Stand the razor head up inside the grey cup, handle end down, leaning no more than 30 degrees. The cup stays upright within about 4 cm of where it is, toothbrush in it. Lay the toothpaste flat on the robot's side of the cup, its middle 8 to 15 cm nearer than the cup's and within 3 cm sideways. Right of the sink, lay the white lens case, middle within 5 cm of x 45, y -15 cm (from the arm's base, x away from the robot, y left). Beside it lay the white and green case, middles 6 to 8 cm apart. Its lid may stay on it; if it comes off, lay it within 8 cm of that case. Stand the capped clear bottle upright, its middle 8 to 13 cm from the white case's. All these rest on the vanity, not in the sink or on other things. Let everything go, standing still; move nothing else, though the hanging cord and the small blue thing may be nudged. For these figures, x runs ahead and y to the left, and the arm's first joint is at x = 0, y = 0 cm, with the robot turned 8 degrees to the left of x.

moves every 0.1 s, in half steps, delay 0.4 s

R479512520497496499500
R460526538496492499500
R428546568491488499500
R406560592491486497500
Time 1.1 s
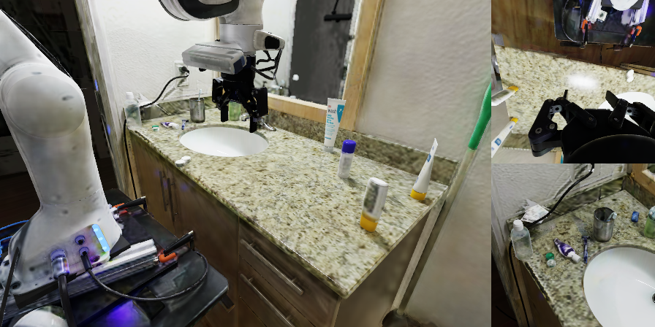C525 R499547403500599511423493563088e398443345

R390570608490484495500
R381576613490482495500
R380578615493482498487
R380578615496482499487
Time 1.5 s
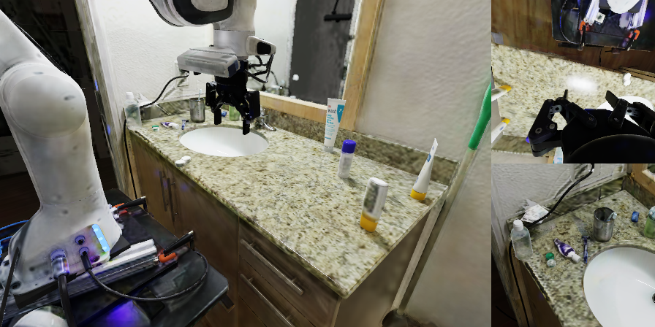C525 R491552410499600506419495559088e399443346

R388578613498484501479
R391576610501484502489
R408566593501488502483
R425556579501490502493
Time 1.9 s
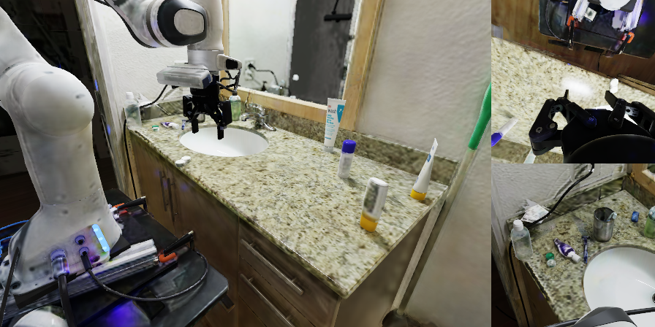C525 R474561424501600501413500550080e401442349

R456536552501496502494
R480518534
R495504523
R502496518
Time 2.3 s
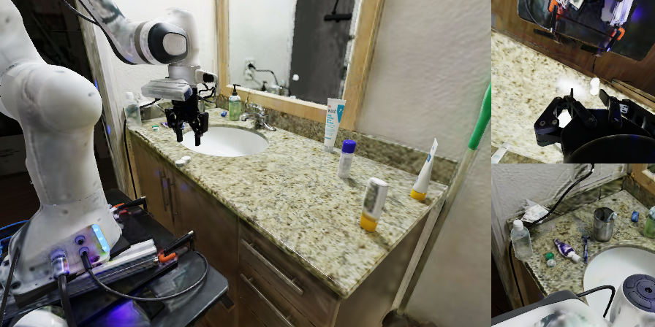C525 R458572439500600500409500541060e406440357

R502494518
R501496515
R499500509
R497502505
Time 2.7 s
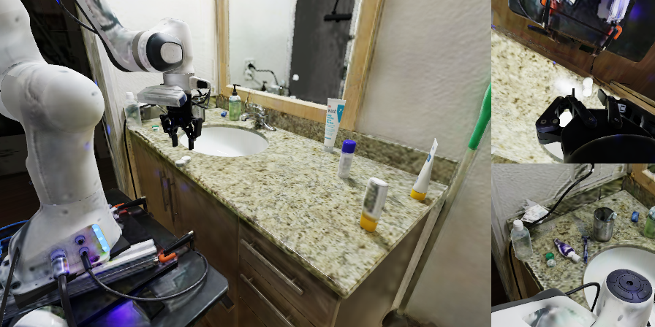C525 R454576442500600499408500539057e409439362

hold
hold
hold
hold
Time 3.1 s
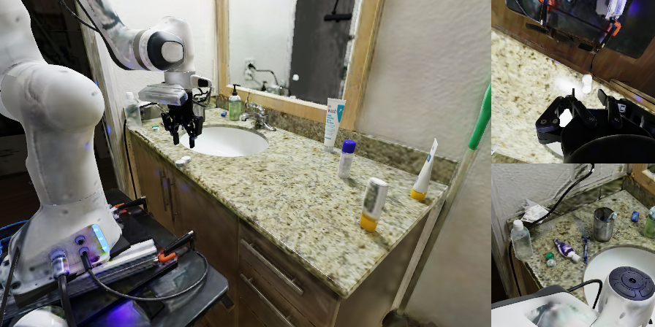C525 R454575444500600501408499540057e409439362

hold
R494526500
R488554502500496500500
R484570501
R480580496
R485570494
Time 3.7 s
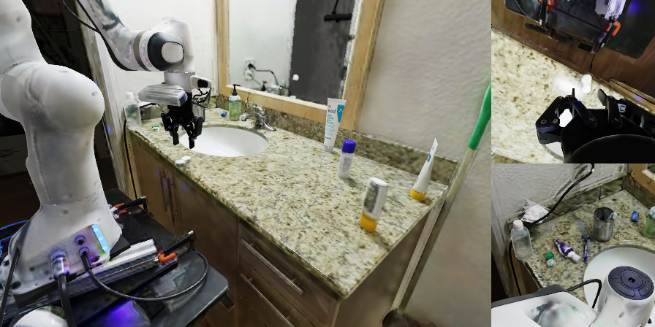C525 R454575445500600501409499540057e410439364

R491560492
R496538493
R498522492
R498508492
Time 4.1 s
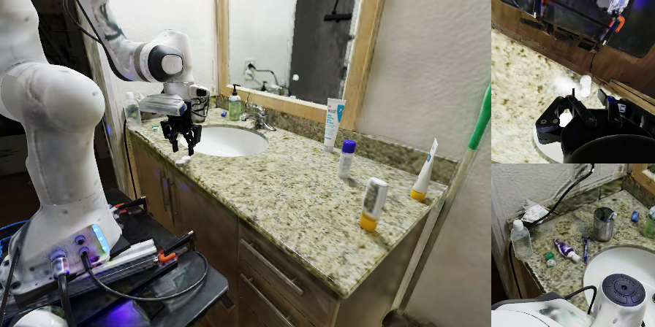C525 R452585446500600501408499539057e414439370

R500502494
R500498494
R500498494
R499498492
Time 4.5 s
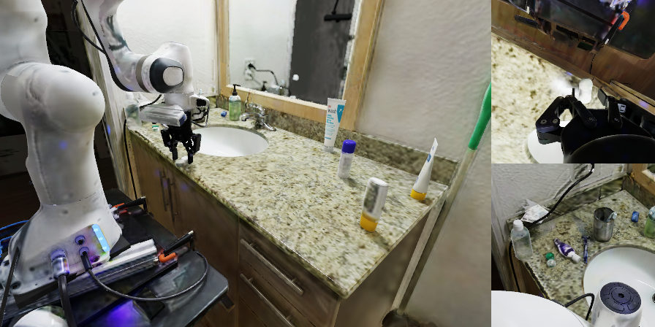C525 R451589446499600500408499539057e417440376

R499498492
R499498492
R500498494
R501498496
R501496497
R501496497
R501496497
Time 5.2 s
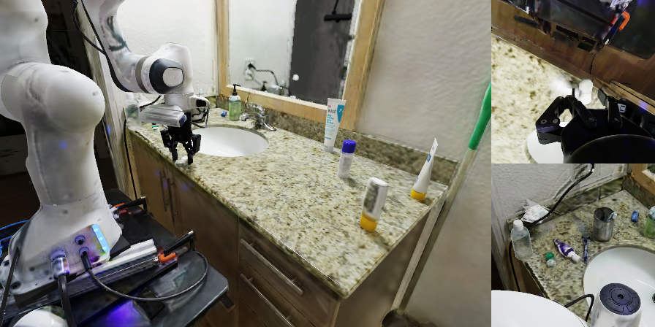C525 R451590445499600500408499539057e417440376

hold
hold
hold
hold
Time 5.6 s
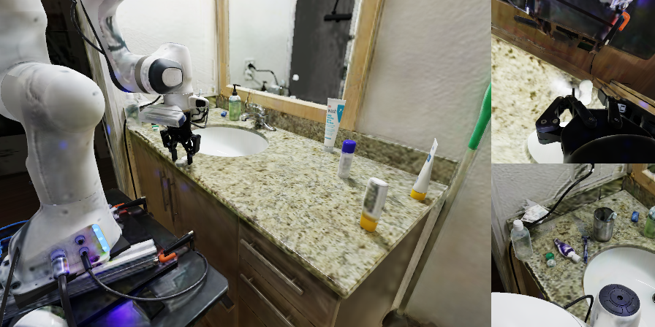C525 R451590445499600500408499539057e417439375

hold
R502502499
R502504499
R502504499498498501460
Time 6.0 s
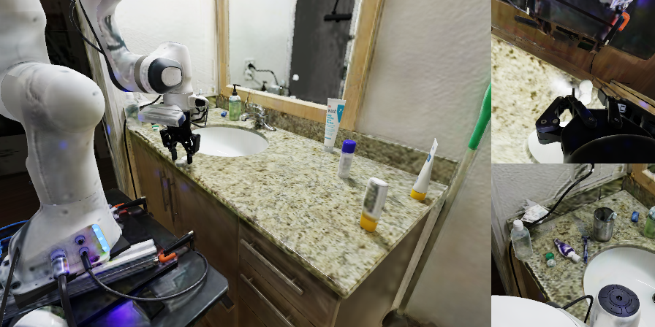C525 R451589445500600501408499539057e416439375

R502504499498498501460
R502504499498498501460
R502504499498500501460
R500504500498500501466
R500504500498500501472
R500504500498500501472
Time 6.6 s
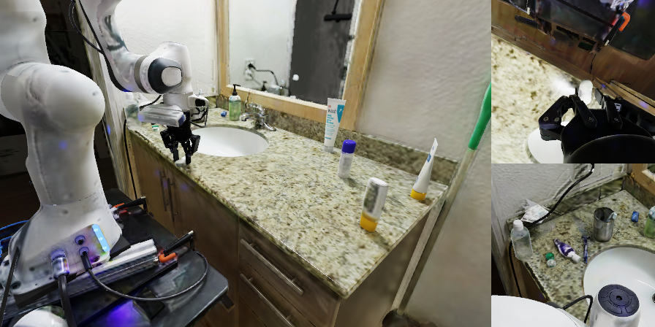C525 R451589445500600501408499539039e416439375

R500504500498500501472
R500504500
R500504500
R500504500
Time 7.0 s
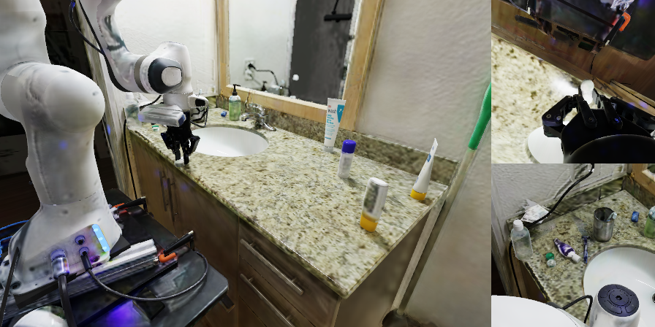C525 R451589445500600501408500538028e416439374

R500504500
R502474499
R502442499
R534408487500510500490
R566378476504520499490
R609394454505536496490
R639422436505546496490
R652456425503552497490
R657478421502554499490
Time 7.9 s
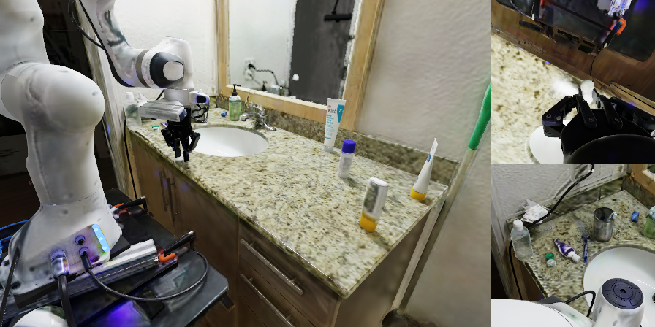C525 R453585444499600498408500540028e415439372

R657486427502550499490
R661492432500544500490
R662494436500530500490
R667496439498516501490
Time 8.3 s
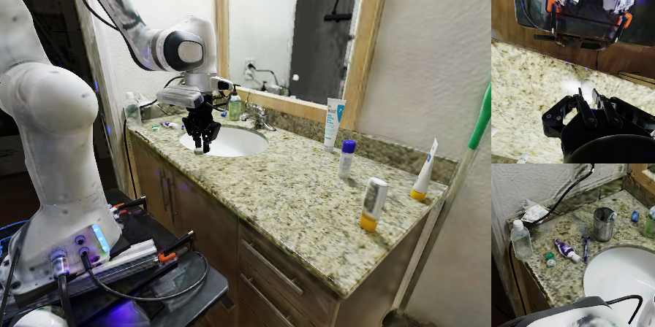C525 R476574432500600500422500562028e413439364

R664508442
R662518443
R630548460
R599572476
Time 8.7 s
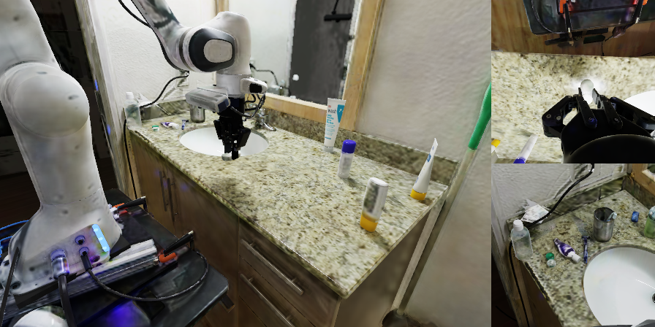C525 R496573421501600501434500575028e418439367

R561578501
R539572515
R524554522506498500490
R518536523508498498490
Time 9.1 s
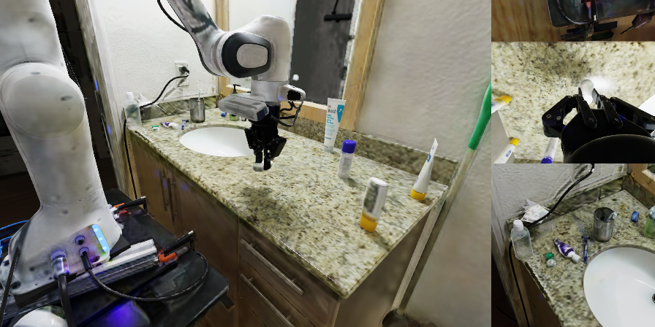C525 R517576410500600498436502577028e430441374

R516516524508498498490
R514502525510498497490
R511500522508500498490
R509500522508500498490
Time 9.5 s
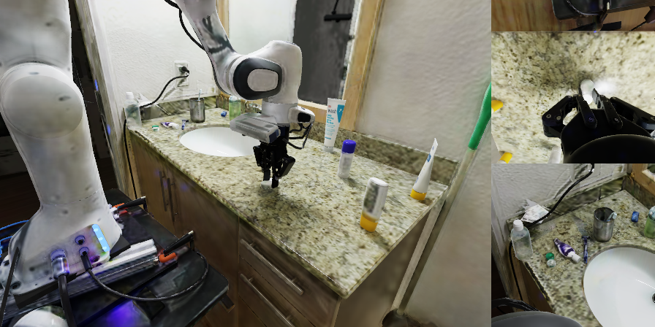C525 R521588408498600496435502576028e440445381

R509500520508500498490
R509500520508500498490
R508500518506500498490
R506500513
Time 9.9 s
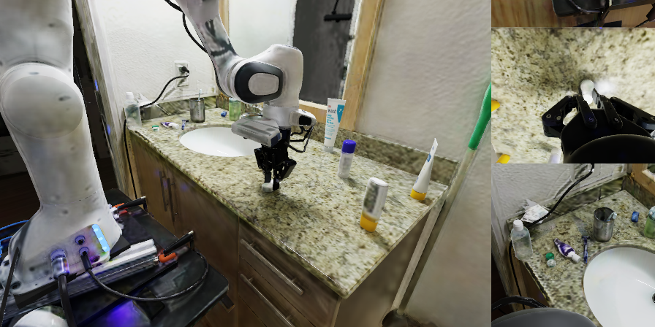C525 R522589408498600497435501576028e442446382

R502500508
hold
hold
hold
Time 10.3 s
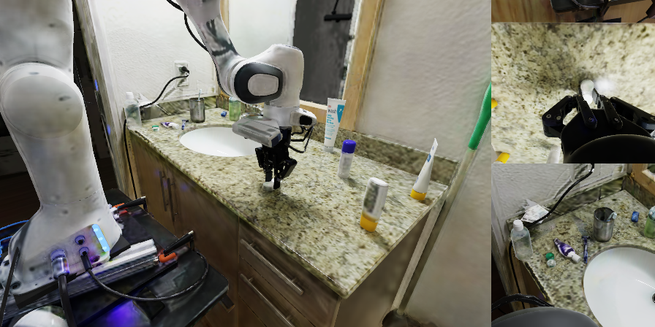C525 R523589410499600499435500576028e442446382

hold
R500500500500500500519
R500498500500500500519
R500498500500500500519
R500496500500500500512
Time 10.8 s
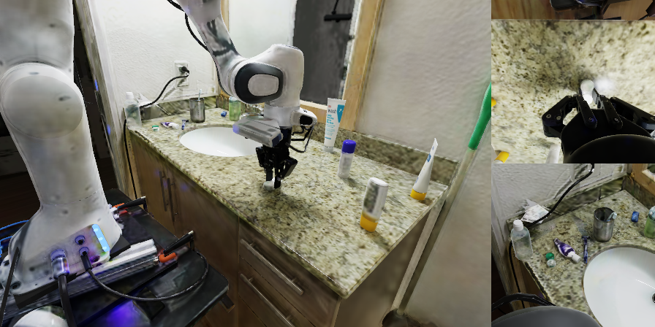C525 R523589411499600500435500576028e442446383

R500464500
R500432500
R482390510502496499500
R462354519502492499500
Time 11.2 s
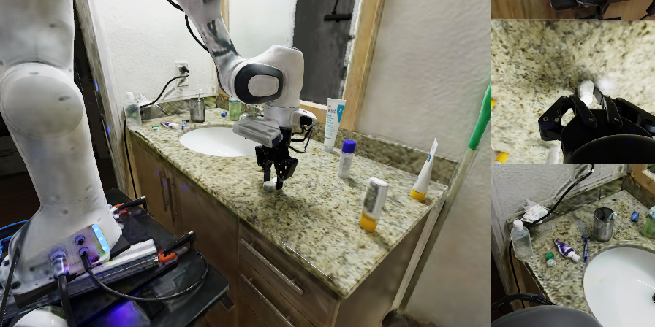C525 R523590411499600500435500576046e442446383

R423360540508470498508
R391380559513450496508
R356418575517434494512
R333450580519428494507
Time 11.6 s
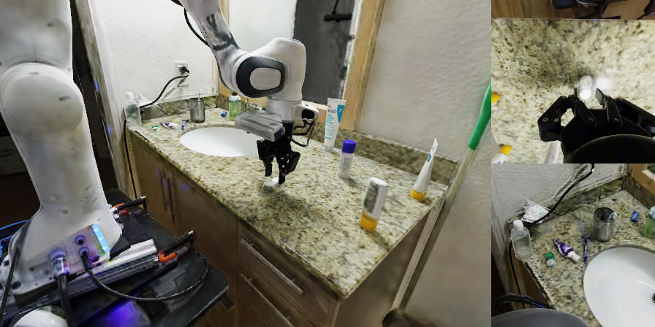C525 R524584413500600501435499576048e439445380

R322468586522426495512
R324472591525424494507
R328474592527424491512
R333472593527424491507
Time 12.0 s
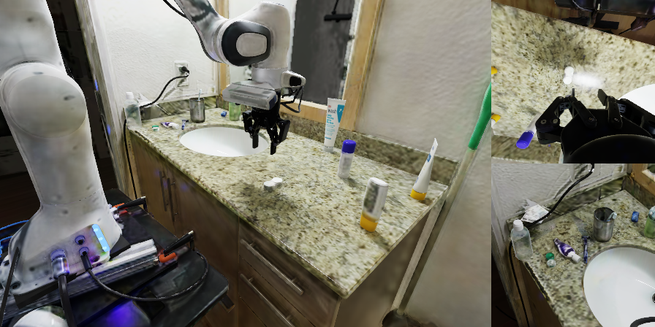C525 R514567424501600508419496558060e426440371

R334472592527424491512
R336472592527424491506
R338472591528430495510
R340474590528436497500
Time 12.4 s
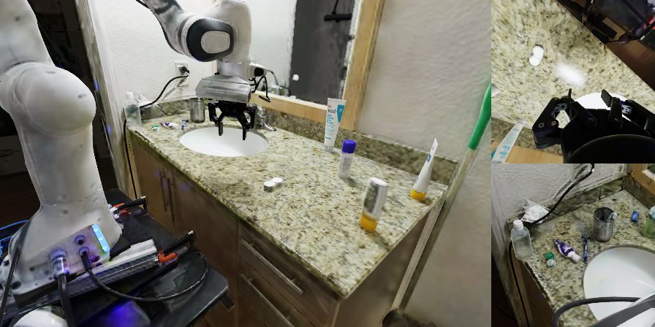C525 R488564442498598520402494518077e415439362

R341476592530450503500
R343476593532462506500
R345478593533472510500
R347478592532476513500
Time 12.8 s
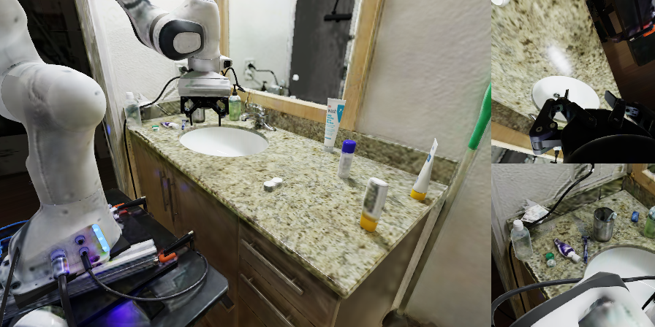C525 R468561456493595529401497485086e412440356

R351480591530478513500
R353482592530478513500
R355484598528478514500
R358484606528478514500
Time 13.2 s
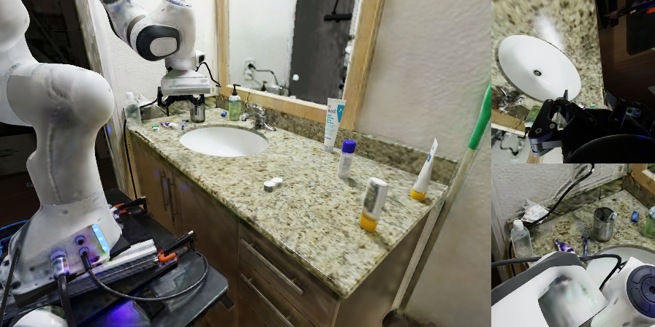C525 R445557472483589542406499465088e415440355

R361486615530476513500
R365488622531476511500
R375494627523480507500
R384500633518486505500
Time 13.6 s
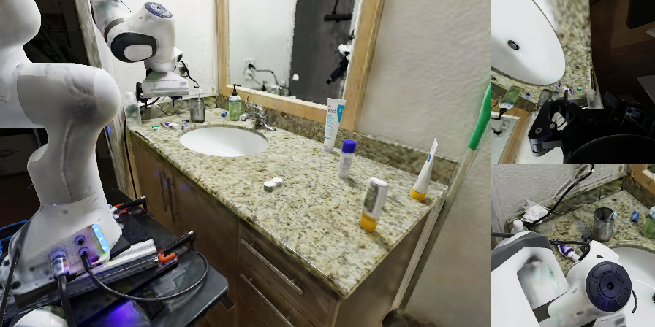C525 R422554486471580553411498455088e420440359

R404506624511490501500
R421512612506494500500
R450512579
R470506550
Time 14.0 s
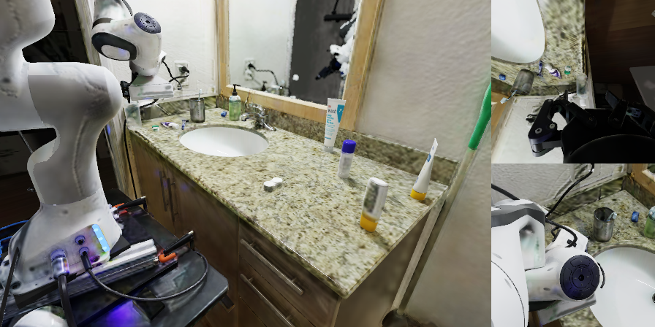C525 R399552503460569561416499446088e418440374

R484498528
R490490516
R490486509503496503500
R490486508503496503500
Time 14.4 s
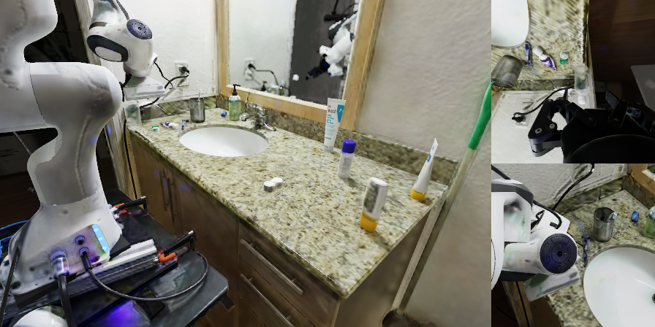C525 R391554514460568561417501444088e411441386

R491488505
R494492502
R497496499
R497498499
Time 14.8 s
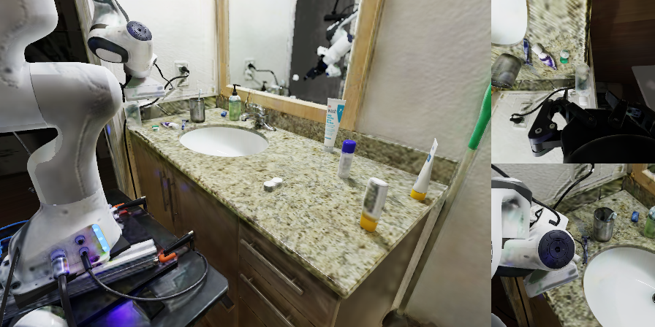C525 R390554516459568561417501444088e409442388

hold
hold
hold
hold
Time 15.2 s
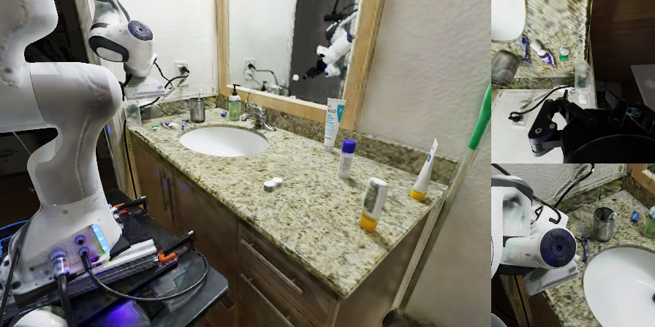C525 R389553517458567561418501443088e409442388

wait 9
R488514514
R476532531
R464548550
R455566567
R452578579497500499500
R452586583
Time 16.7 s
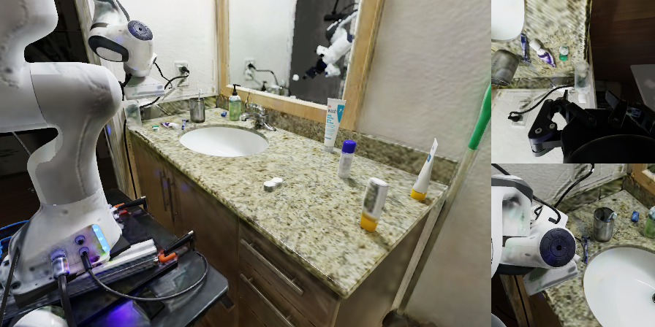C525 R388553517458566562418500443088e408443390

R458578577
R466568570
R473556559
R477544552
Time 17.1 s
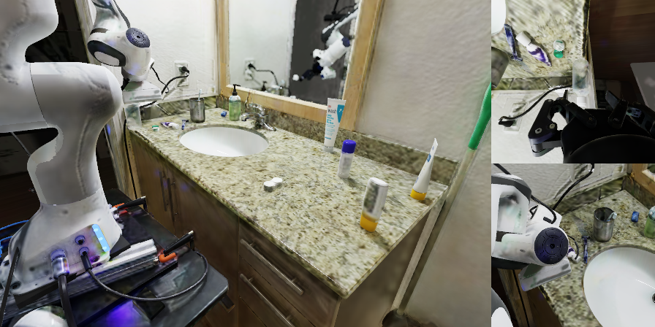C525 R382558523457566562418499443088e404445396

R485534539
R490526528
R495522518
R496518514
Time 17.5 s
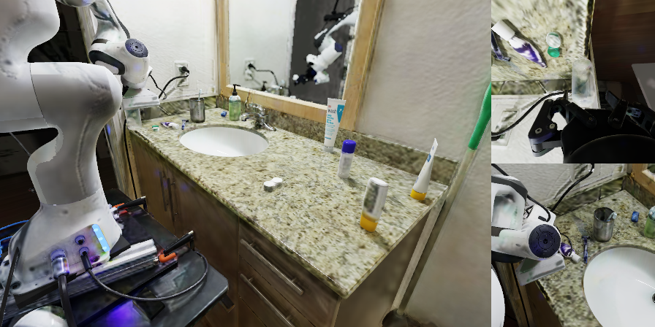C525 R377566531457567561418499443088e398450406

R497518511
R497518509
R499518509
R500514506
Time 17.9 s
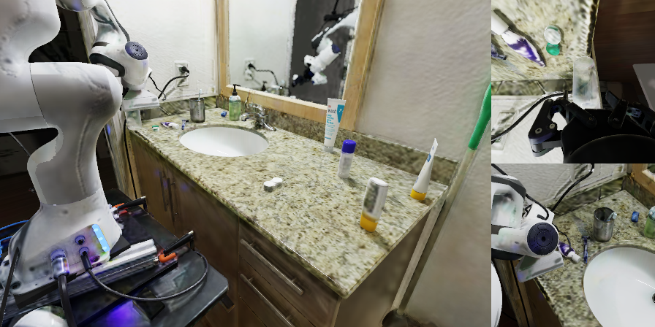C525 R376567533457567561418500443088e396452408

R502508506
R503500503
R503496501
R502494499
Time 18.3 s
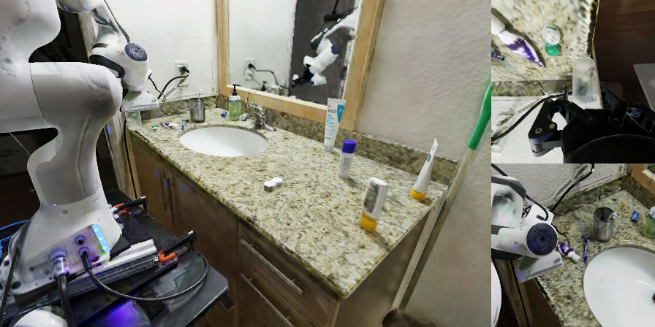C525 R376569534457567561418500443088e395453410

R499496496
R499496496
R498496494
R499496496
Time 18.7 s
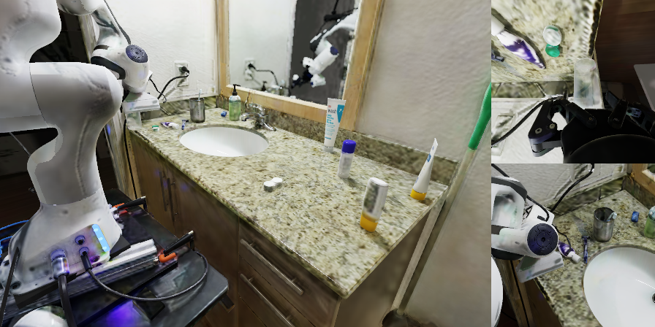C525 R376570535458567561418500443088e395454411

R499496496
R501496496
R501496496
R501496496
R501496496
R501498496
R501500496
R501500496
R501502496
R501502496
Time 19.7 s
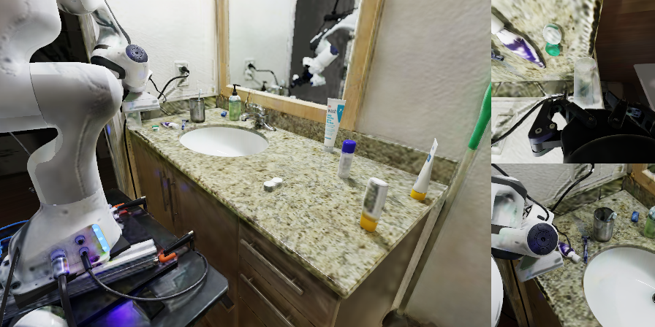C525 R376570535458567561418500443088e395454411

R501502496500500500460
R501502496500500500460
R501500496500500500460
R499500498500500500460
R500498500500500500460
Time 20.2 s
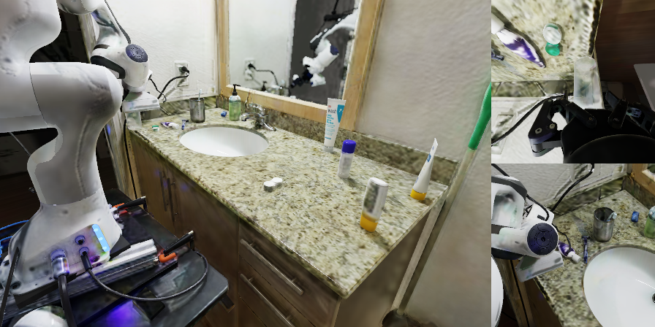C525 R376569535458567561418500443086e395454410

R498498501500500500460
R498498501500500500460
R498498501500500500460
hold
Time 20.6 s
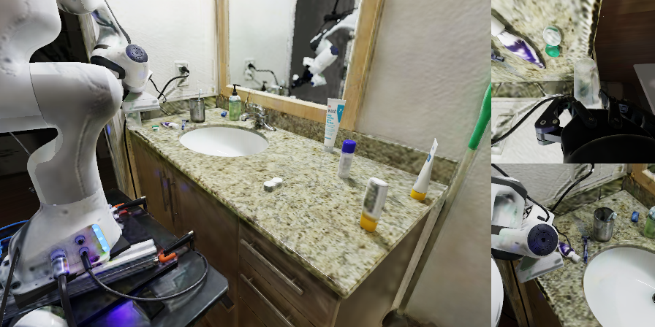C525 R376570535458567561418500443060e396454410

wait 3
R504466499
R506434498
R544410475500508500490
R581396450500516500490
R621422420498522501490
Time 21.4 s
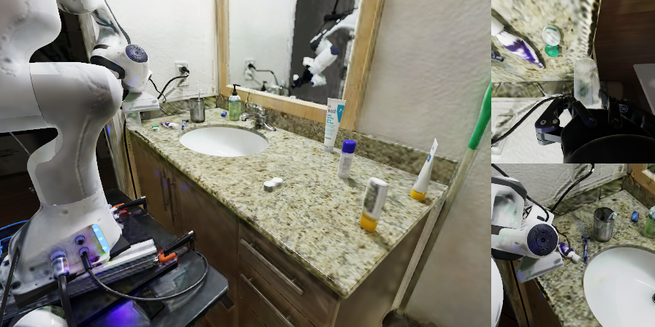C525 R376569535457567561418500443060e396453409

R647452397496524501490
R662478384496526501490
R665492381496526501490
R661494382498524501490
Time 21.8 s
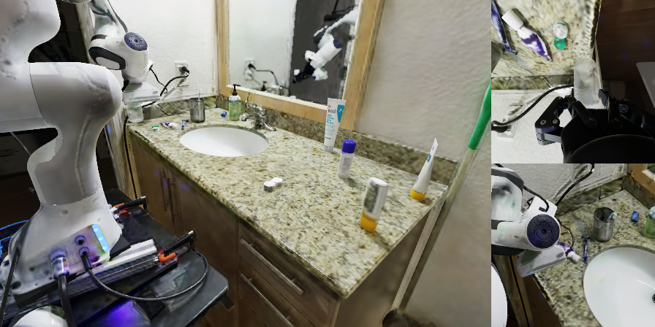C525 R382559533461566564416501446060e400449403

R657492388501526502490
R655488390503526501490
R656486392503526501490
R657484394503526501490
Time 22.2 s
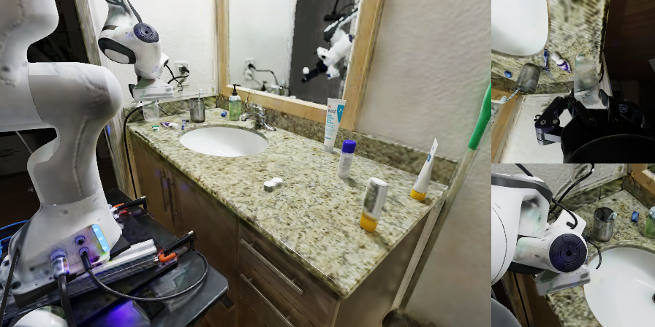C525 R409556516471568567408500460060e411442388

R657484396504526501490
R658484398504526501490
R658484398504526501490
R658484398502524499490
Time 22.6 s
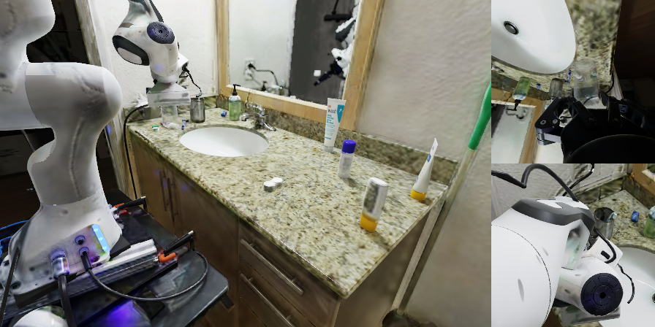C525 R433556500481568571403500474060e419440376

R659484400502524499490
R659484401503526501490
R658486404503528503490
R658488404504528505490
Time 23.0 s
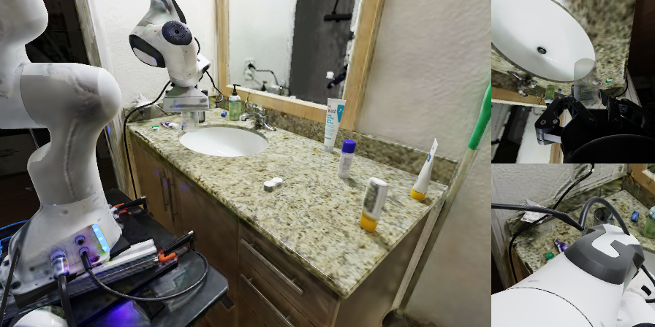C525 R454556487490568573401500486060e423440365

R659488406502528506490
R660490405501526504490
R663490407501526504490
R671488410501528504490
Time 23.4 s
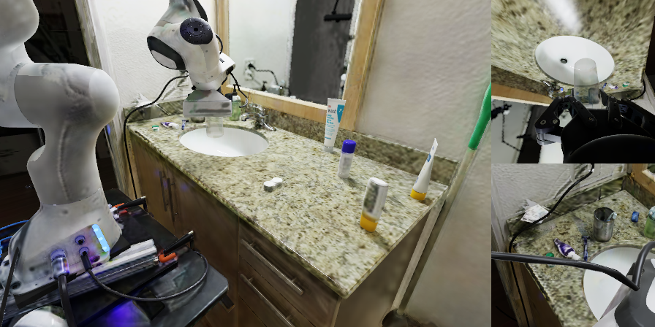C525 R478555471501567574400502499060e425441355

R679488410501528502490
R683494410499528503490
R685502410494528502490
R664526423492522501490
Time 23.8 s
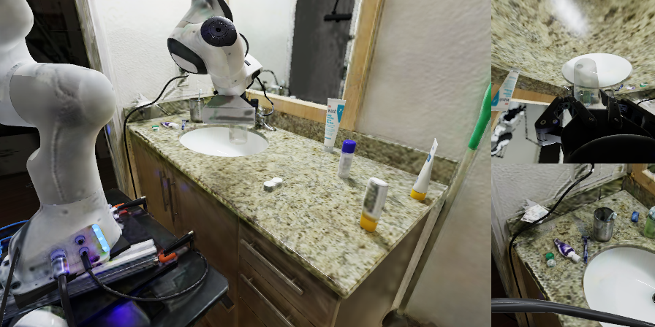C525 R500554455510566574401501513060e425441351

R643548436491518499490
R605566461491512497490
R579576478489506497490
R559566493488502496490
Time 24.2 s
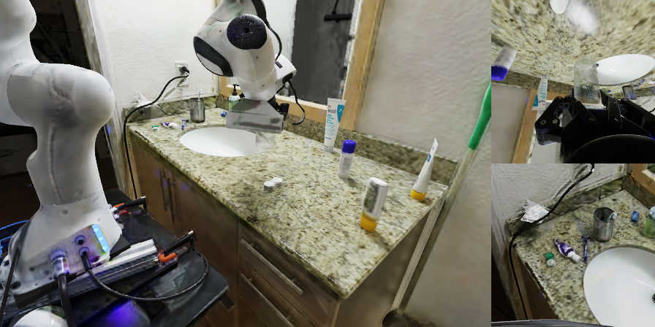C525 R522553441520564574404498527060e427441354

R548552499490502495490
R546538498492502494490
R542528499494500496490
R540516500496500495490
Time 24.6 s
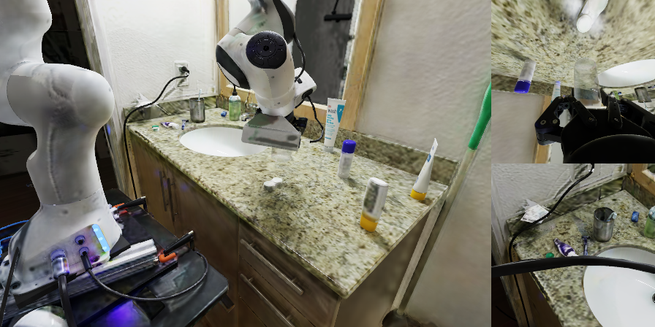C525 R532561435523564573406497533060e431441368

R539506498
R537498498
R536494501
R534492501
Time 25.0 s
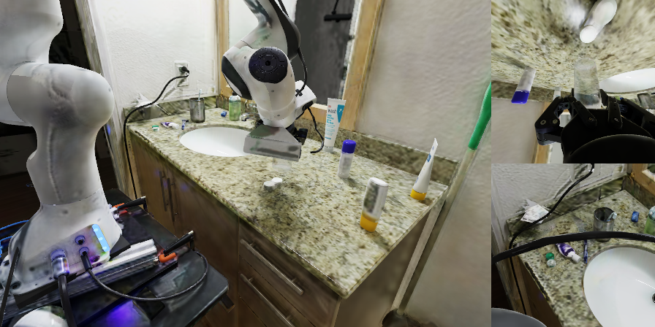C525 R533568435523566571406497533060e434443379

R534492501
R530494501
R519498500
R509502501
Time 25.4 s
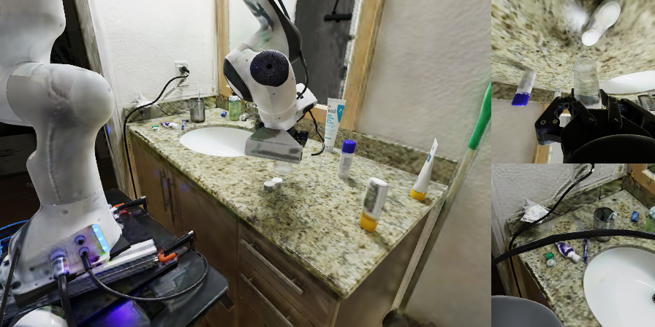C525 R534569434523567571406498533060e434443382

hold
hold
hold
R497496499
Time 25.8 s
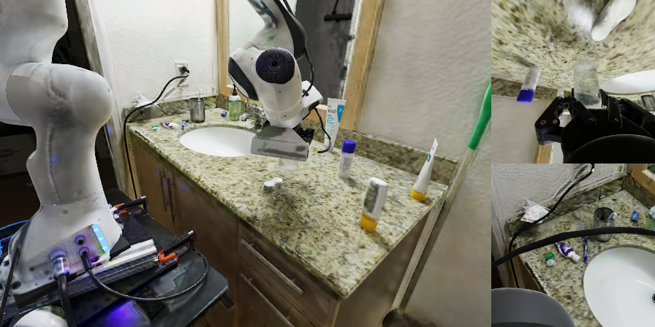C525 R538568434525567570406500533060e435444384

R497496499
R497496499
R497496499
R498496501
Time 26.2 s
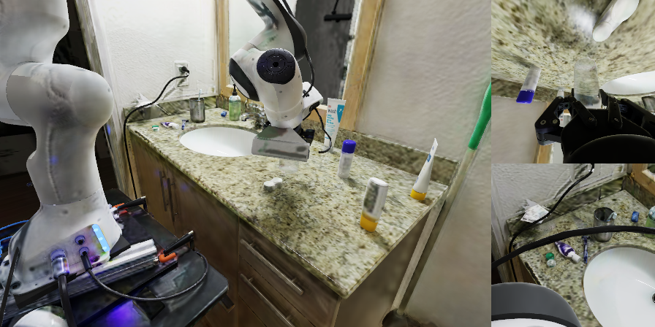C525 R538568435525567570406500533060e435444386

R498496501
R498496501
R498496501
R498496501
R498496501
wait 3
R496502499
R495504497
R495504497
R495506497
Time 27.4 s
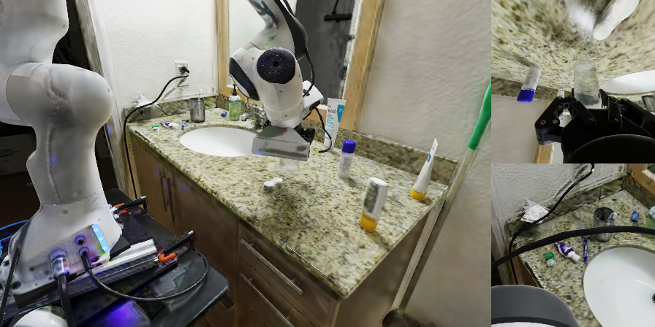C525 R538568435525567570406500533060e435444385

R497508499
R497508499500500500528
R500508500500500500528
R502506499500500500528
R502504499500500500527
R493488473498500501518
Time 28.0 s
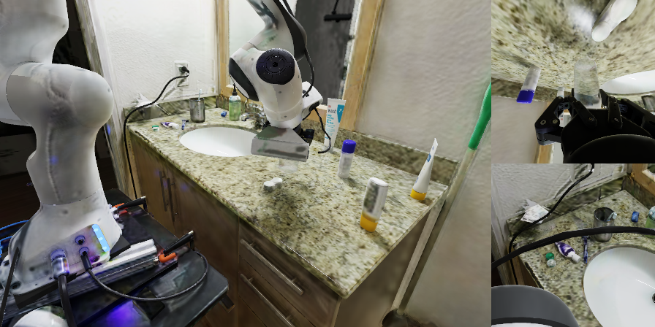C525 R537568435525567570406500533060e435444385

R485472448497500499509
R464446409
R444422380
R400424432492492502500
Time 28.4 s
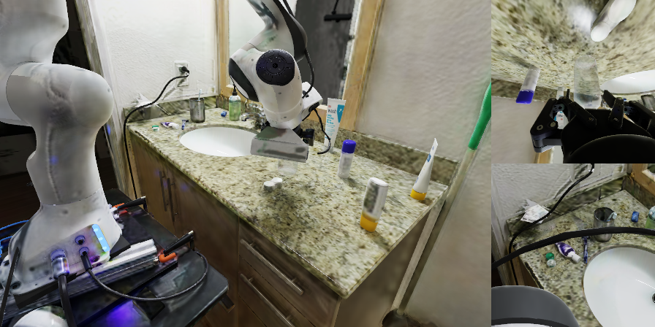C525 R537568434525566571406499533083e435444383

R364432496488484502500
R347452571479478499500
R343482611470476497500
R348512619460478500500
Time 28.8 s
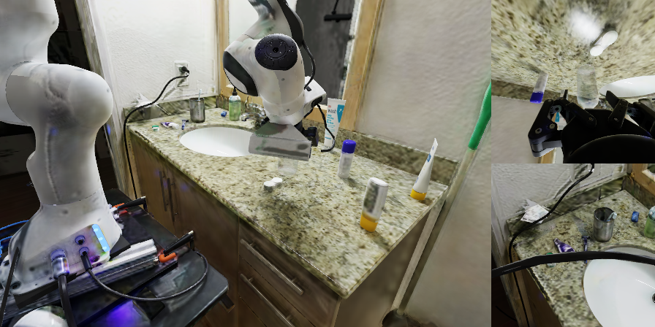C525 R534565421523572566406500533088e431442370

R353534616456478502500
R362542606454480502500
R369542602454480502500
R376544602454480502500
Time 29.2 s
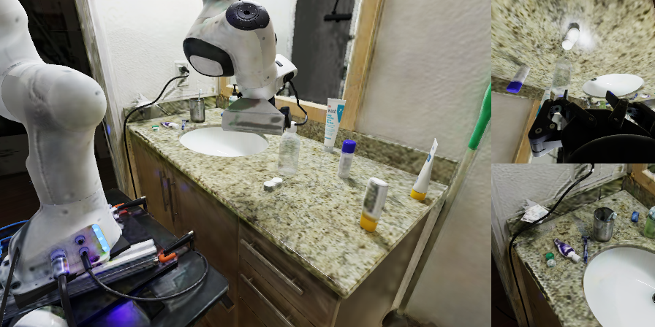C525 R510556433513578561402500521088e417441350

R374546604454480502500
R376546610453480505500
R379544618456480506500
R383542625461480504495
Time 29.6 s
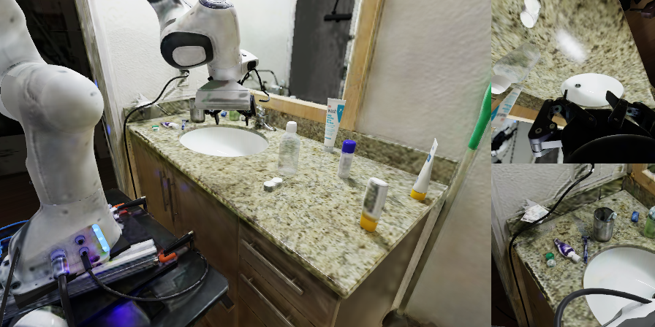C525 R488558451506589546400502508088e412440356

R382542629465478503495
R378544635471478501490
R373544639475476502494
R367546640479476501489
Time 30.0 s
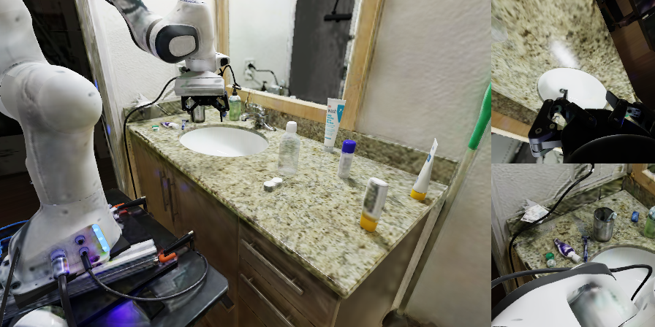C525 R469561465501595530400502498087e411439364

R367546640479476501494
R365546641480476498490
R364548644480476498495
R365548645480476498489
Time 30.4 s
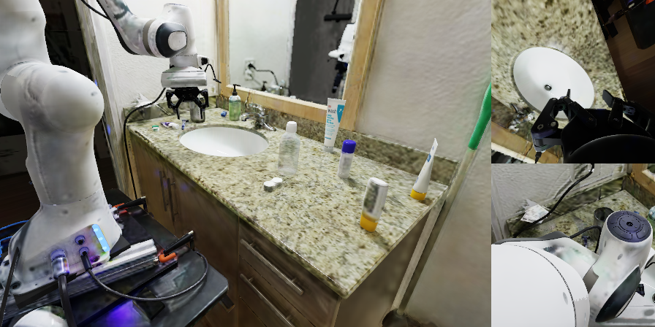C525 R450564483499598519401502485076e414440377

R363550646480476498494
R366552645480478498489
R370552642480478498494
R389552625483482499493
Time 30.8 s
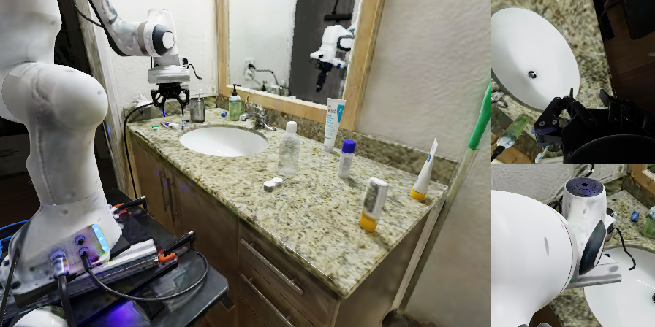C525 R430566501499599512404502473064e418443392

R409550608485484499500
R442546574489492497500
R469540548491496497500
R485534526493498498500
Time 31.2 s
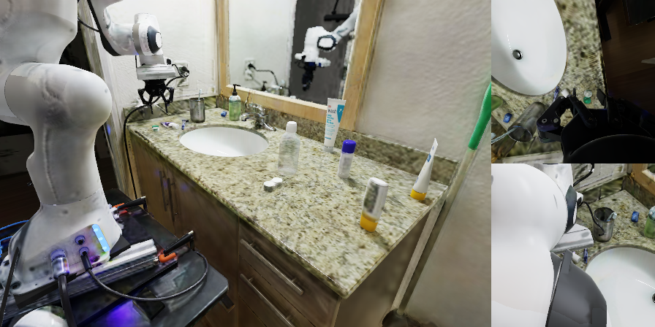C525 R409568520499600505409501459052e419452410

R492530515495500497500
R492528509495500497500
R493528504494500496500
R491526505
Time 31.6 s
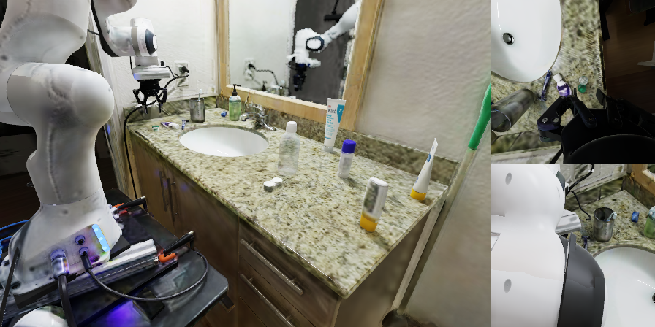C525 R402570528498600502410499456050e418458419

R491520505
R493510504
hold
R504496499
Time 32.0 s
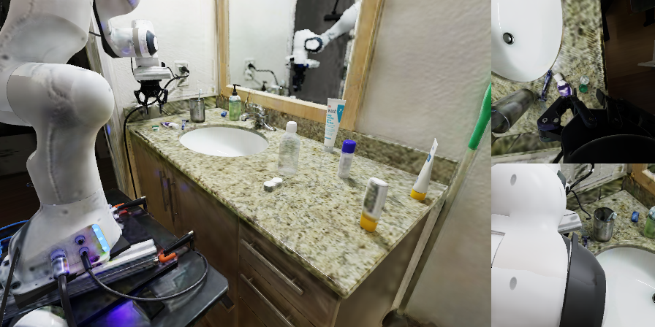C525 R403572529499600500410500456050e418460421

R506494498
R503496497
R503496495
R500496494
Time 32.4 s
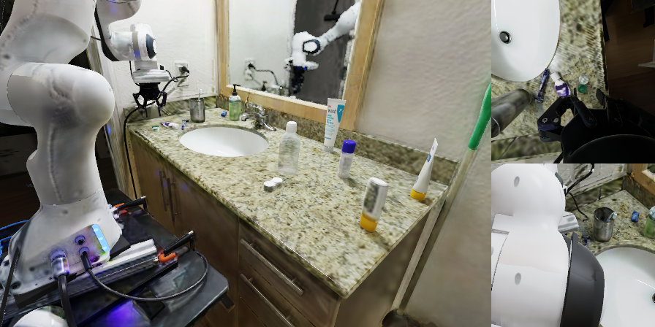C525 R401575530500600499410499456050e418462423

R500496494
R500496494
R501496496
R501496496
R501498496
R501498496
R500500494
R500502494
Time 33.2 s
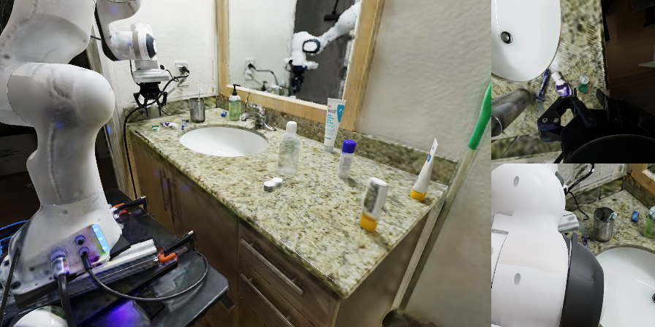C525 R401574530500600499410500456050e418462423

R500502494
R501502496
hold
hold
hold
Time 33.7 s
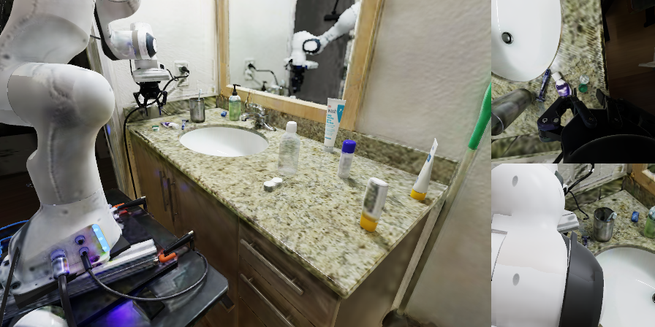C525 R401574530500600499410500456050e418462423

hold
hold
R498522501501504502500
R500544500501510502500
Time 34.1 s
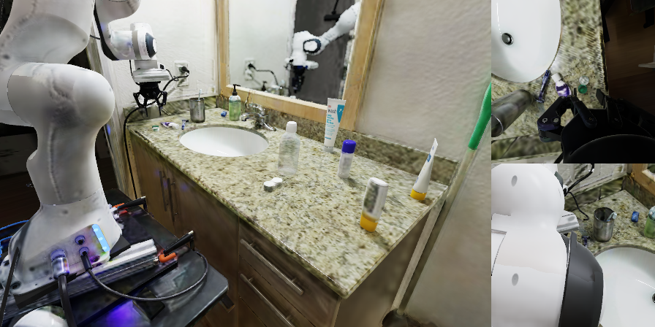C525 R402574529501600499410500456050e418461423

R499564498503516501500
R498578501503518503500
R495574504501514504500
R494564506501510502500
R493550511501508502500
R492544515
R492532515
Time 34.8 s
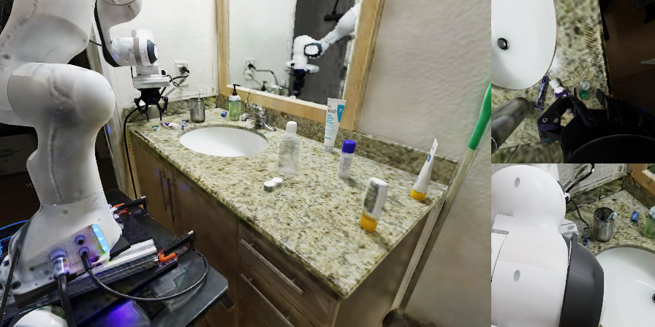C525 R403581527500600499408500462050e418462424

R492524515
R494518515
R494514515
R494512515
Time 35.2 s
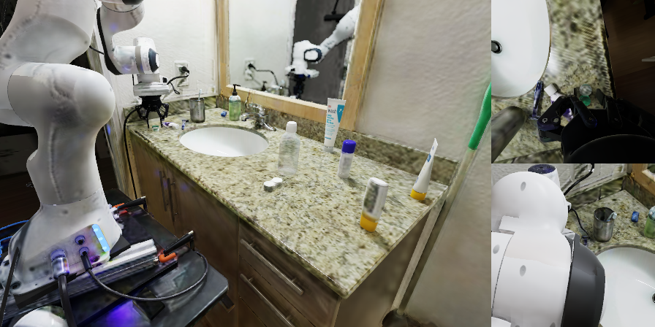C525 R403587527500600499406499465050e418464426

R496512514
R498510513
R500506513
R501500510
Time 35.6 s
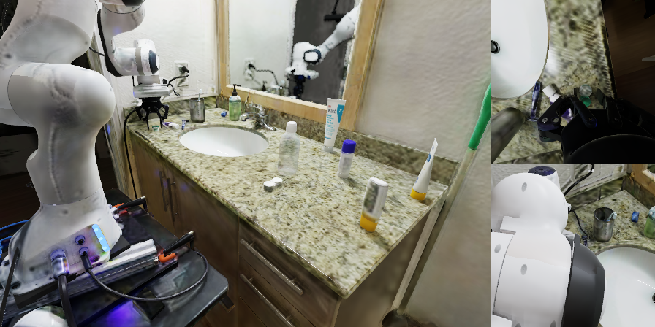C525 R402588527499600499406499465050e418465426

R501498508
R501498504
hold
hold
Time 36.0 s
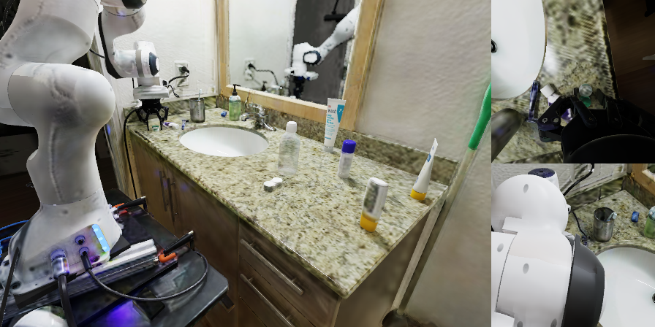C525 R402590528499600499406499466050e418466427

R501498496
R501498496
R501498496
R501498496
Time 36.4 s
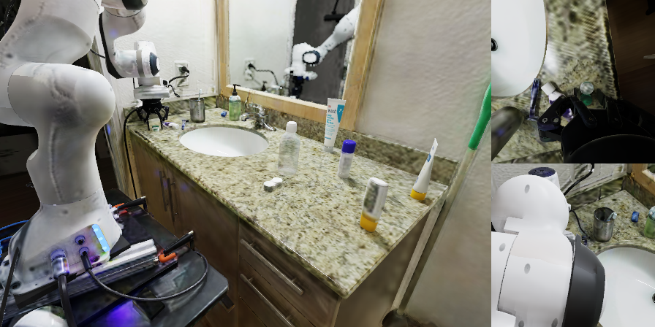C525 R402590529499600500406499466050e418466428

R501498496
R501498496
R501498496
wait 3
R499498498500498500460
R499498498500498500460
R500498500500498500460
R500498500500500500464
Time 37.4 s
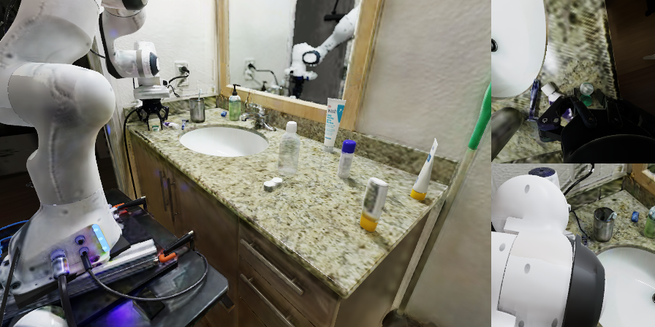C525 R402590529499600499406499466050e418466428

R500498500500500500472
R500498500500500500472
R500498500500500500472
hold
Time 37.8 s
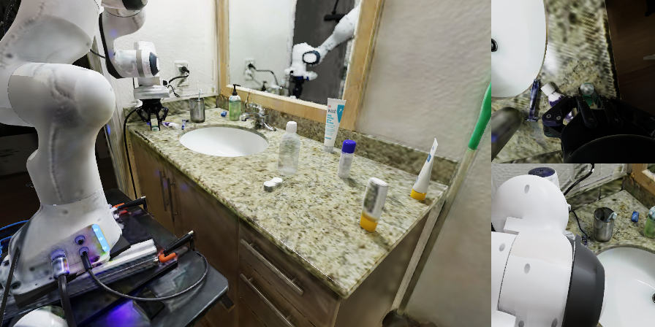C525 R402590529499600499406499466028e418466428

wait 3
R501468497
R503436497
R529406472500510500490
R551388445501522502490
R585416407501538504490
R612450373501550504490
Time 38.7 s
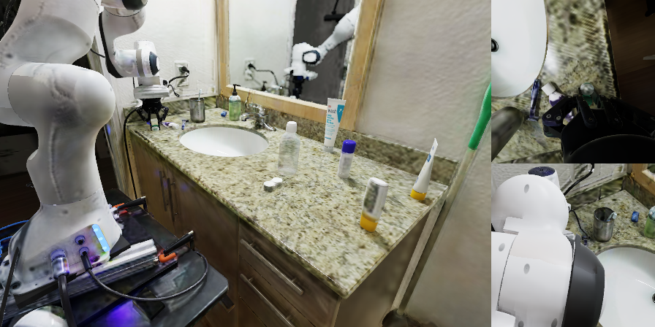C525 R402588529500600499406500466028e418465427

R629484348499556504490
R631502341501558504490
R626506345504560505490
R621506349506560504490
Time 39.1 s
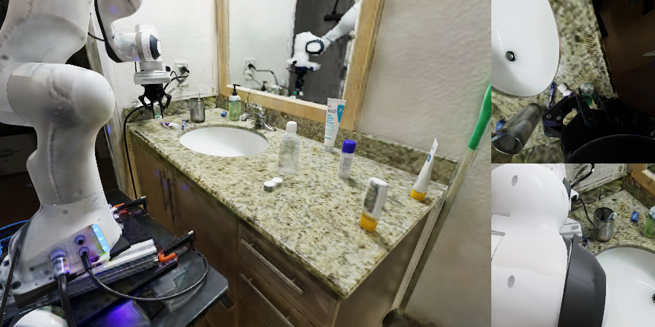C525 R410574525501600500403501475028e419458419

R618502352508560504490
R618500354509560501490
R617500356509560501490
R618500358509562501490
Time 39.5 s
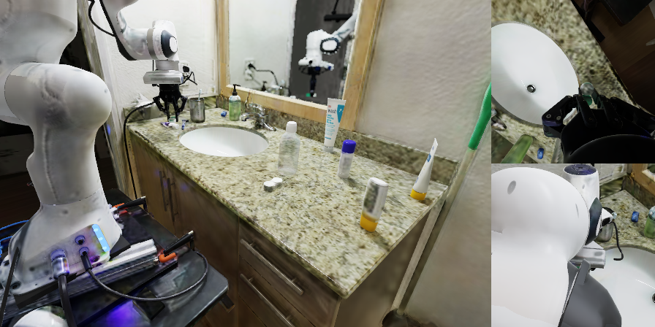C525 R432573505501600497400501502028e421449405

R617500363509562501490
R618500365509562501490
R616500367509560501490
R615500370509560501490
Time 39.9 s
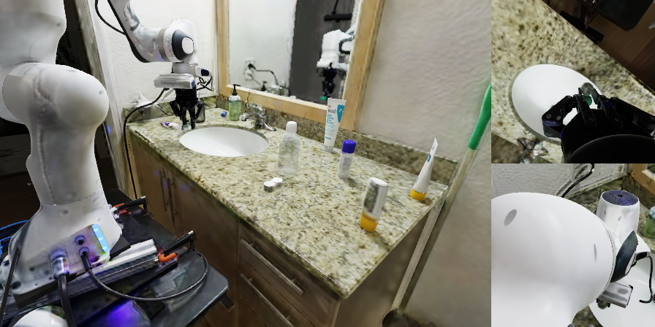C525 R454573482501600497406502534029e422443391

R616502373508556499490
R617502375508552499490
R620502377508536499490
R621504376508522498490
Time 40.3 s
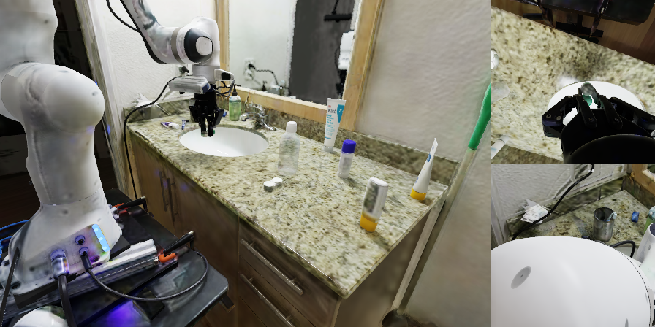C525 R472572464500600497418502556029e423441383

R623512380506510498490
R621522382506504498490
R600552406
R581582431
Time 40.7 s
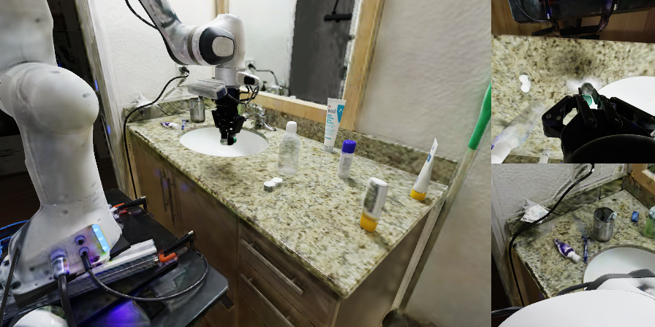C525 R491572445499600498433501574029e424440377

R552592466
R530594490
R518578503
R515562506
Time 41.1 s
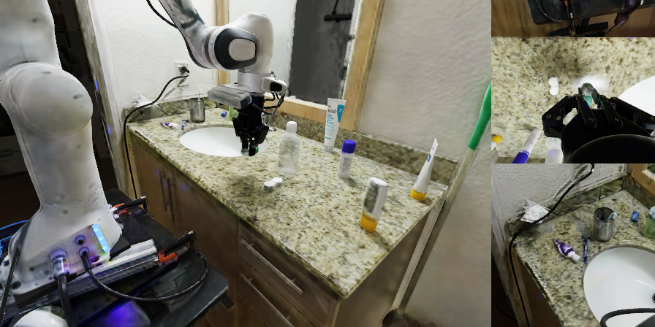C525 R507574427499600499436500577029e428441375

R513540508
R511524509
R512514511
R512510511
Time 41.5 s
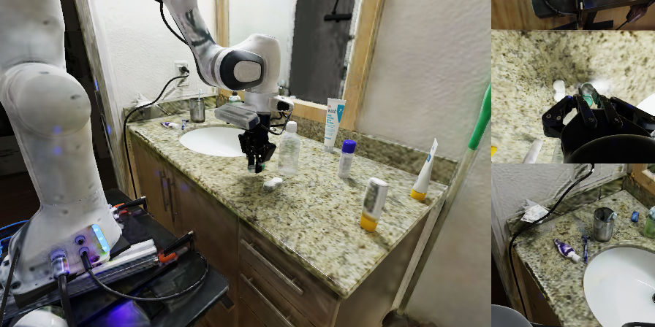C525 R511585423499600498435501576029e434443381

R512510511
R511510509
R510510505
R507508502
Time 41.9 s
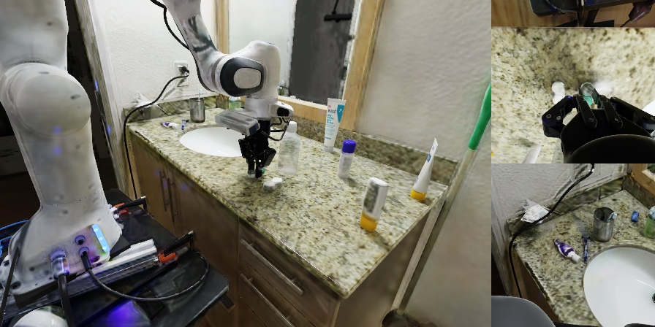C525 R511588423499600498435501576029e436444383

R506506500
R504502499
hold
hold
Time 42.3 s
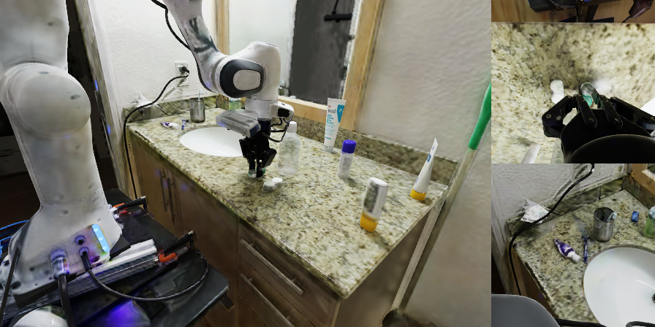C525 R511588424499600500435499576029e437444383

hold
hold
R498498501500500500519
R498498501500500500519
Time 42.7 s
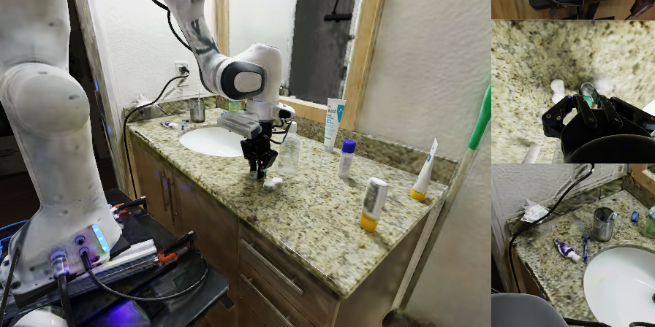C525 R512589424499600500435499576029e438445384

R498496501500500500519
R497496499500500500512
R497466499
R497436499
R482392516499496498500
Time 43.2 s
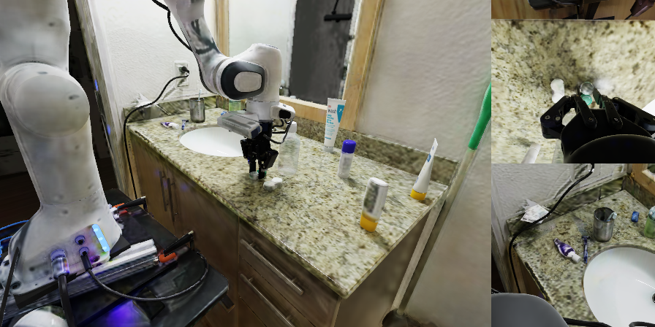C525 R512589424499600500435499576045e438445384

R465360528497494499500
R430376563496484493500
R402404591494474487500
R379448613492470484500
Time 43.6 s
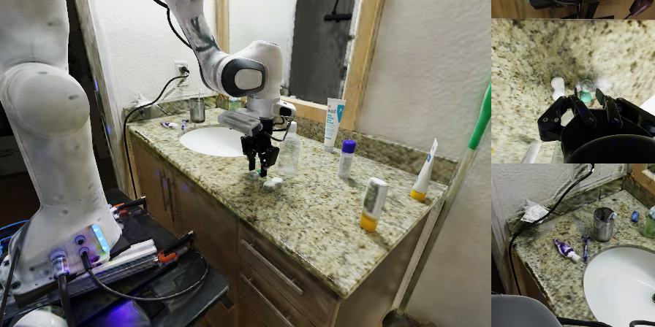C525 R513586425500600501435499576048e436444382

R369482619491468484500
R367500615491468484500
R377506614492468482500
R386506613494468481500
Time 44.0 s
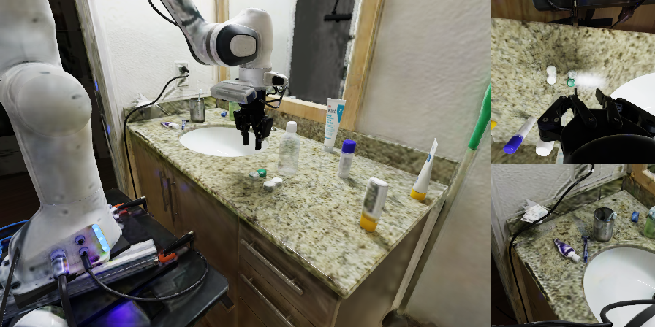C525 R504568439504600502426502568048e426440376

R389506618494468481500
R393508623494468481500
R398508632496468480500
R402510637496468480500
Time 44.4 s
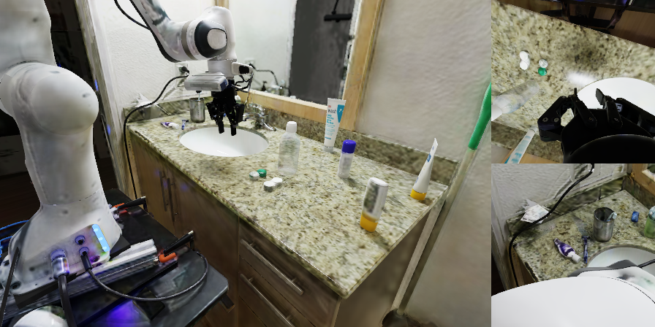C525 R486567457510600500417508555048e421440377

R403510641494468481500
R404512643494468481500
R404512645492468482500
R410516649491468480500
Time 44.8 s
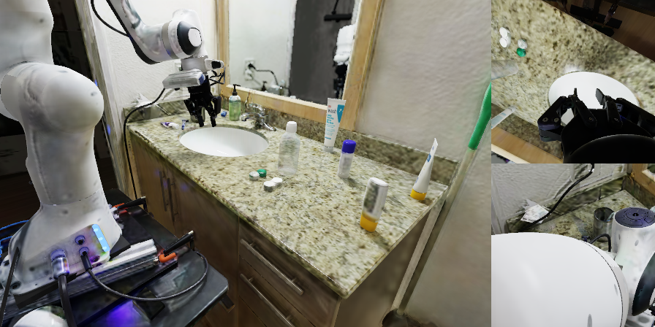C525 R465567478519598502409517537048e419441384

R416518654491468480500
R424524660493470479500
R430528666493470479500
R441534673494474481491
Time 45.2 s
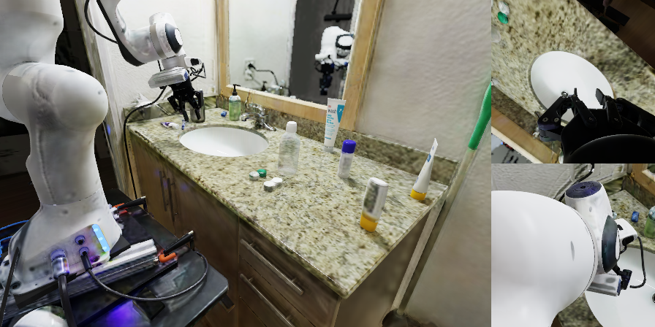C525 R451567495525597505405523521048e420444393

R447540679494478481491
R459544682494480483486
R467548681494482483493
R481544660495484485492
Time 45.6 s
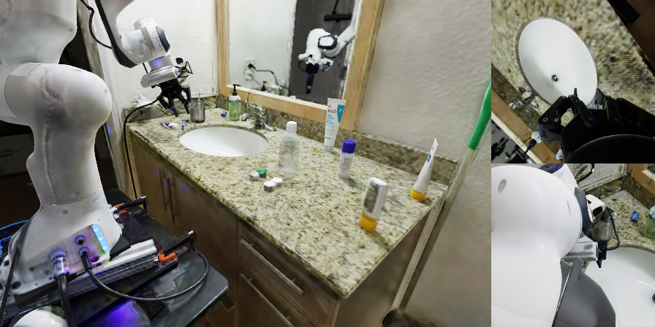C525 R435569520531595508405531501045e420453411

R492540637497486484500
R503528594498490486500
R509516558498494488500
R511506532498498488500
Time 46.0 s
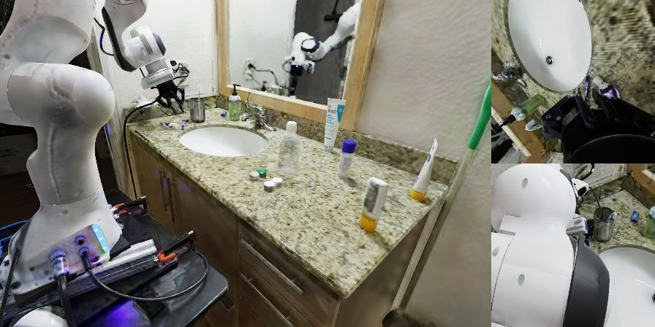C525 R428573540534594510407535493031e419464425

R512498517498498488500
R510496511498498488500
R509496508498498488500
R504500505499498490500
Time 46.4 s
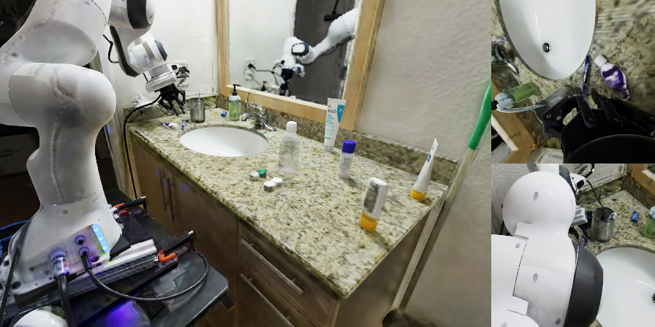C525 R426578553535593511407536488028e418476435

R501502504500500494500
hold
R504502501
R504500499
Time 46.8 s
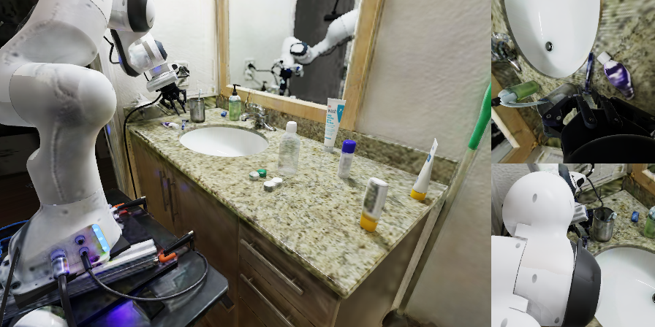C525 R427577554537592511409539487028e417478436

hold
hold
hold
hold
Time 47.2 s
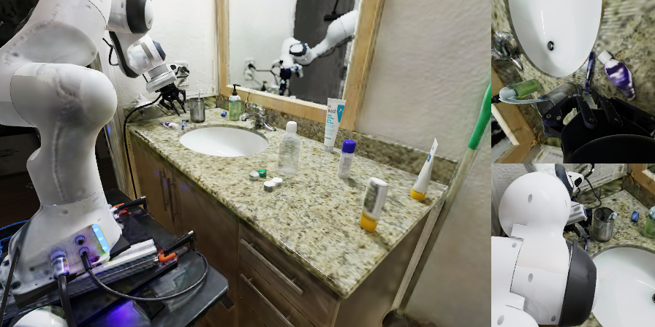C525 R428577555540591511410541487028e416479437

R505522503
R510546505499500503500
R511556507
R512558511
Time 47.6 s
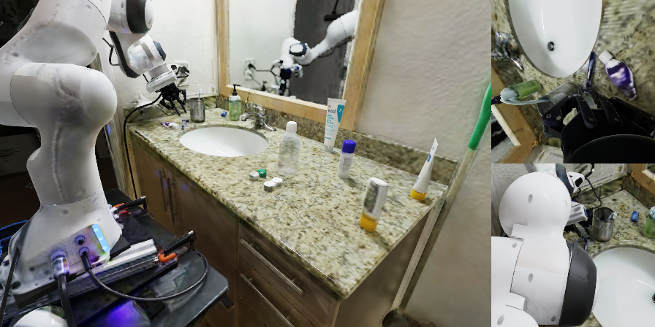C525 R428577555540591511410541488028e416479437

R509550516
R508542516
R505526515
R502514514
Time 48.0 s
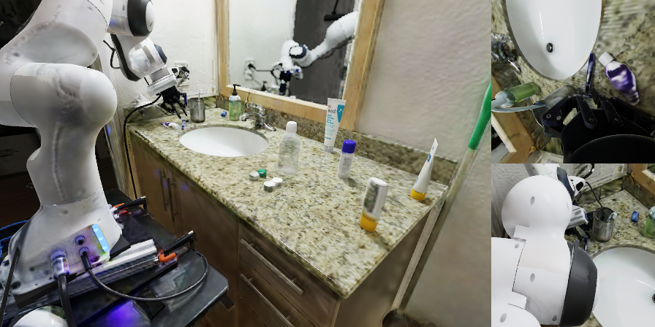C525 R429582554540591509409541488028e416481438

R502506514
R502506512
R502506512
R501506510
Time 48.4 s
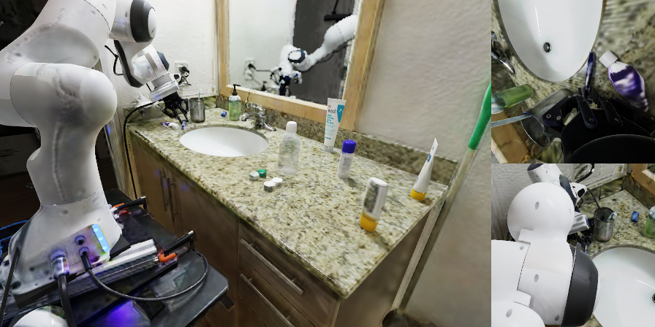C525 R430588554540591508409540487028e417484440

R502506506
R501506502
R500506500
R500506500
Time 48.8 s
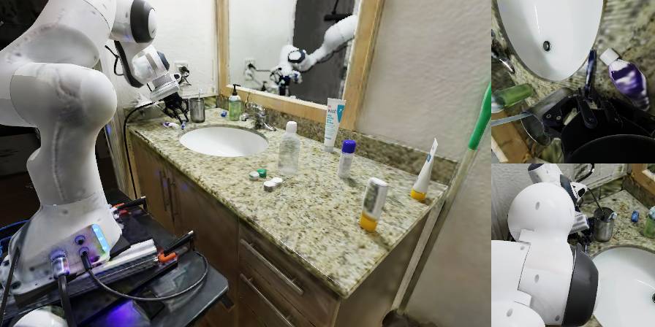C525 R430588556539591510409540488028e417484440

R500508500
R500510500
R500510500501498502472
R500510500501498502472
R501510497499500503475
R500500494498500501485
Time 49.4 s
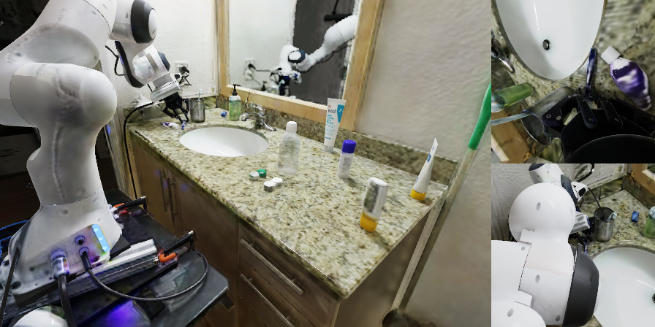C525 R430588556539592510409540488028e417485440

R500500494498500501488
R498500494498500501488
R498500494498500501488
R498500494
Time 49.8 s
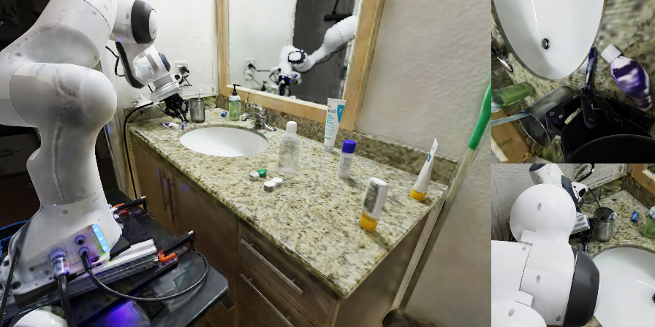C525 R430588557538592511409540488012e417485440

R498500494
R498500494
R498500494
R496476493
R493452492
R484422497506502500490
R475394502514506498490
R471368507528512495490
R467356509540516493490
R480352509549520490490
R496354506555522488490
R516362503561524486490
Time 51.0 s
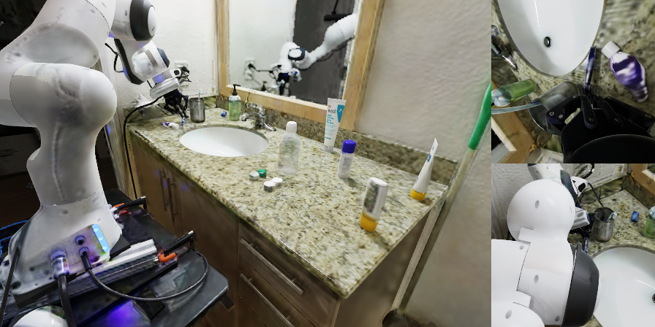C525 R428579560539591516409540492012e416481438

R528368503563524488490
R540384501566526489490
R544396500566526491490
R547410501566526491490
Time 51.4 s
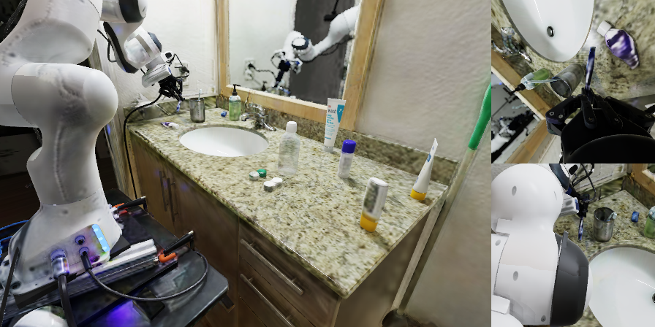C525 R426559567545582536411544512012e413472432

R547422503569524492490
R546434504569524492490
R544444507569524492490
R538456507567522493490
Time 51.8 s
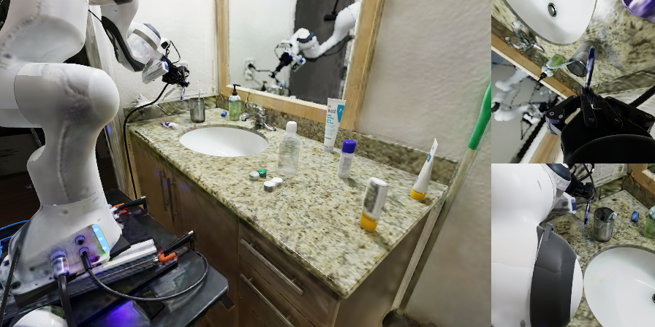C525 R432546571555565553416542535012e411466427

R535464510565522493490
R528474510557520494490
R522480510549518495490
R513480506532512496490
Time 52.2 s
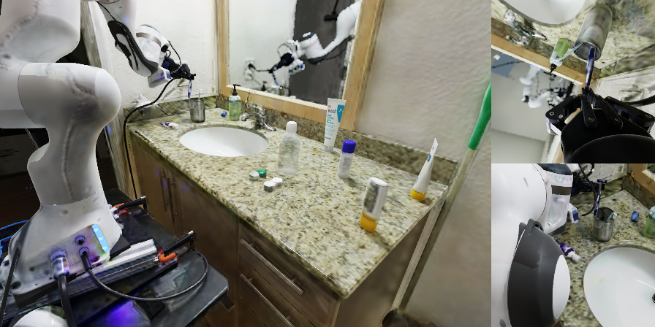C525 R440538574565539565424528559012e407465426

R506476506522508495490
R502472508513504496490
R502468508510502497490
R502470506507502496490
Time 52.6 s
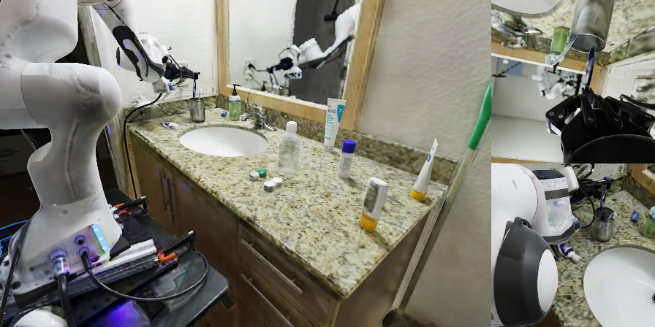C525 R443538575571523566430516570012e404467428

R502472506507502496490
R501478504505502496490
R498488501
R500496500
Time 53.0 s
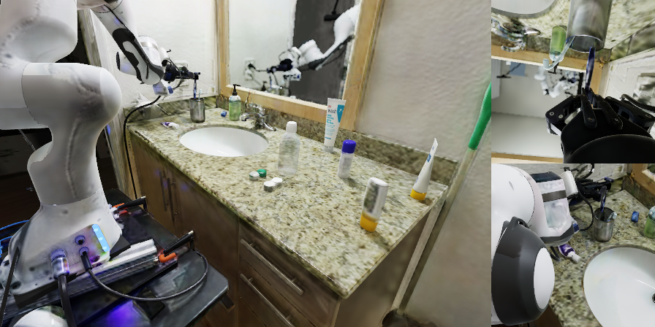C525 R444537575573520566431512572012e403468429

hold
hold
hold
hold
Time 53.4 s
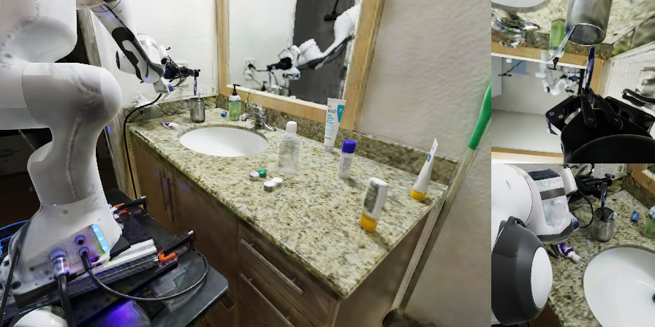C525 R444534576573517566432512573012e402468428

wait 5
R495522497499490498490
R488544496499480496490
R489576485499482498490
R492600475498488501490
R493600471497494503490
R491590473
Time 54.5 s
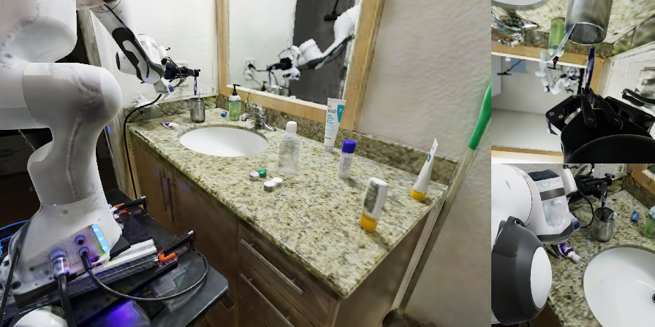C525 R444535576572515567431512571012e402469429

R493566477
R494546481
R496534482
R497528484
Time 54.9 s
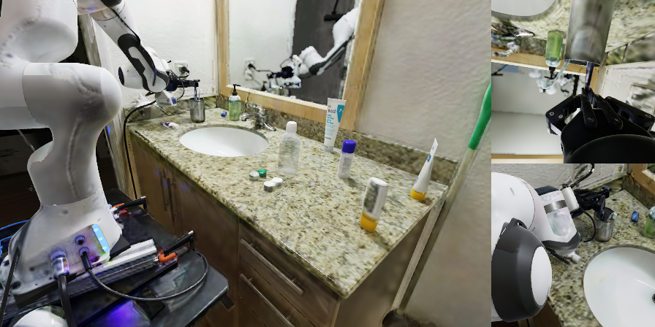C525 R443548574568515572427513567012e402471431

R498520486
R498512486
R498506488
R498500488
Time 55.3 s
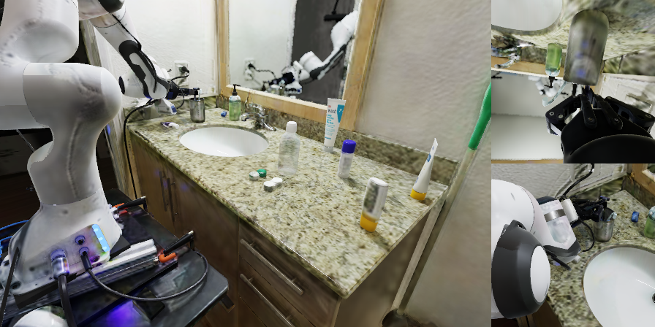C525 R442556573568516572426513566012e401474432

R498500488
R498500488
R499500490
R499498490
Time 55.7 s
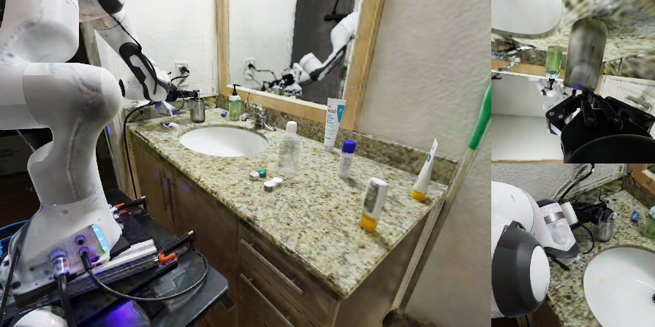C525 R442558573568516572426513566012e400474433

R499496492
R500494494
R501494496
R501494497
hold
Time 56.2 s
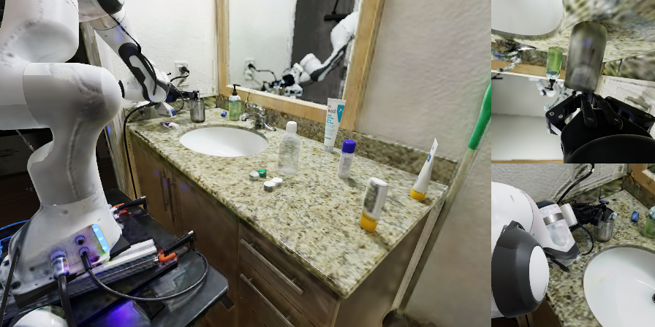C525 R442559572568516572426513566012e400474433

hold
hold
hold
hold
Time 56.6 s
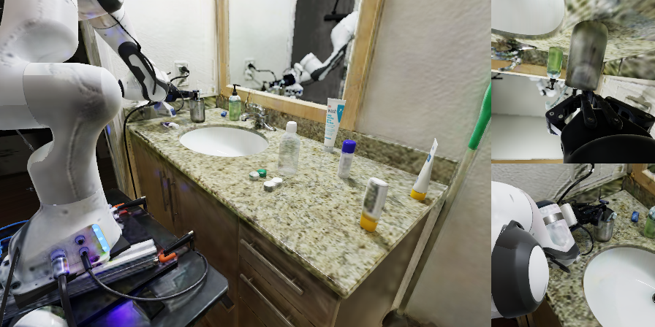C525 R442558571568516572427513567012e400473432

R499504503
R499506503
R499506503500500500514
R499506503500500500509
R499506503500500500509
R499506503
R499506503
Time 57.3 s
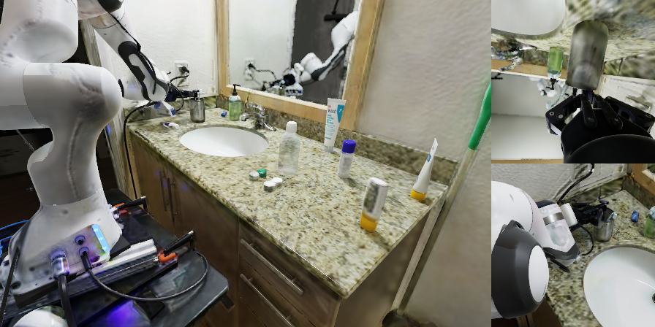C525 R442558571568516572427513567012e400473432

R499506503
R501504502
R501504504
R501504504
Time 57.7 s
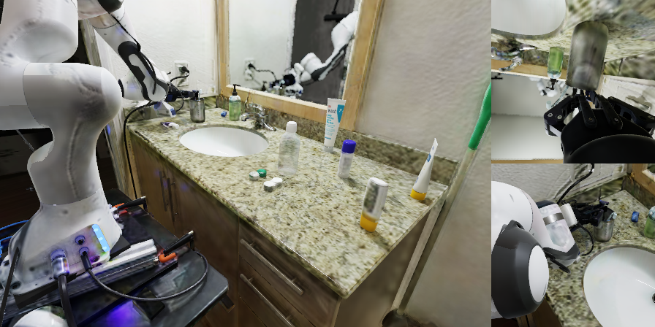C525 R442558571568516572427513567020e400473432

R501504504
R501502504
hold
R501498504500500500525
R501498504500500500525
R501498504500500500522
R499500504500500500512
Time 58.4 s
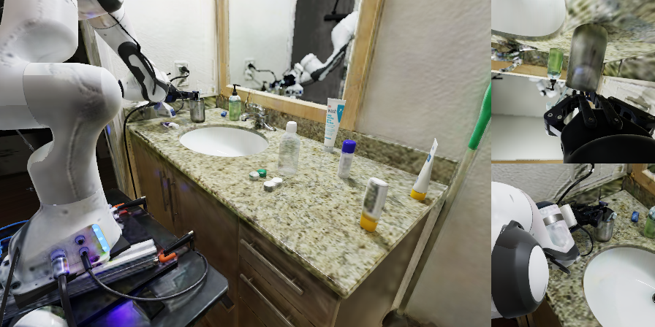C525 R442559571568516572426513567020e400473432

hold
R499504503
R499504503
R501504502
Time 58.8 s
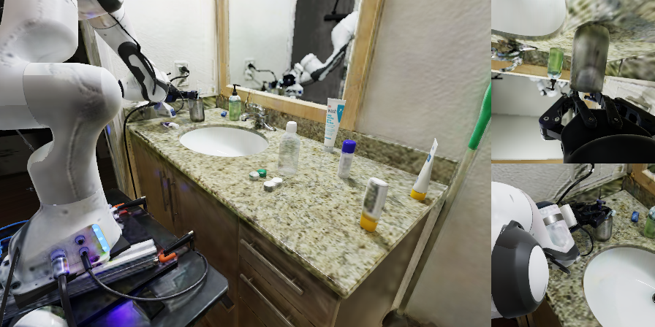C525 R442558571568515572427513567046e400473432

R501504502
R500504500
R500504500
R500504500
R487498487
R474494473
R464488459
R455484445
R447478427
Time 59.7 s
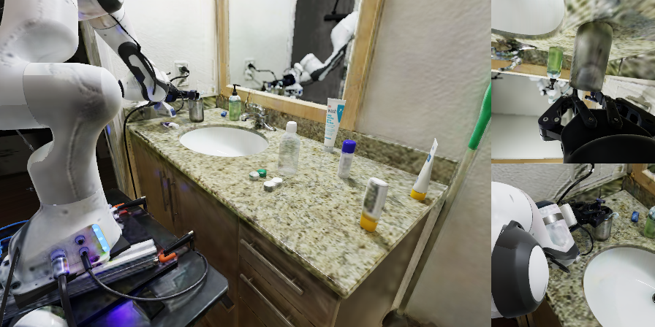C525 R442558571568515572427513567045e400474432

R444470411
R450466411496504506500
R459468414490504514500
R474480420476502531500
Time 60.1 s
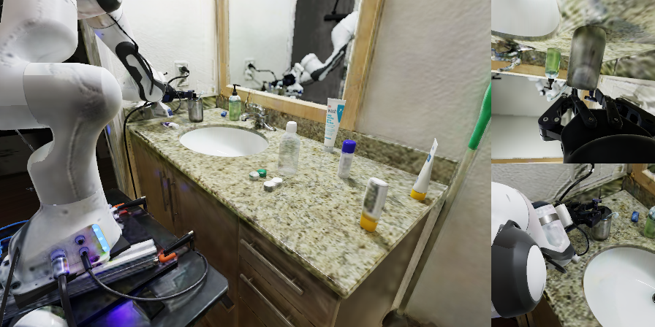C525 R437559570567516573426513566045e399472431

R483492428462498544500
R486500433451494556500
R490502438448492561500
R486506439445488558500
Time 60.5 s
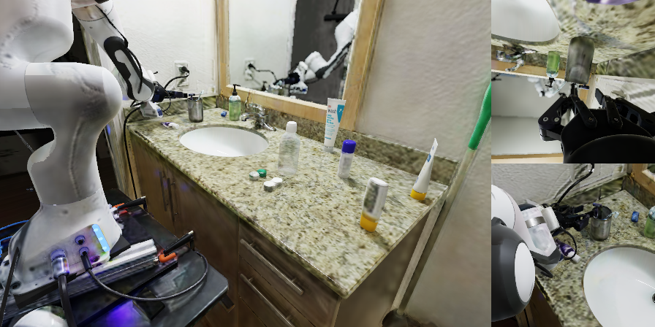C525 R428558564566520573425512565045e398467427

R481512441444482554500
R475518443448472540508
R476516451460472526508
R475518449458462520506
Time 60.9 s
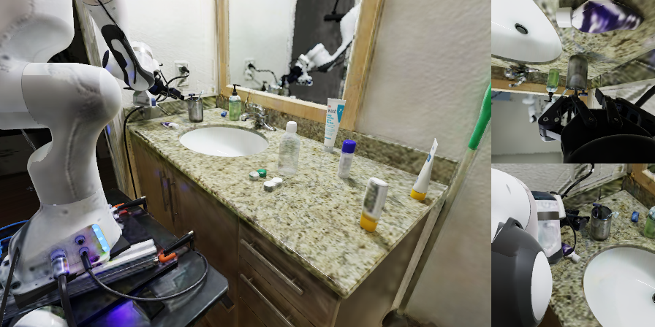C525 R426560558554552566421505561045e405461422

R475520449457460516506
R476516451461462515506
R479520450456456514500
R479526448450450514506
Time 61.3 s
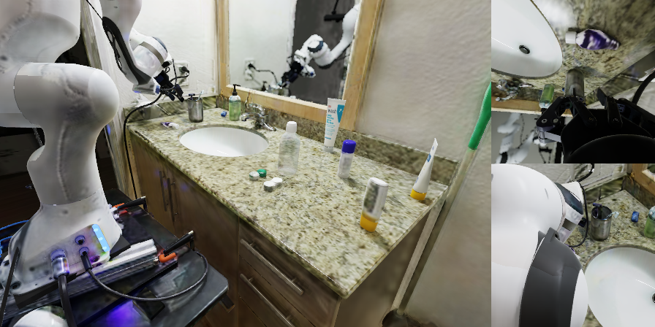C525 R424562555534576556414502550054e414458420

R473532450444444516506
R470532461451436512505
R470532472462428506500
R470536478471422501500
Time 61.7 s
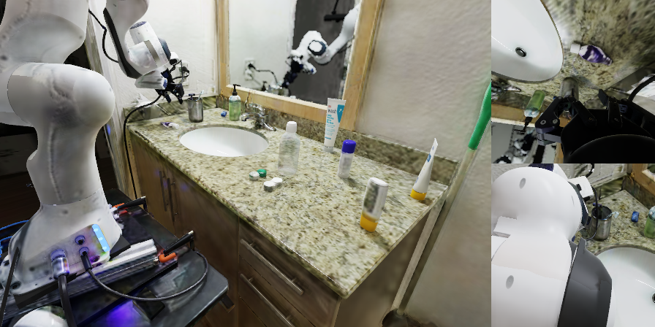C525 R421564551517588545405502531060e421458419

R469538476476420497500
R469536476477418495500
R469532476477416495500
R471528476479418494500
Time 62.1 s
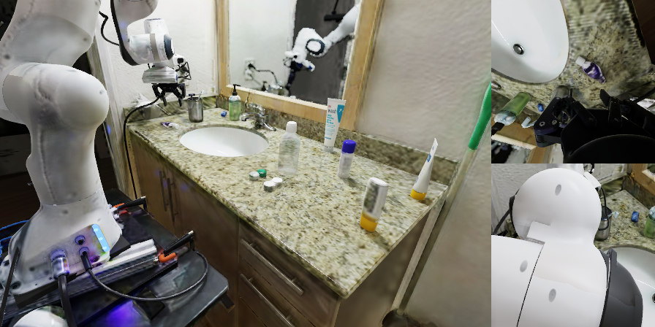C525 R420567546503596529400503499066e427461420

R475526476481420494500
R480524479484432495500
R483522480485442494500
R488516483488462496500
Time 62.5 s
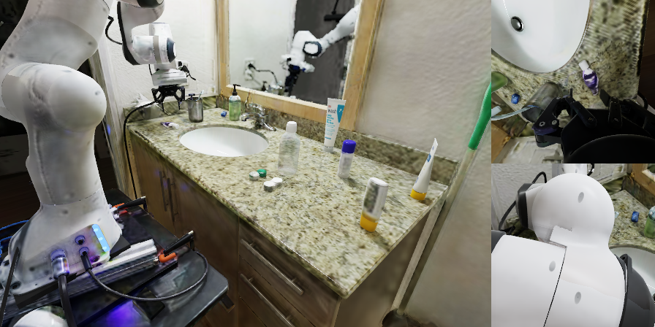C525 R417572545496598520409505459066e431464423

R491512484490478495500
R493508485492488496500
R493504485492492496500
R492504484492494496500
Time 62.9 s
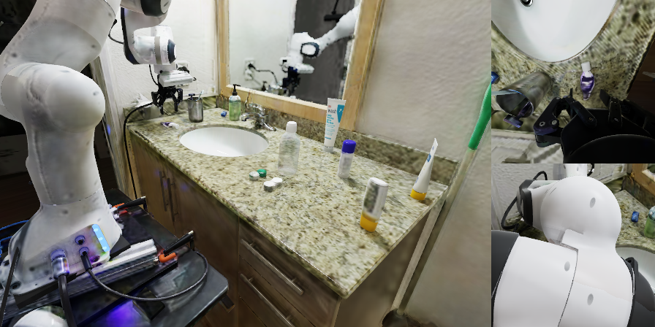C525 R415575543493599513427503432066e433467425

R492504484492496496500
R494504487495498497500
R495504491
R497502497
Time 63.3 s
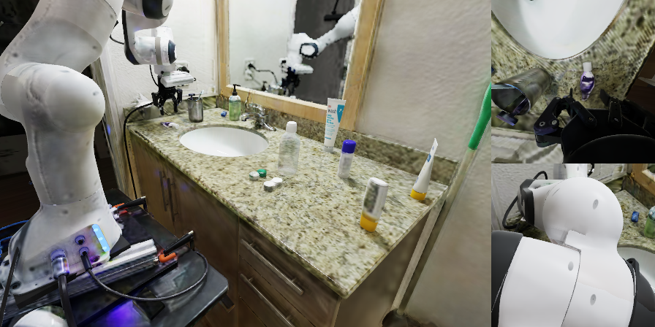C525 R415575543492599511431503428066e433468426

hold
hold
hold
hold
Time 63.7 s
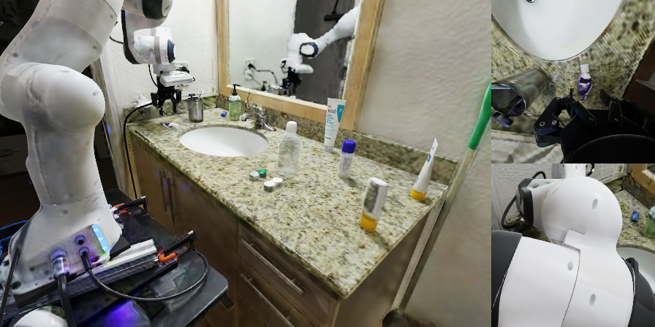C525 R414576542493599509432502427066e433468426

hold
R504500501
hold
hold
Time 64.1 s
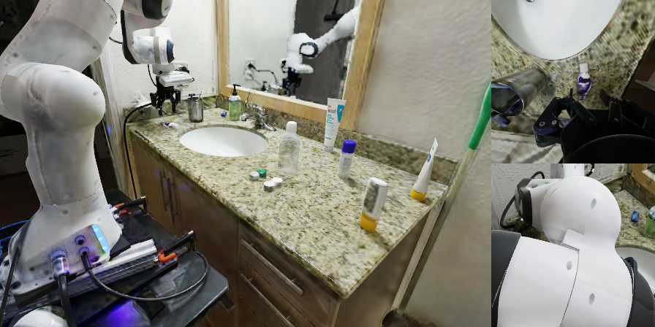C525 R413576542493599508432501426066e433468426

hold
hold
hold
R500526500500502500500
R500554500500506500500
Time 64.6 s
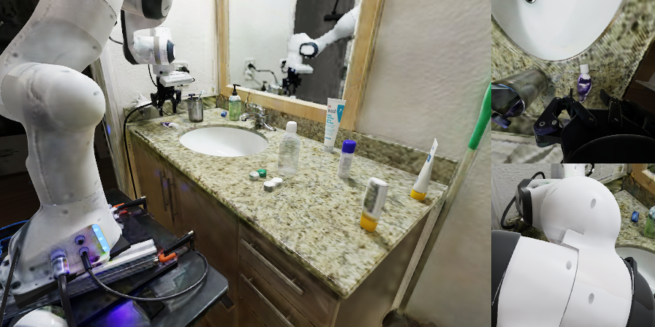C525 R414576542493599508432502426066e433469427

R500568500500506500500
R497574503502506499500
R497566503
R497554503
R497534503
R497518503
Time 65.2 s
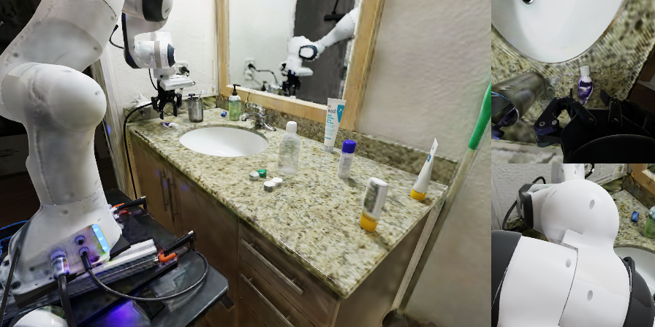C525 R414583541495600507431501428066e432471428

R497508503
R497502503
hold
R497504499
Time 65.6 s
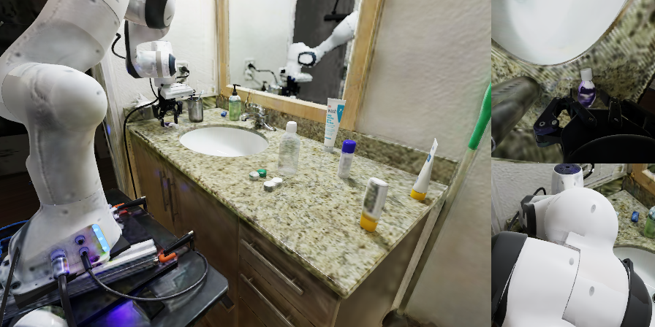C525 R414589541495600507430501428066e433473431

R499504496
R498504494
R501502496
hold
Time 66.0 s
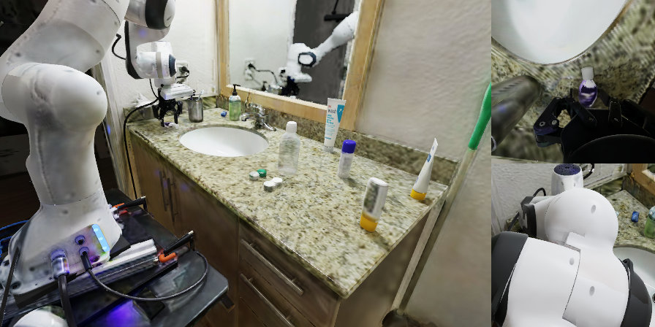C525 R414589542495599508430502429066e433474431

hold
hold
hold
hold
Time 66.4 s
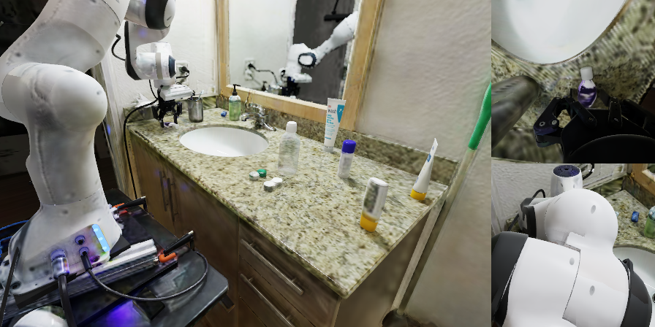C525 R414590542495599509430502429066e433474431

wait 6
R497498499500500500460
R497498499500500500460
R497498499500500500460
R499498498500500500460
R499498498500500500460
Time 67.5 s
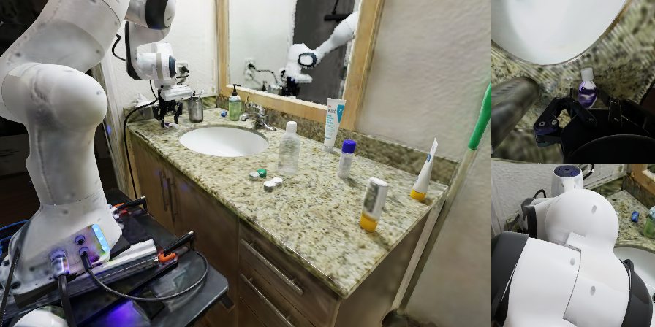C525 R414590542495599509430502429063e433474431

R499498498500500500460
R499498498500500500460
hold
hold
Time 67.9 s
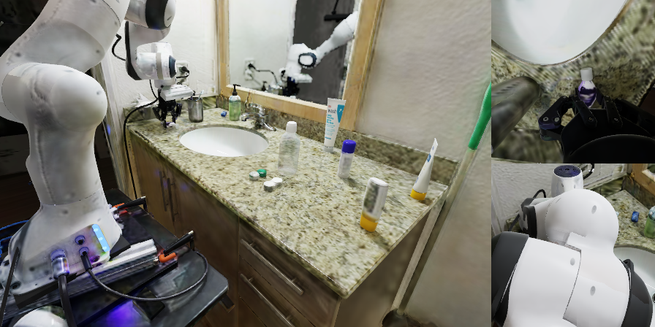C525 R414590542495599509430502429044e433474431

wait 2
R505480503
R508464506
R524464515
R537472524
R537494522
R530512522
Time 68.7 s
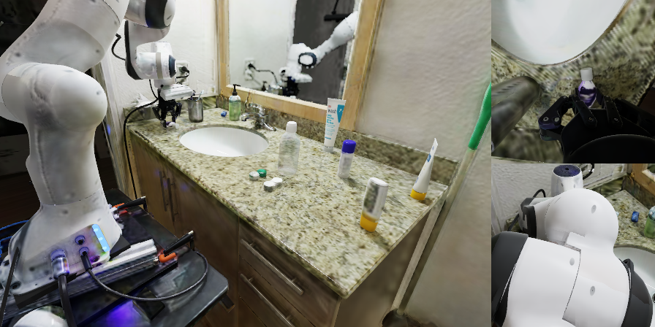C525 R414589542495599509430503429044e433473430

R517528520495498504490
R508540516495498504490
R501536516495496504490
R500528519
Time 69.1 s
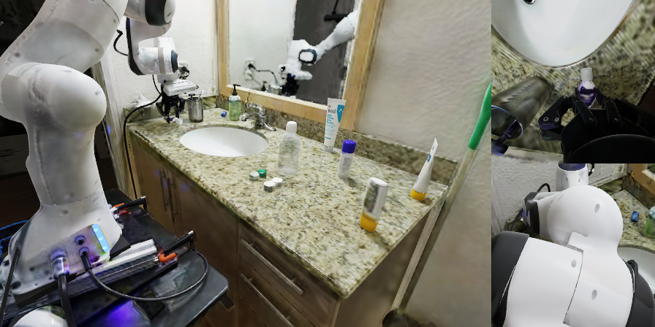C525 R419584544496599511429505430044e434472429

R499518521
R501512523
R501512521
R501512521
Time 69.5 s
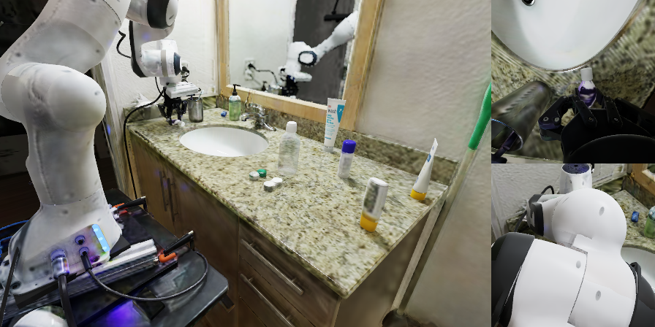C525 R420587543495599510429503430044e435473430

R500510519
R499506517
R498498513
R498496507
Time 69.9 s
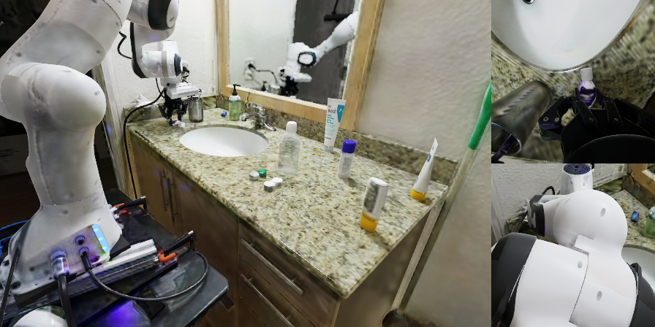C525 R421588544495599509429503429044e435474431

hold
hold
R501496496
R501496496
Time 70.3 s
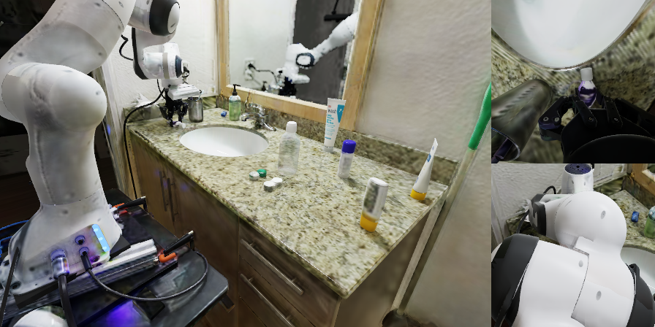C525 R421590546495599509430502428044e435477432

R501496496
R501496496
R501496496
R501496496
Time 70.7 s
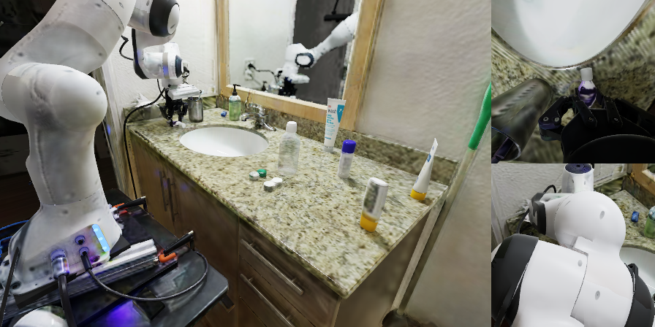C525 R420590546494599508430502429044e434477433

R501496496
R501496496
R501496496
R501496496
R501498496
R501498496
R501500496
R501502496
R501502496
R501502496
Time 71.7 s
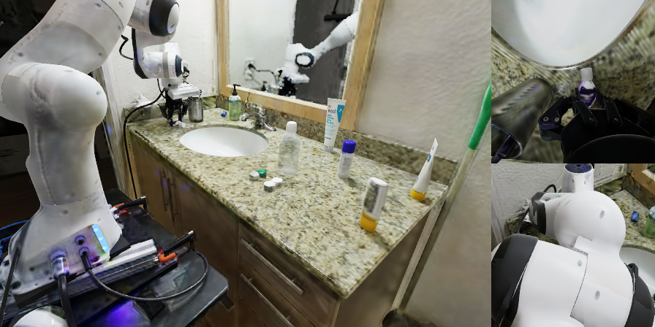C525 R420589547494599509430502429044e434477433

hold
hold
hold
hold
hold
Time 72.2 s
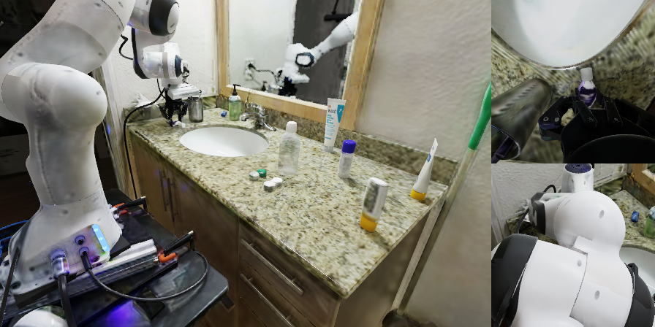C525 R420589546494599508430502429044e434477433

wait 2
R499500503502500499515
R499498503502500499515
R499498503502500499515
R499498503502500499508
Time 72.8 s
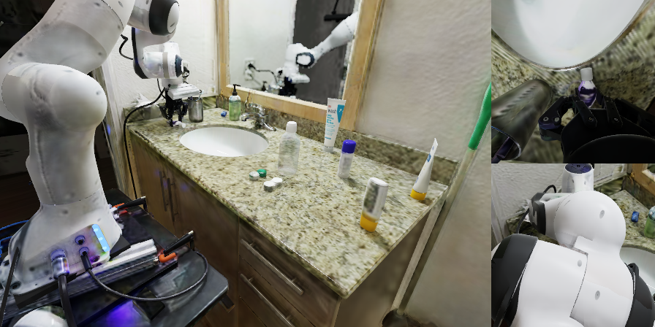C525 R421589546494600508430502429044e434477432

R498476501
R497454499
R494432489
R492418475
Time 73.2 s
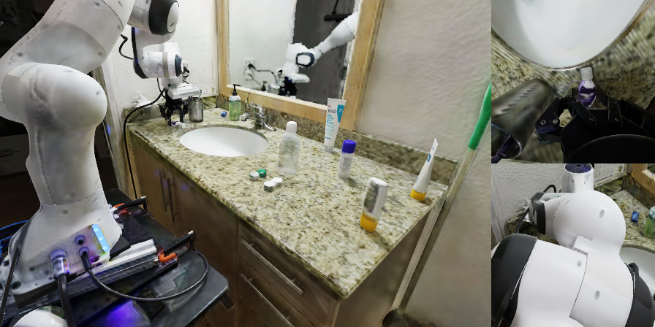C525 R421589546495599509430502429059e434476432

R487416441
R486416412
R484420387
R484420373
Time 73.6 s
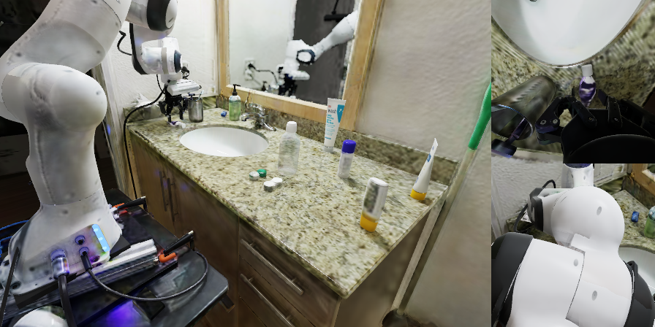C525 R420581547495599511430504429059e433472429

R486428380
R488436392
R494458424
R498476454
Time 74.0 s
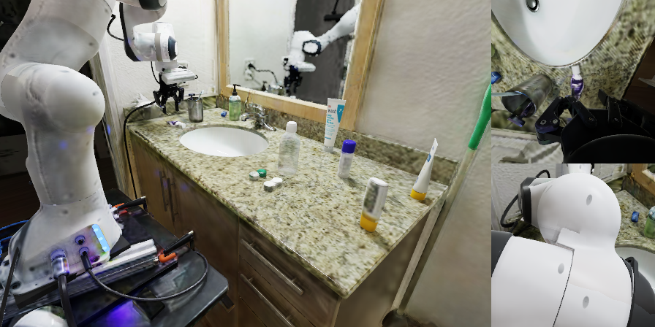C525 R418571538494599510429503429059e432463421

R498490480
R497498497
R495500504
R494498508
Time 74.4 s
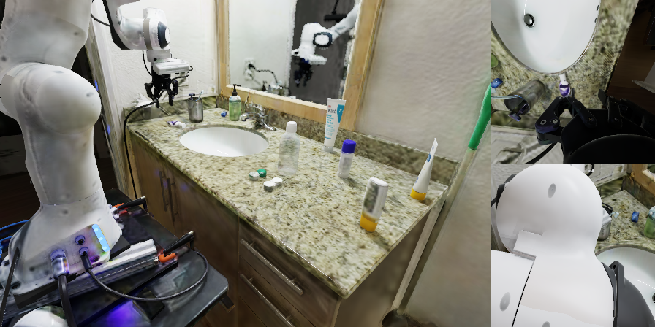C525 R416562523495600508429503429059e428452409

R494496508
R494496508
R496498506
R497500505
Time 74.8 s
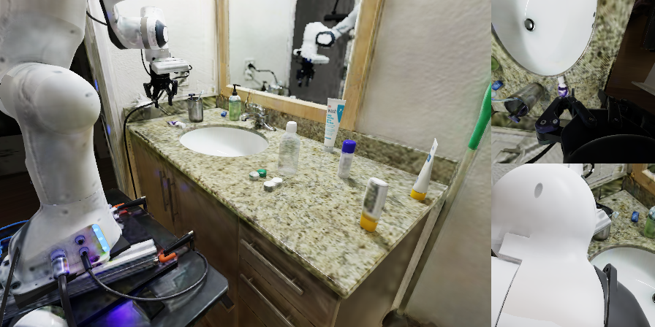C525 R417562521496600508429503429059e427451407

R497500505
R499500504
R499500504
R499500504
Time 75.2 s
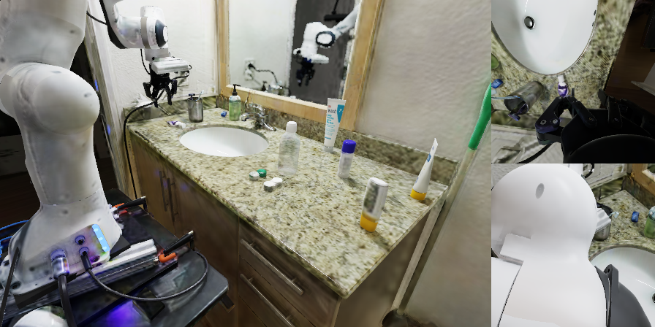C525 R416561522495599509430503429059e427451407

R499500504
R499500504
R499500504
R499502504
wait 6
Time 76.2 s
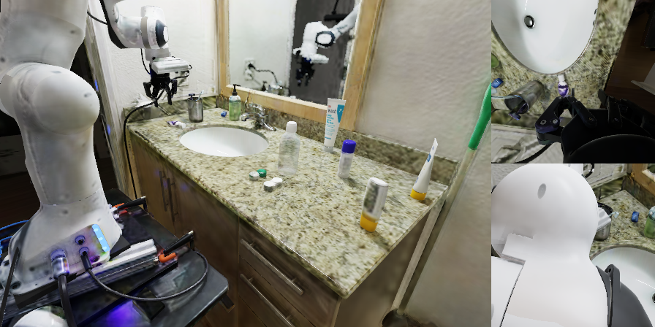C525 R416561523495599509430503429059e427451407

hold
hold
hold
hold
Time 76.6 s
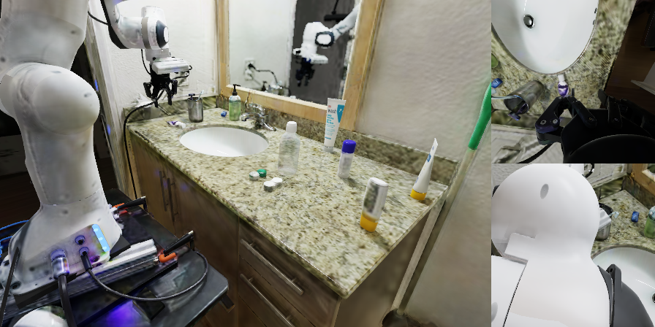C525 R416562523494599509430503429059e427451407

hold
hold
hold
hold
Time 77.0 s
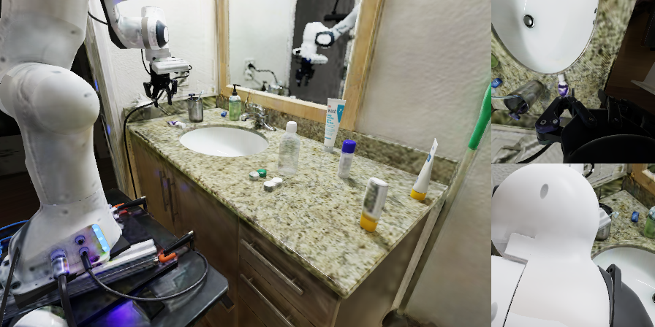C525 R416562523494599509430503429059e427451407

hold
hold
hold
hold
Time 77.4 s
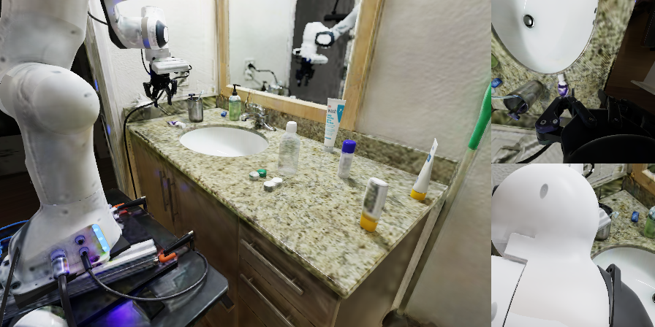C525 R416562523494599509430503429059e427451407

done
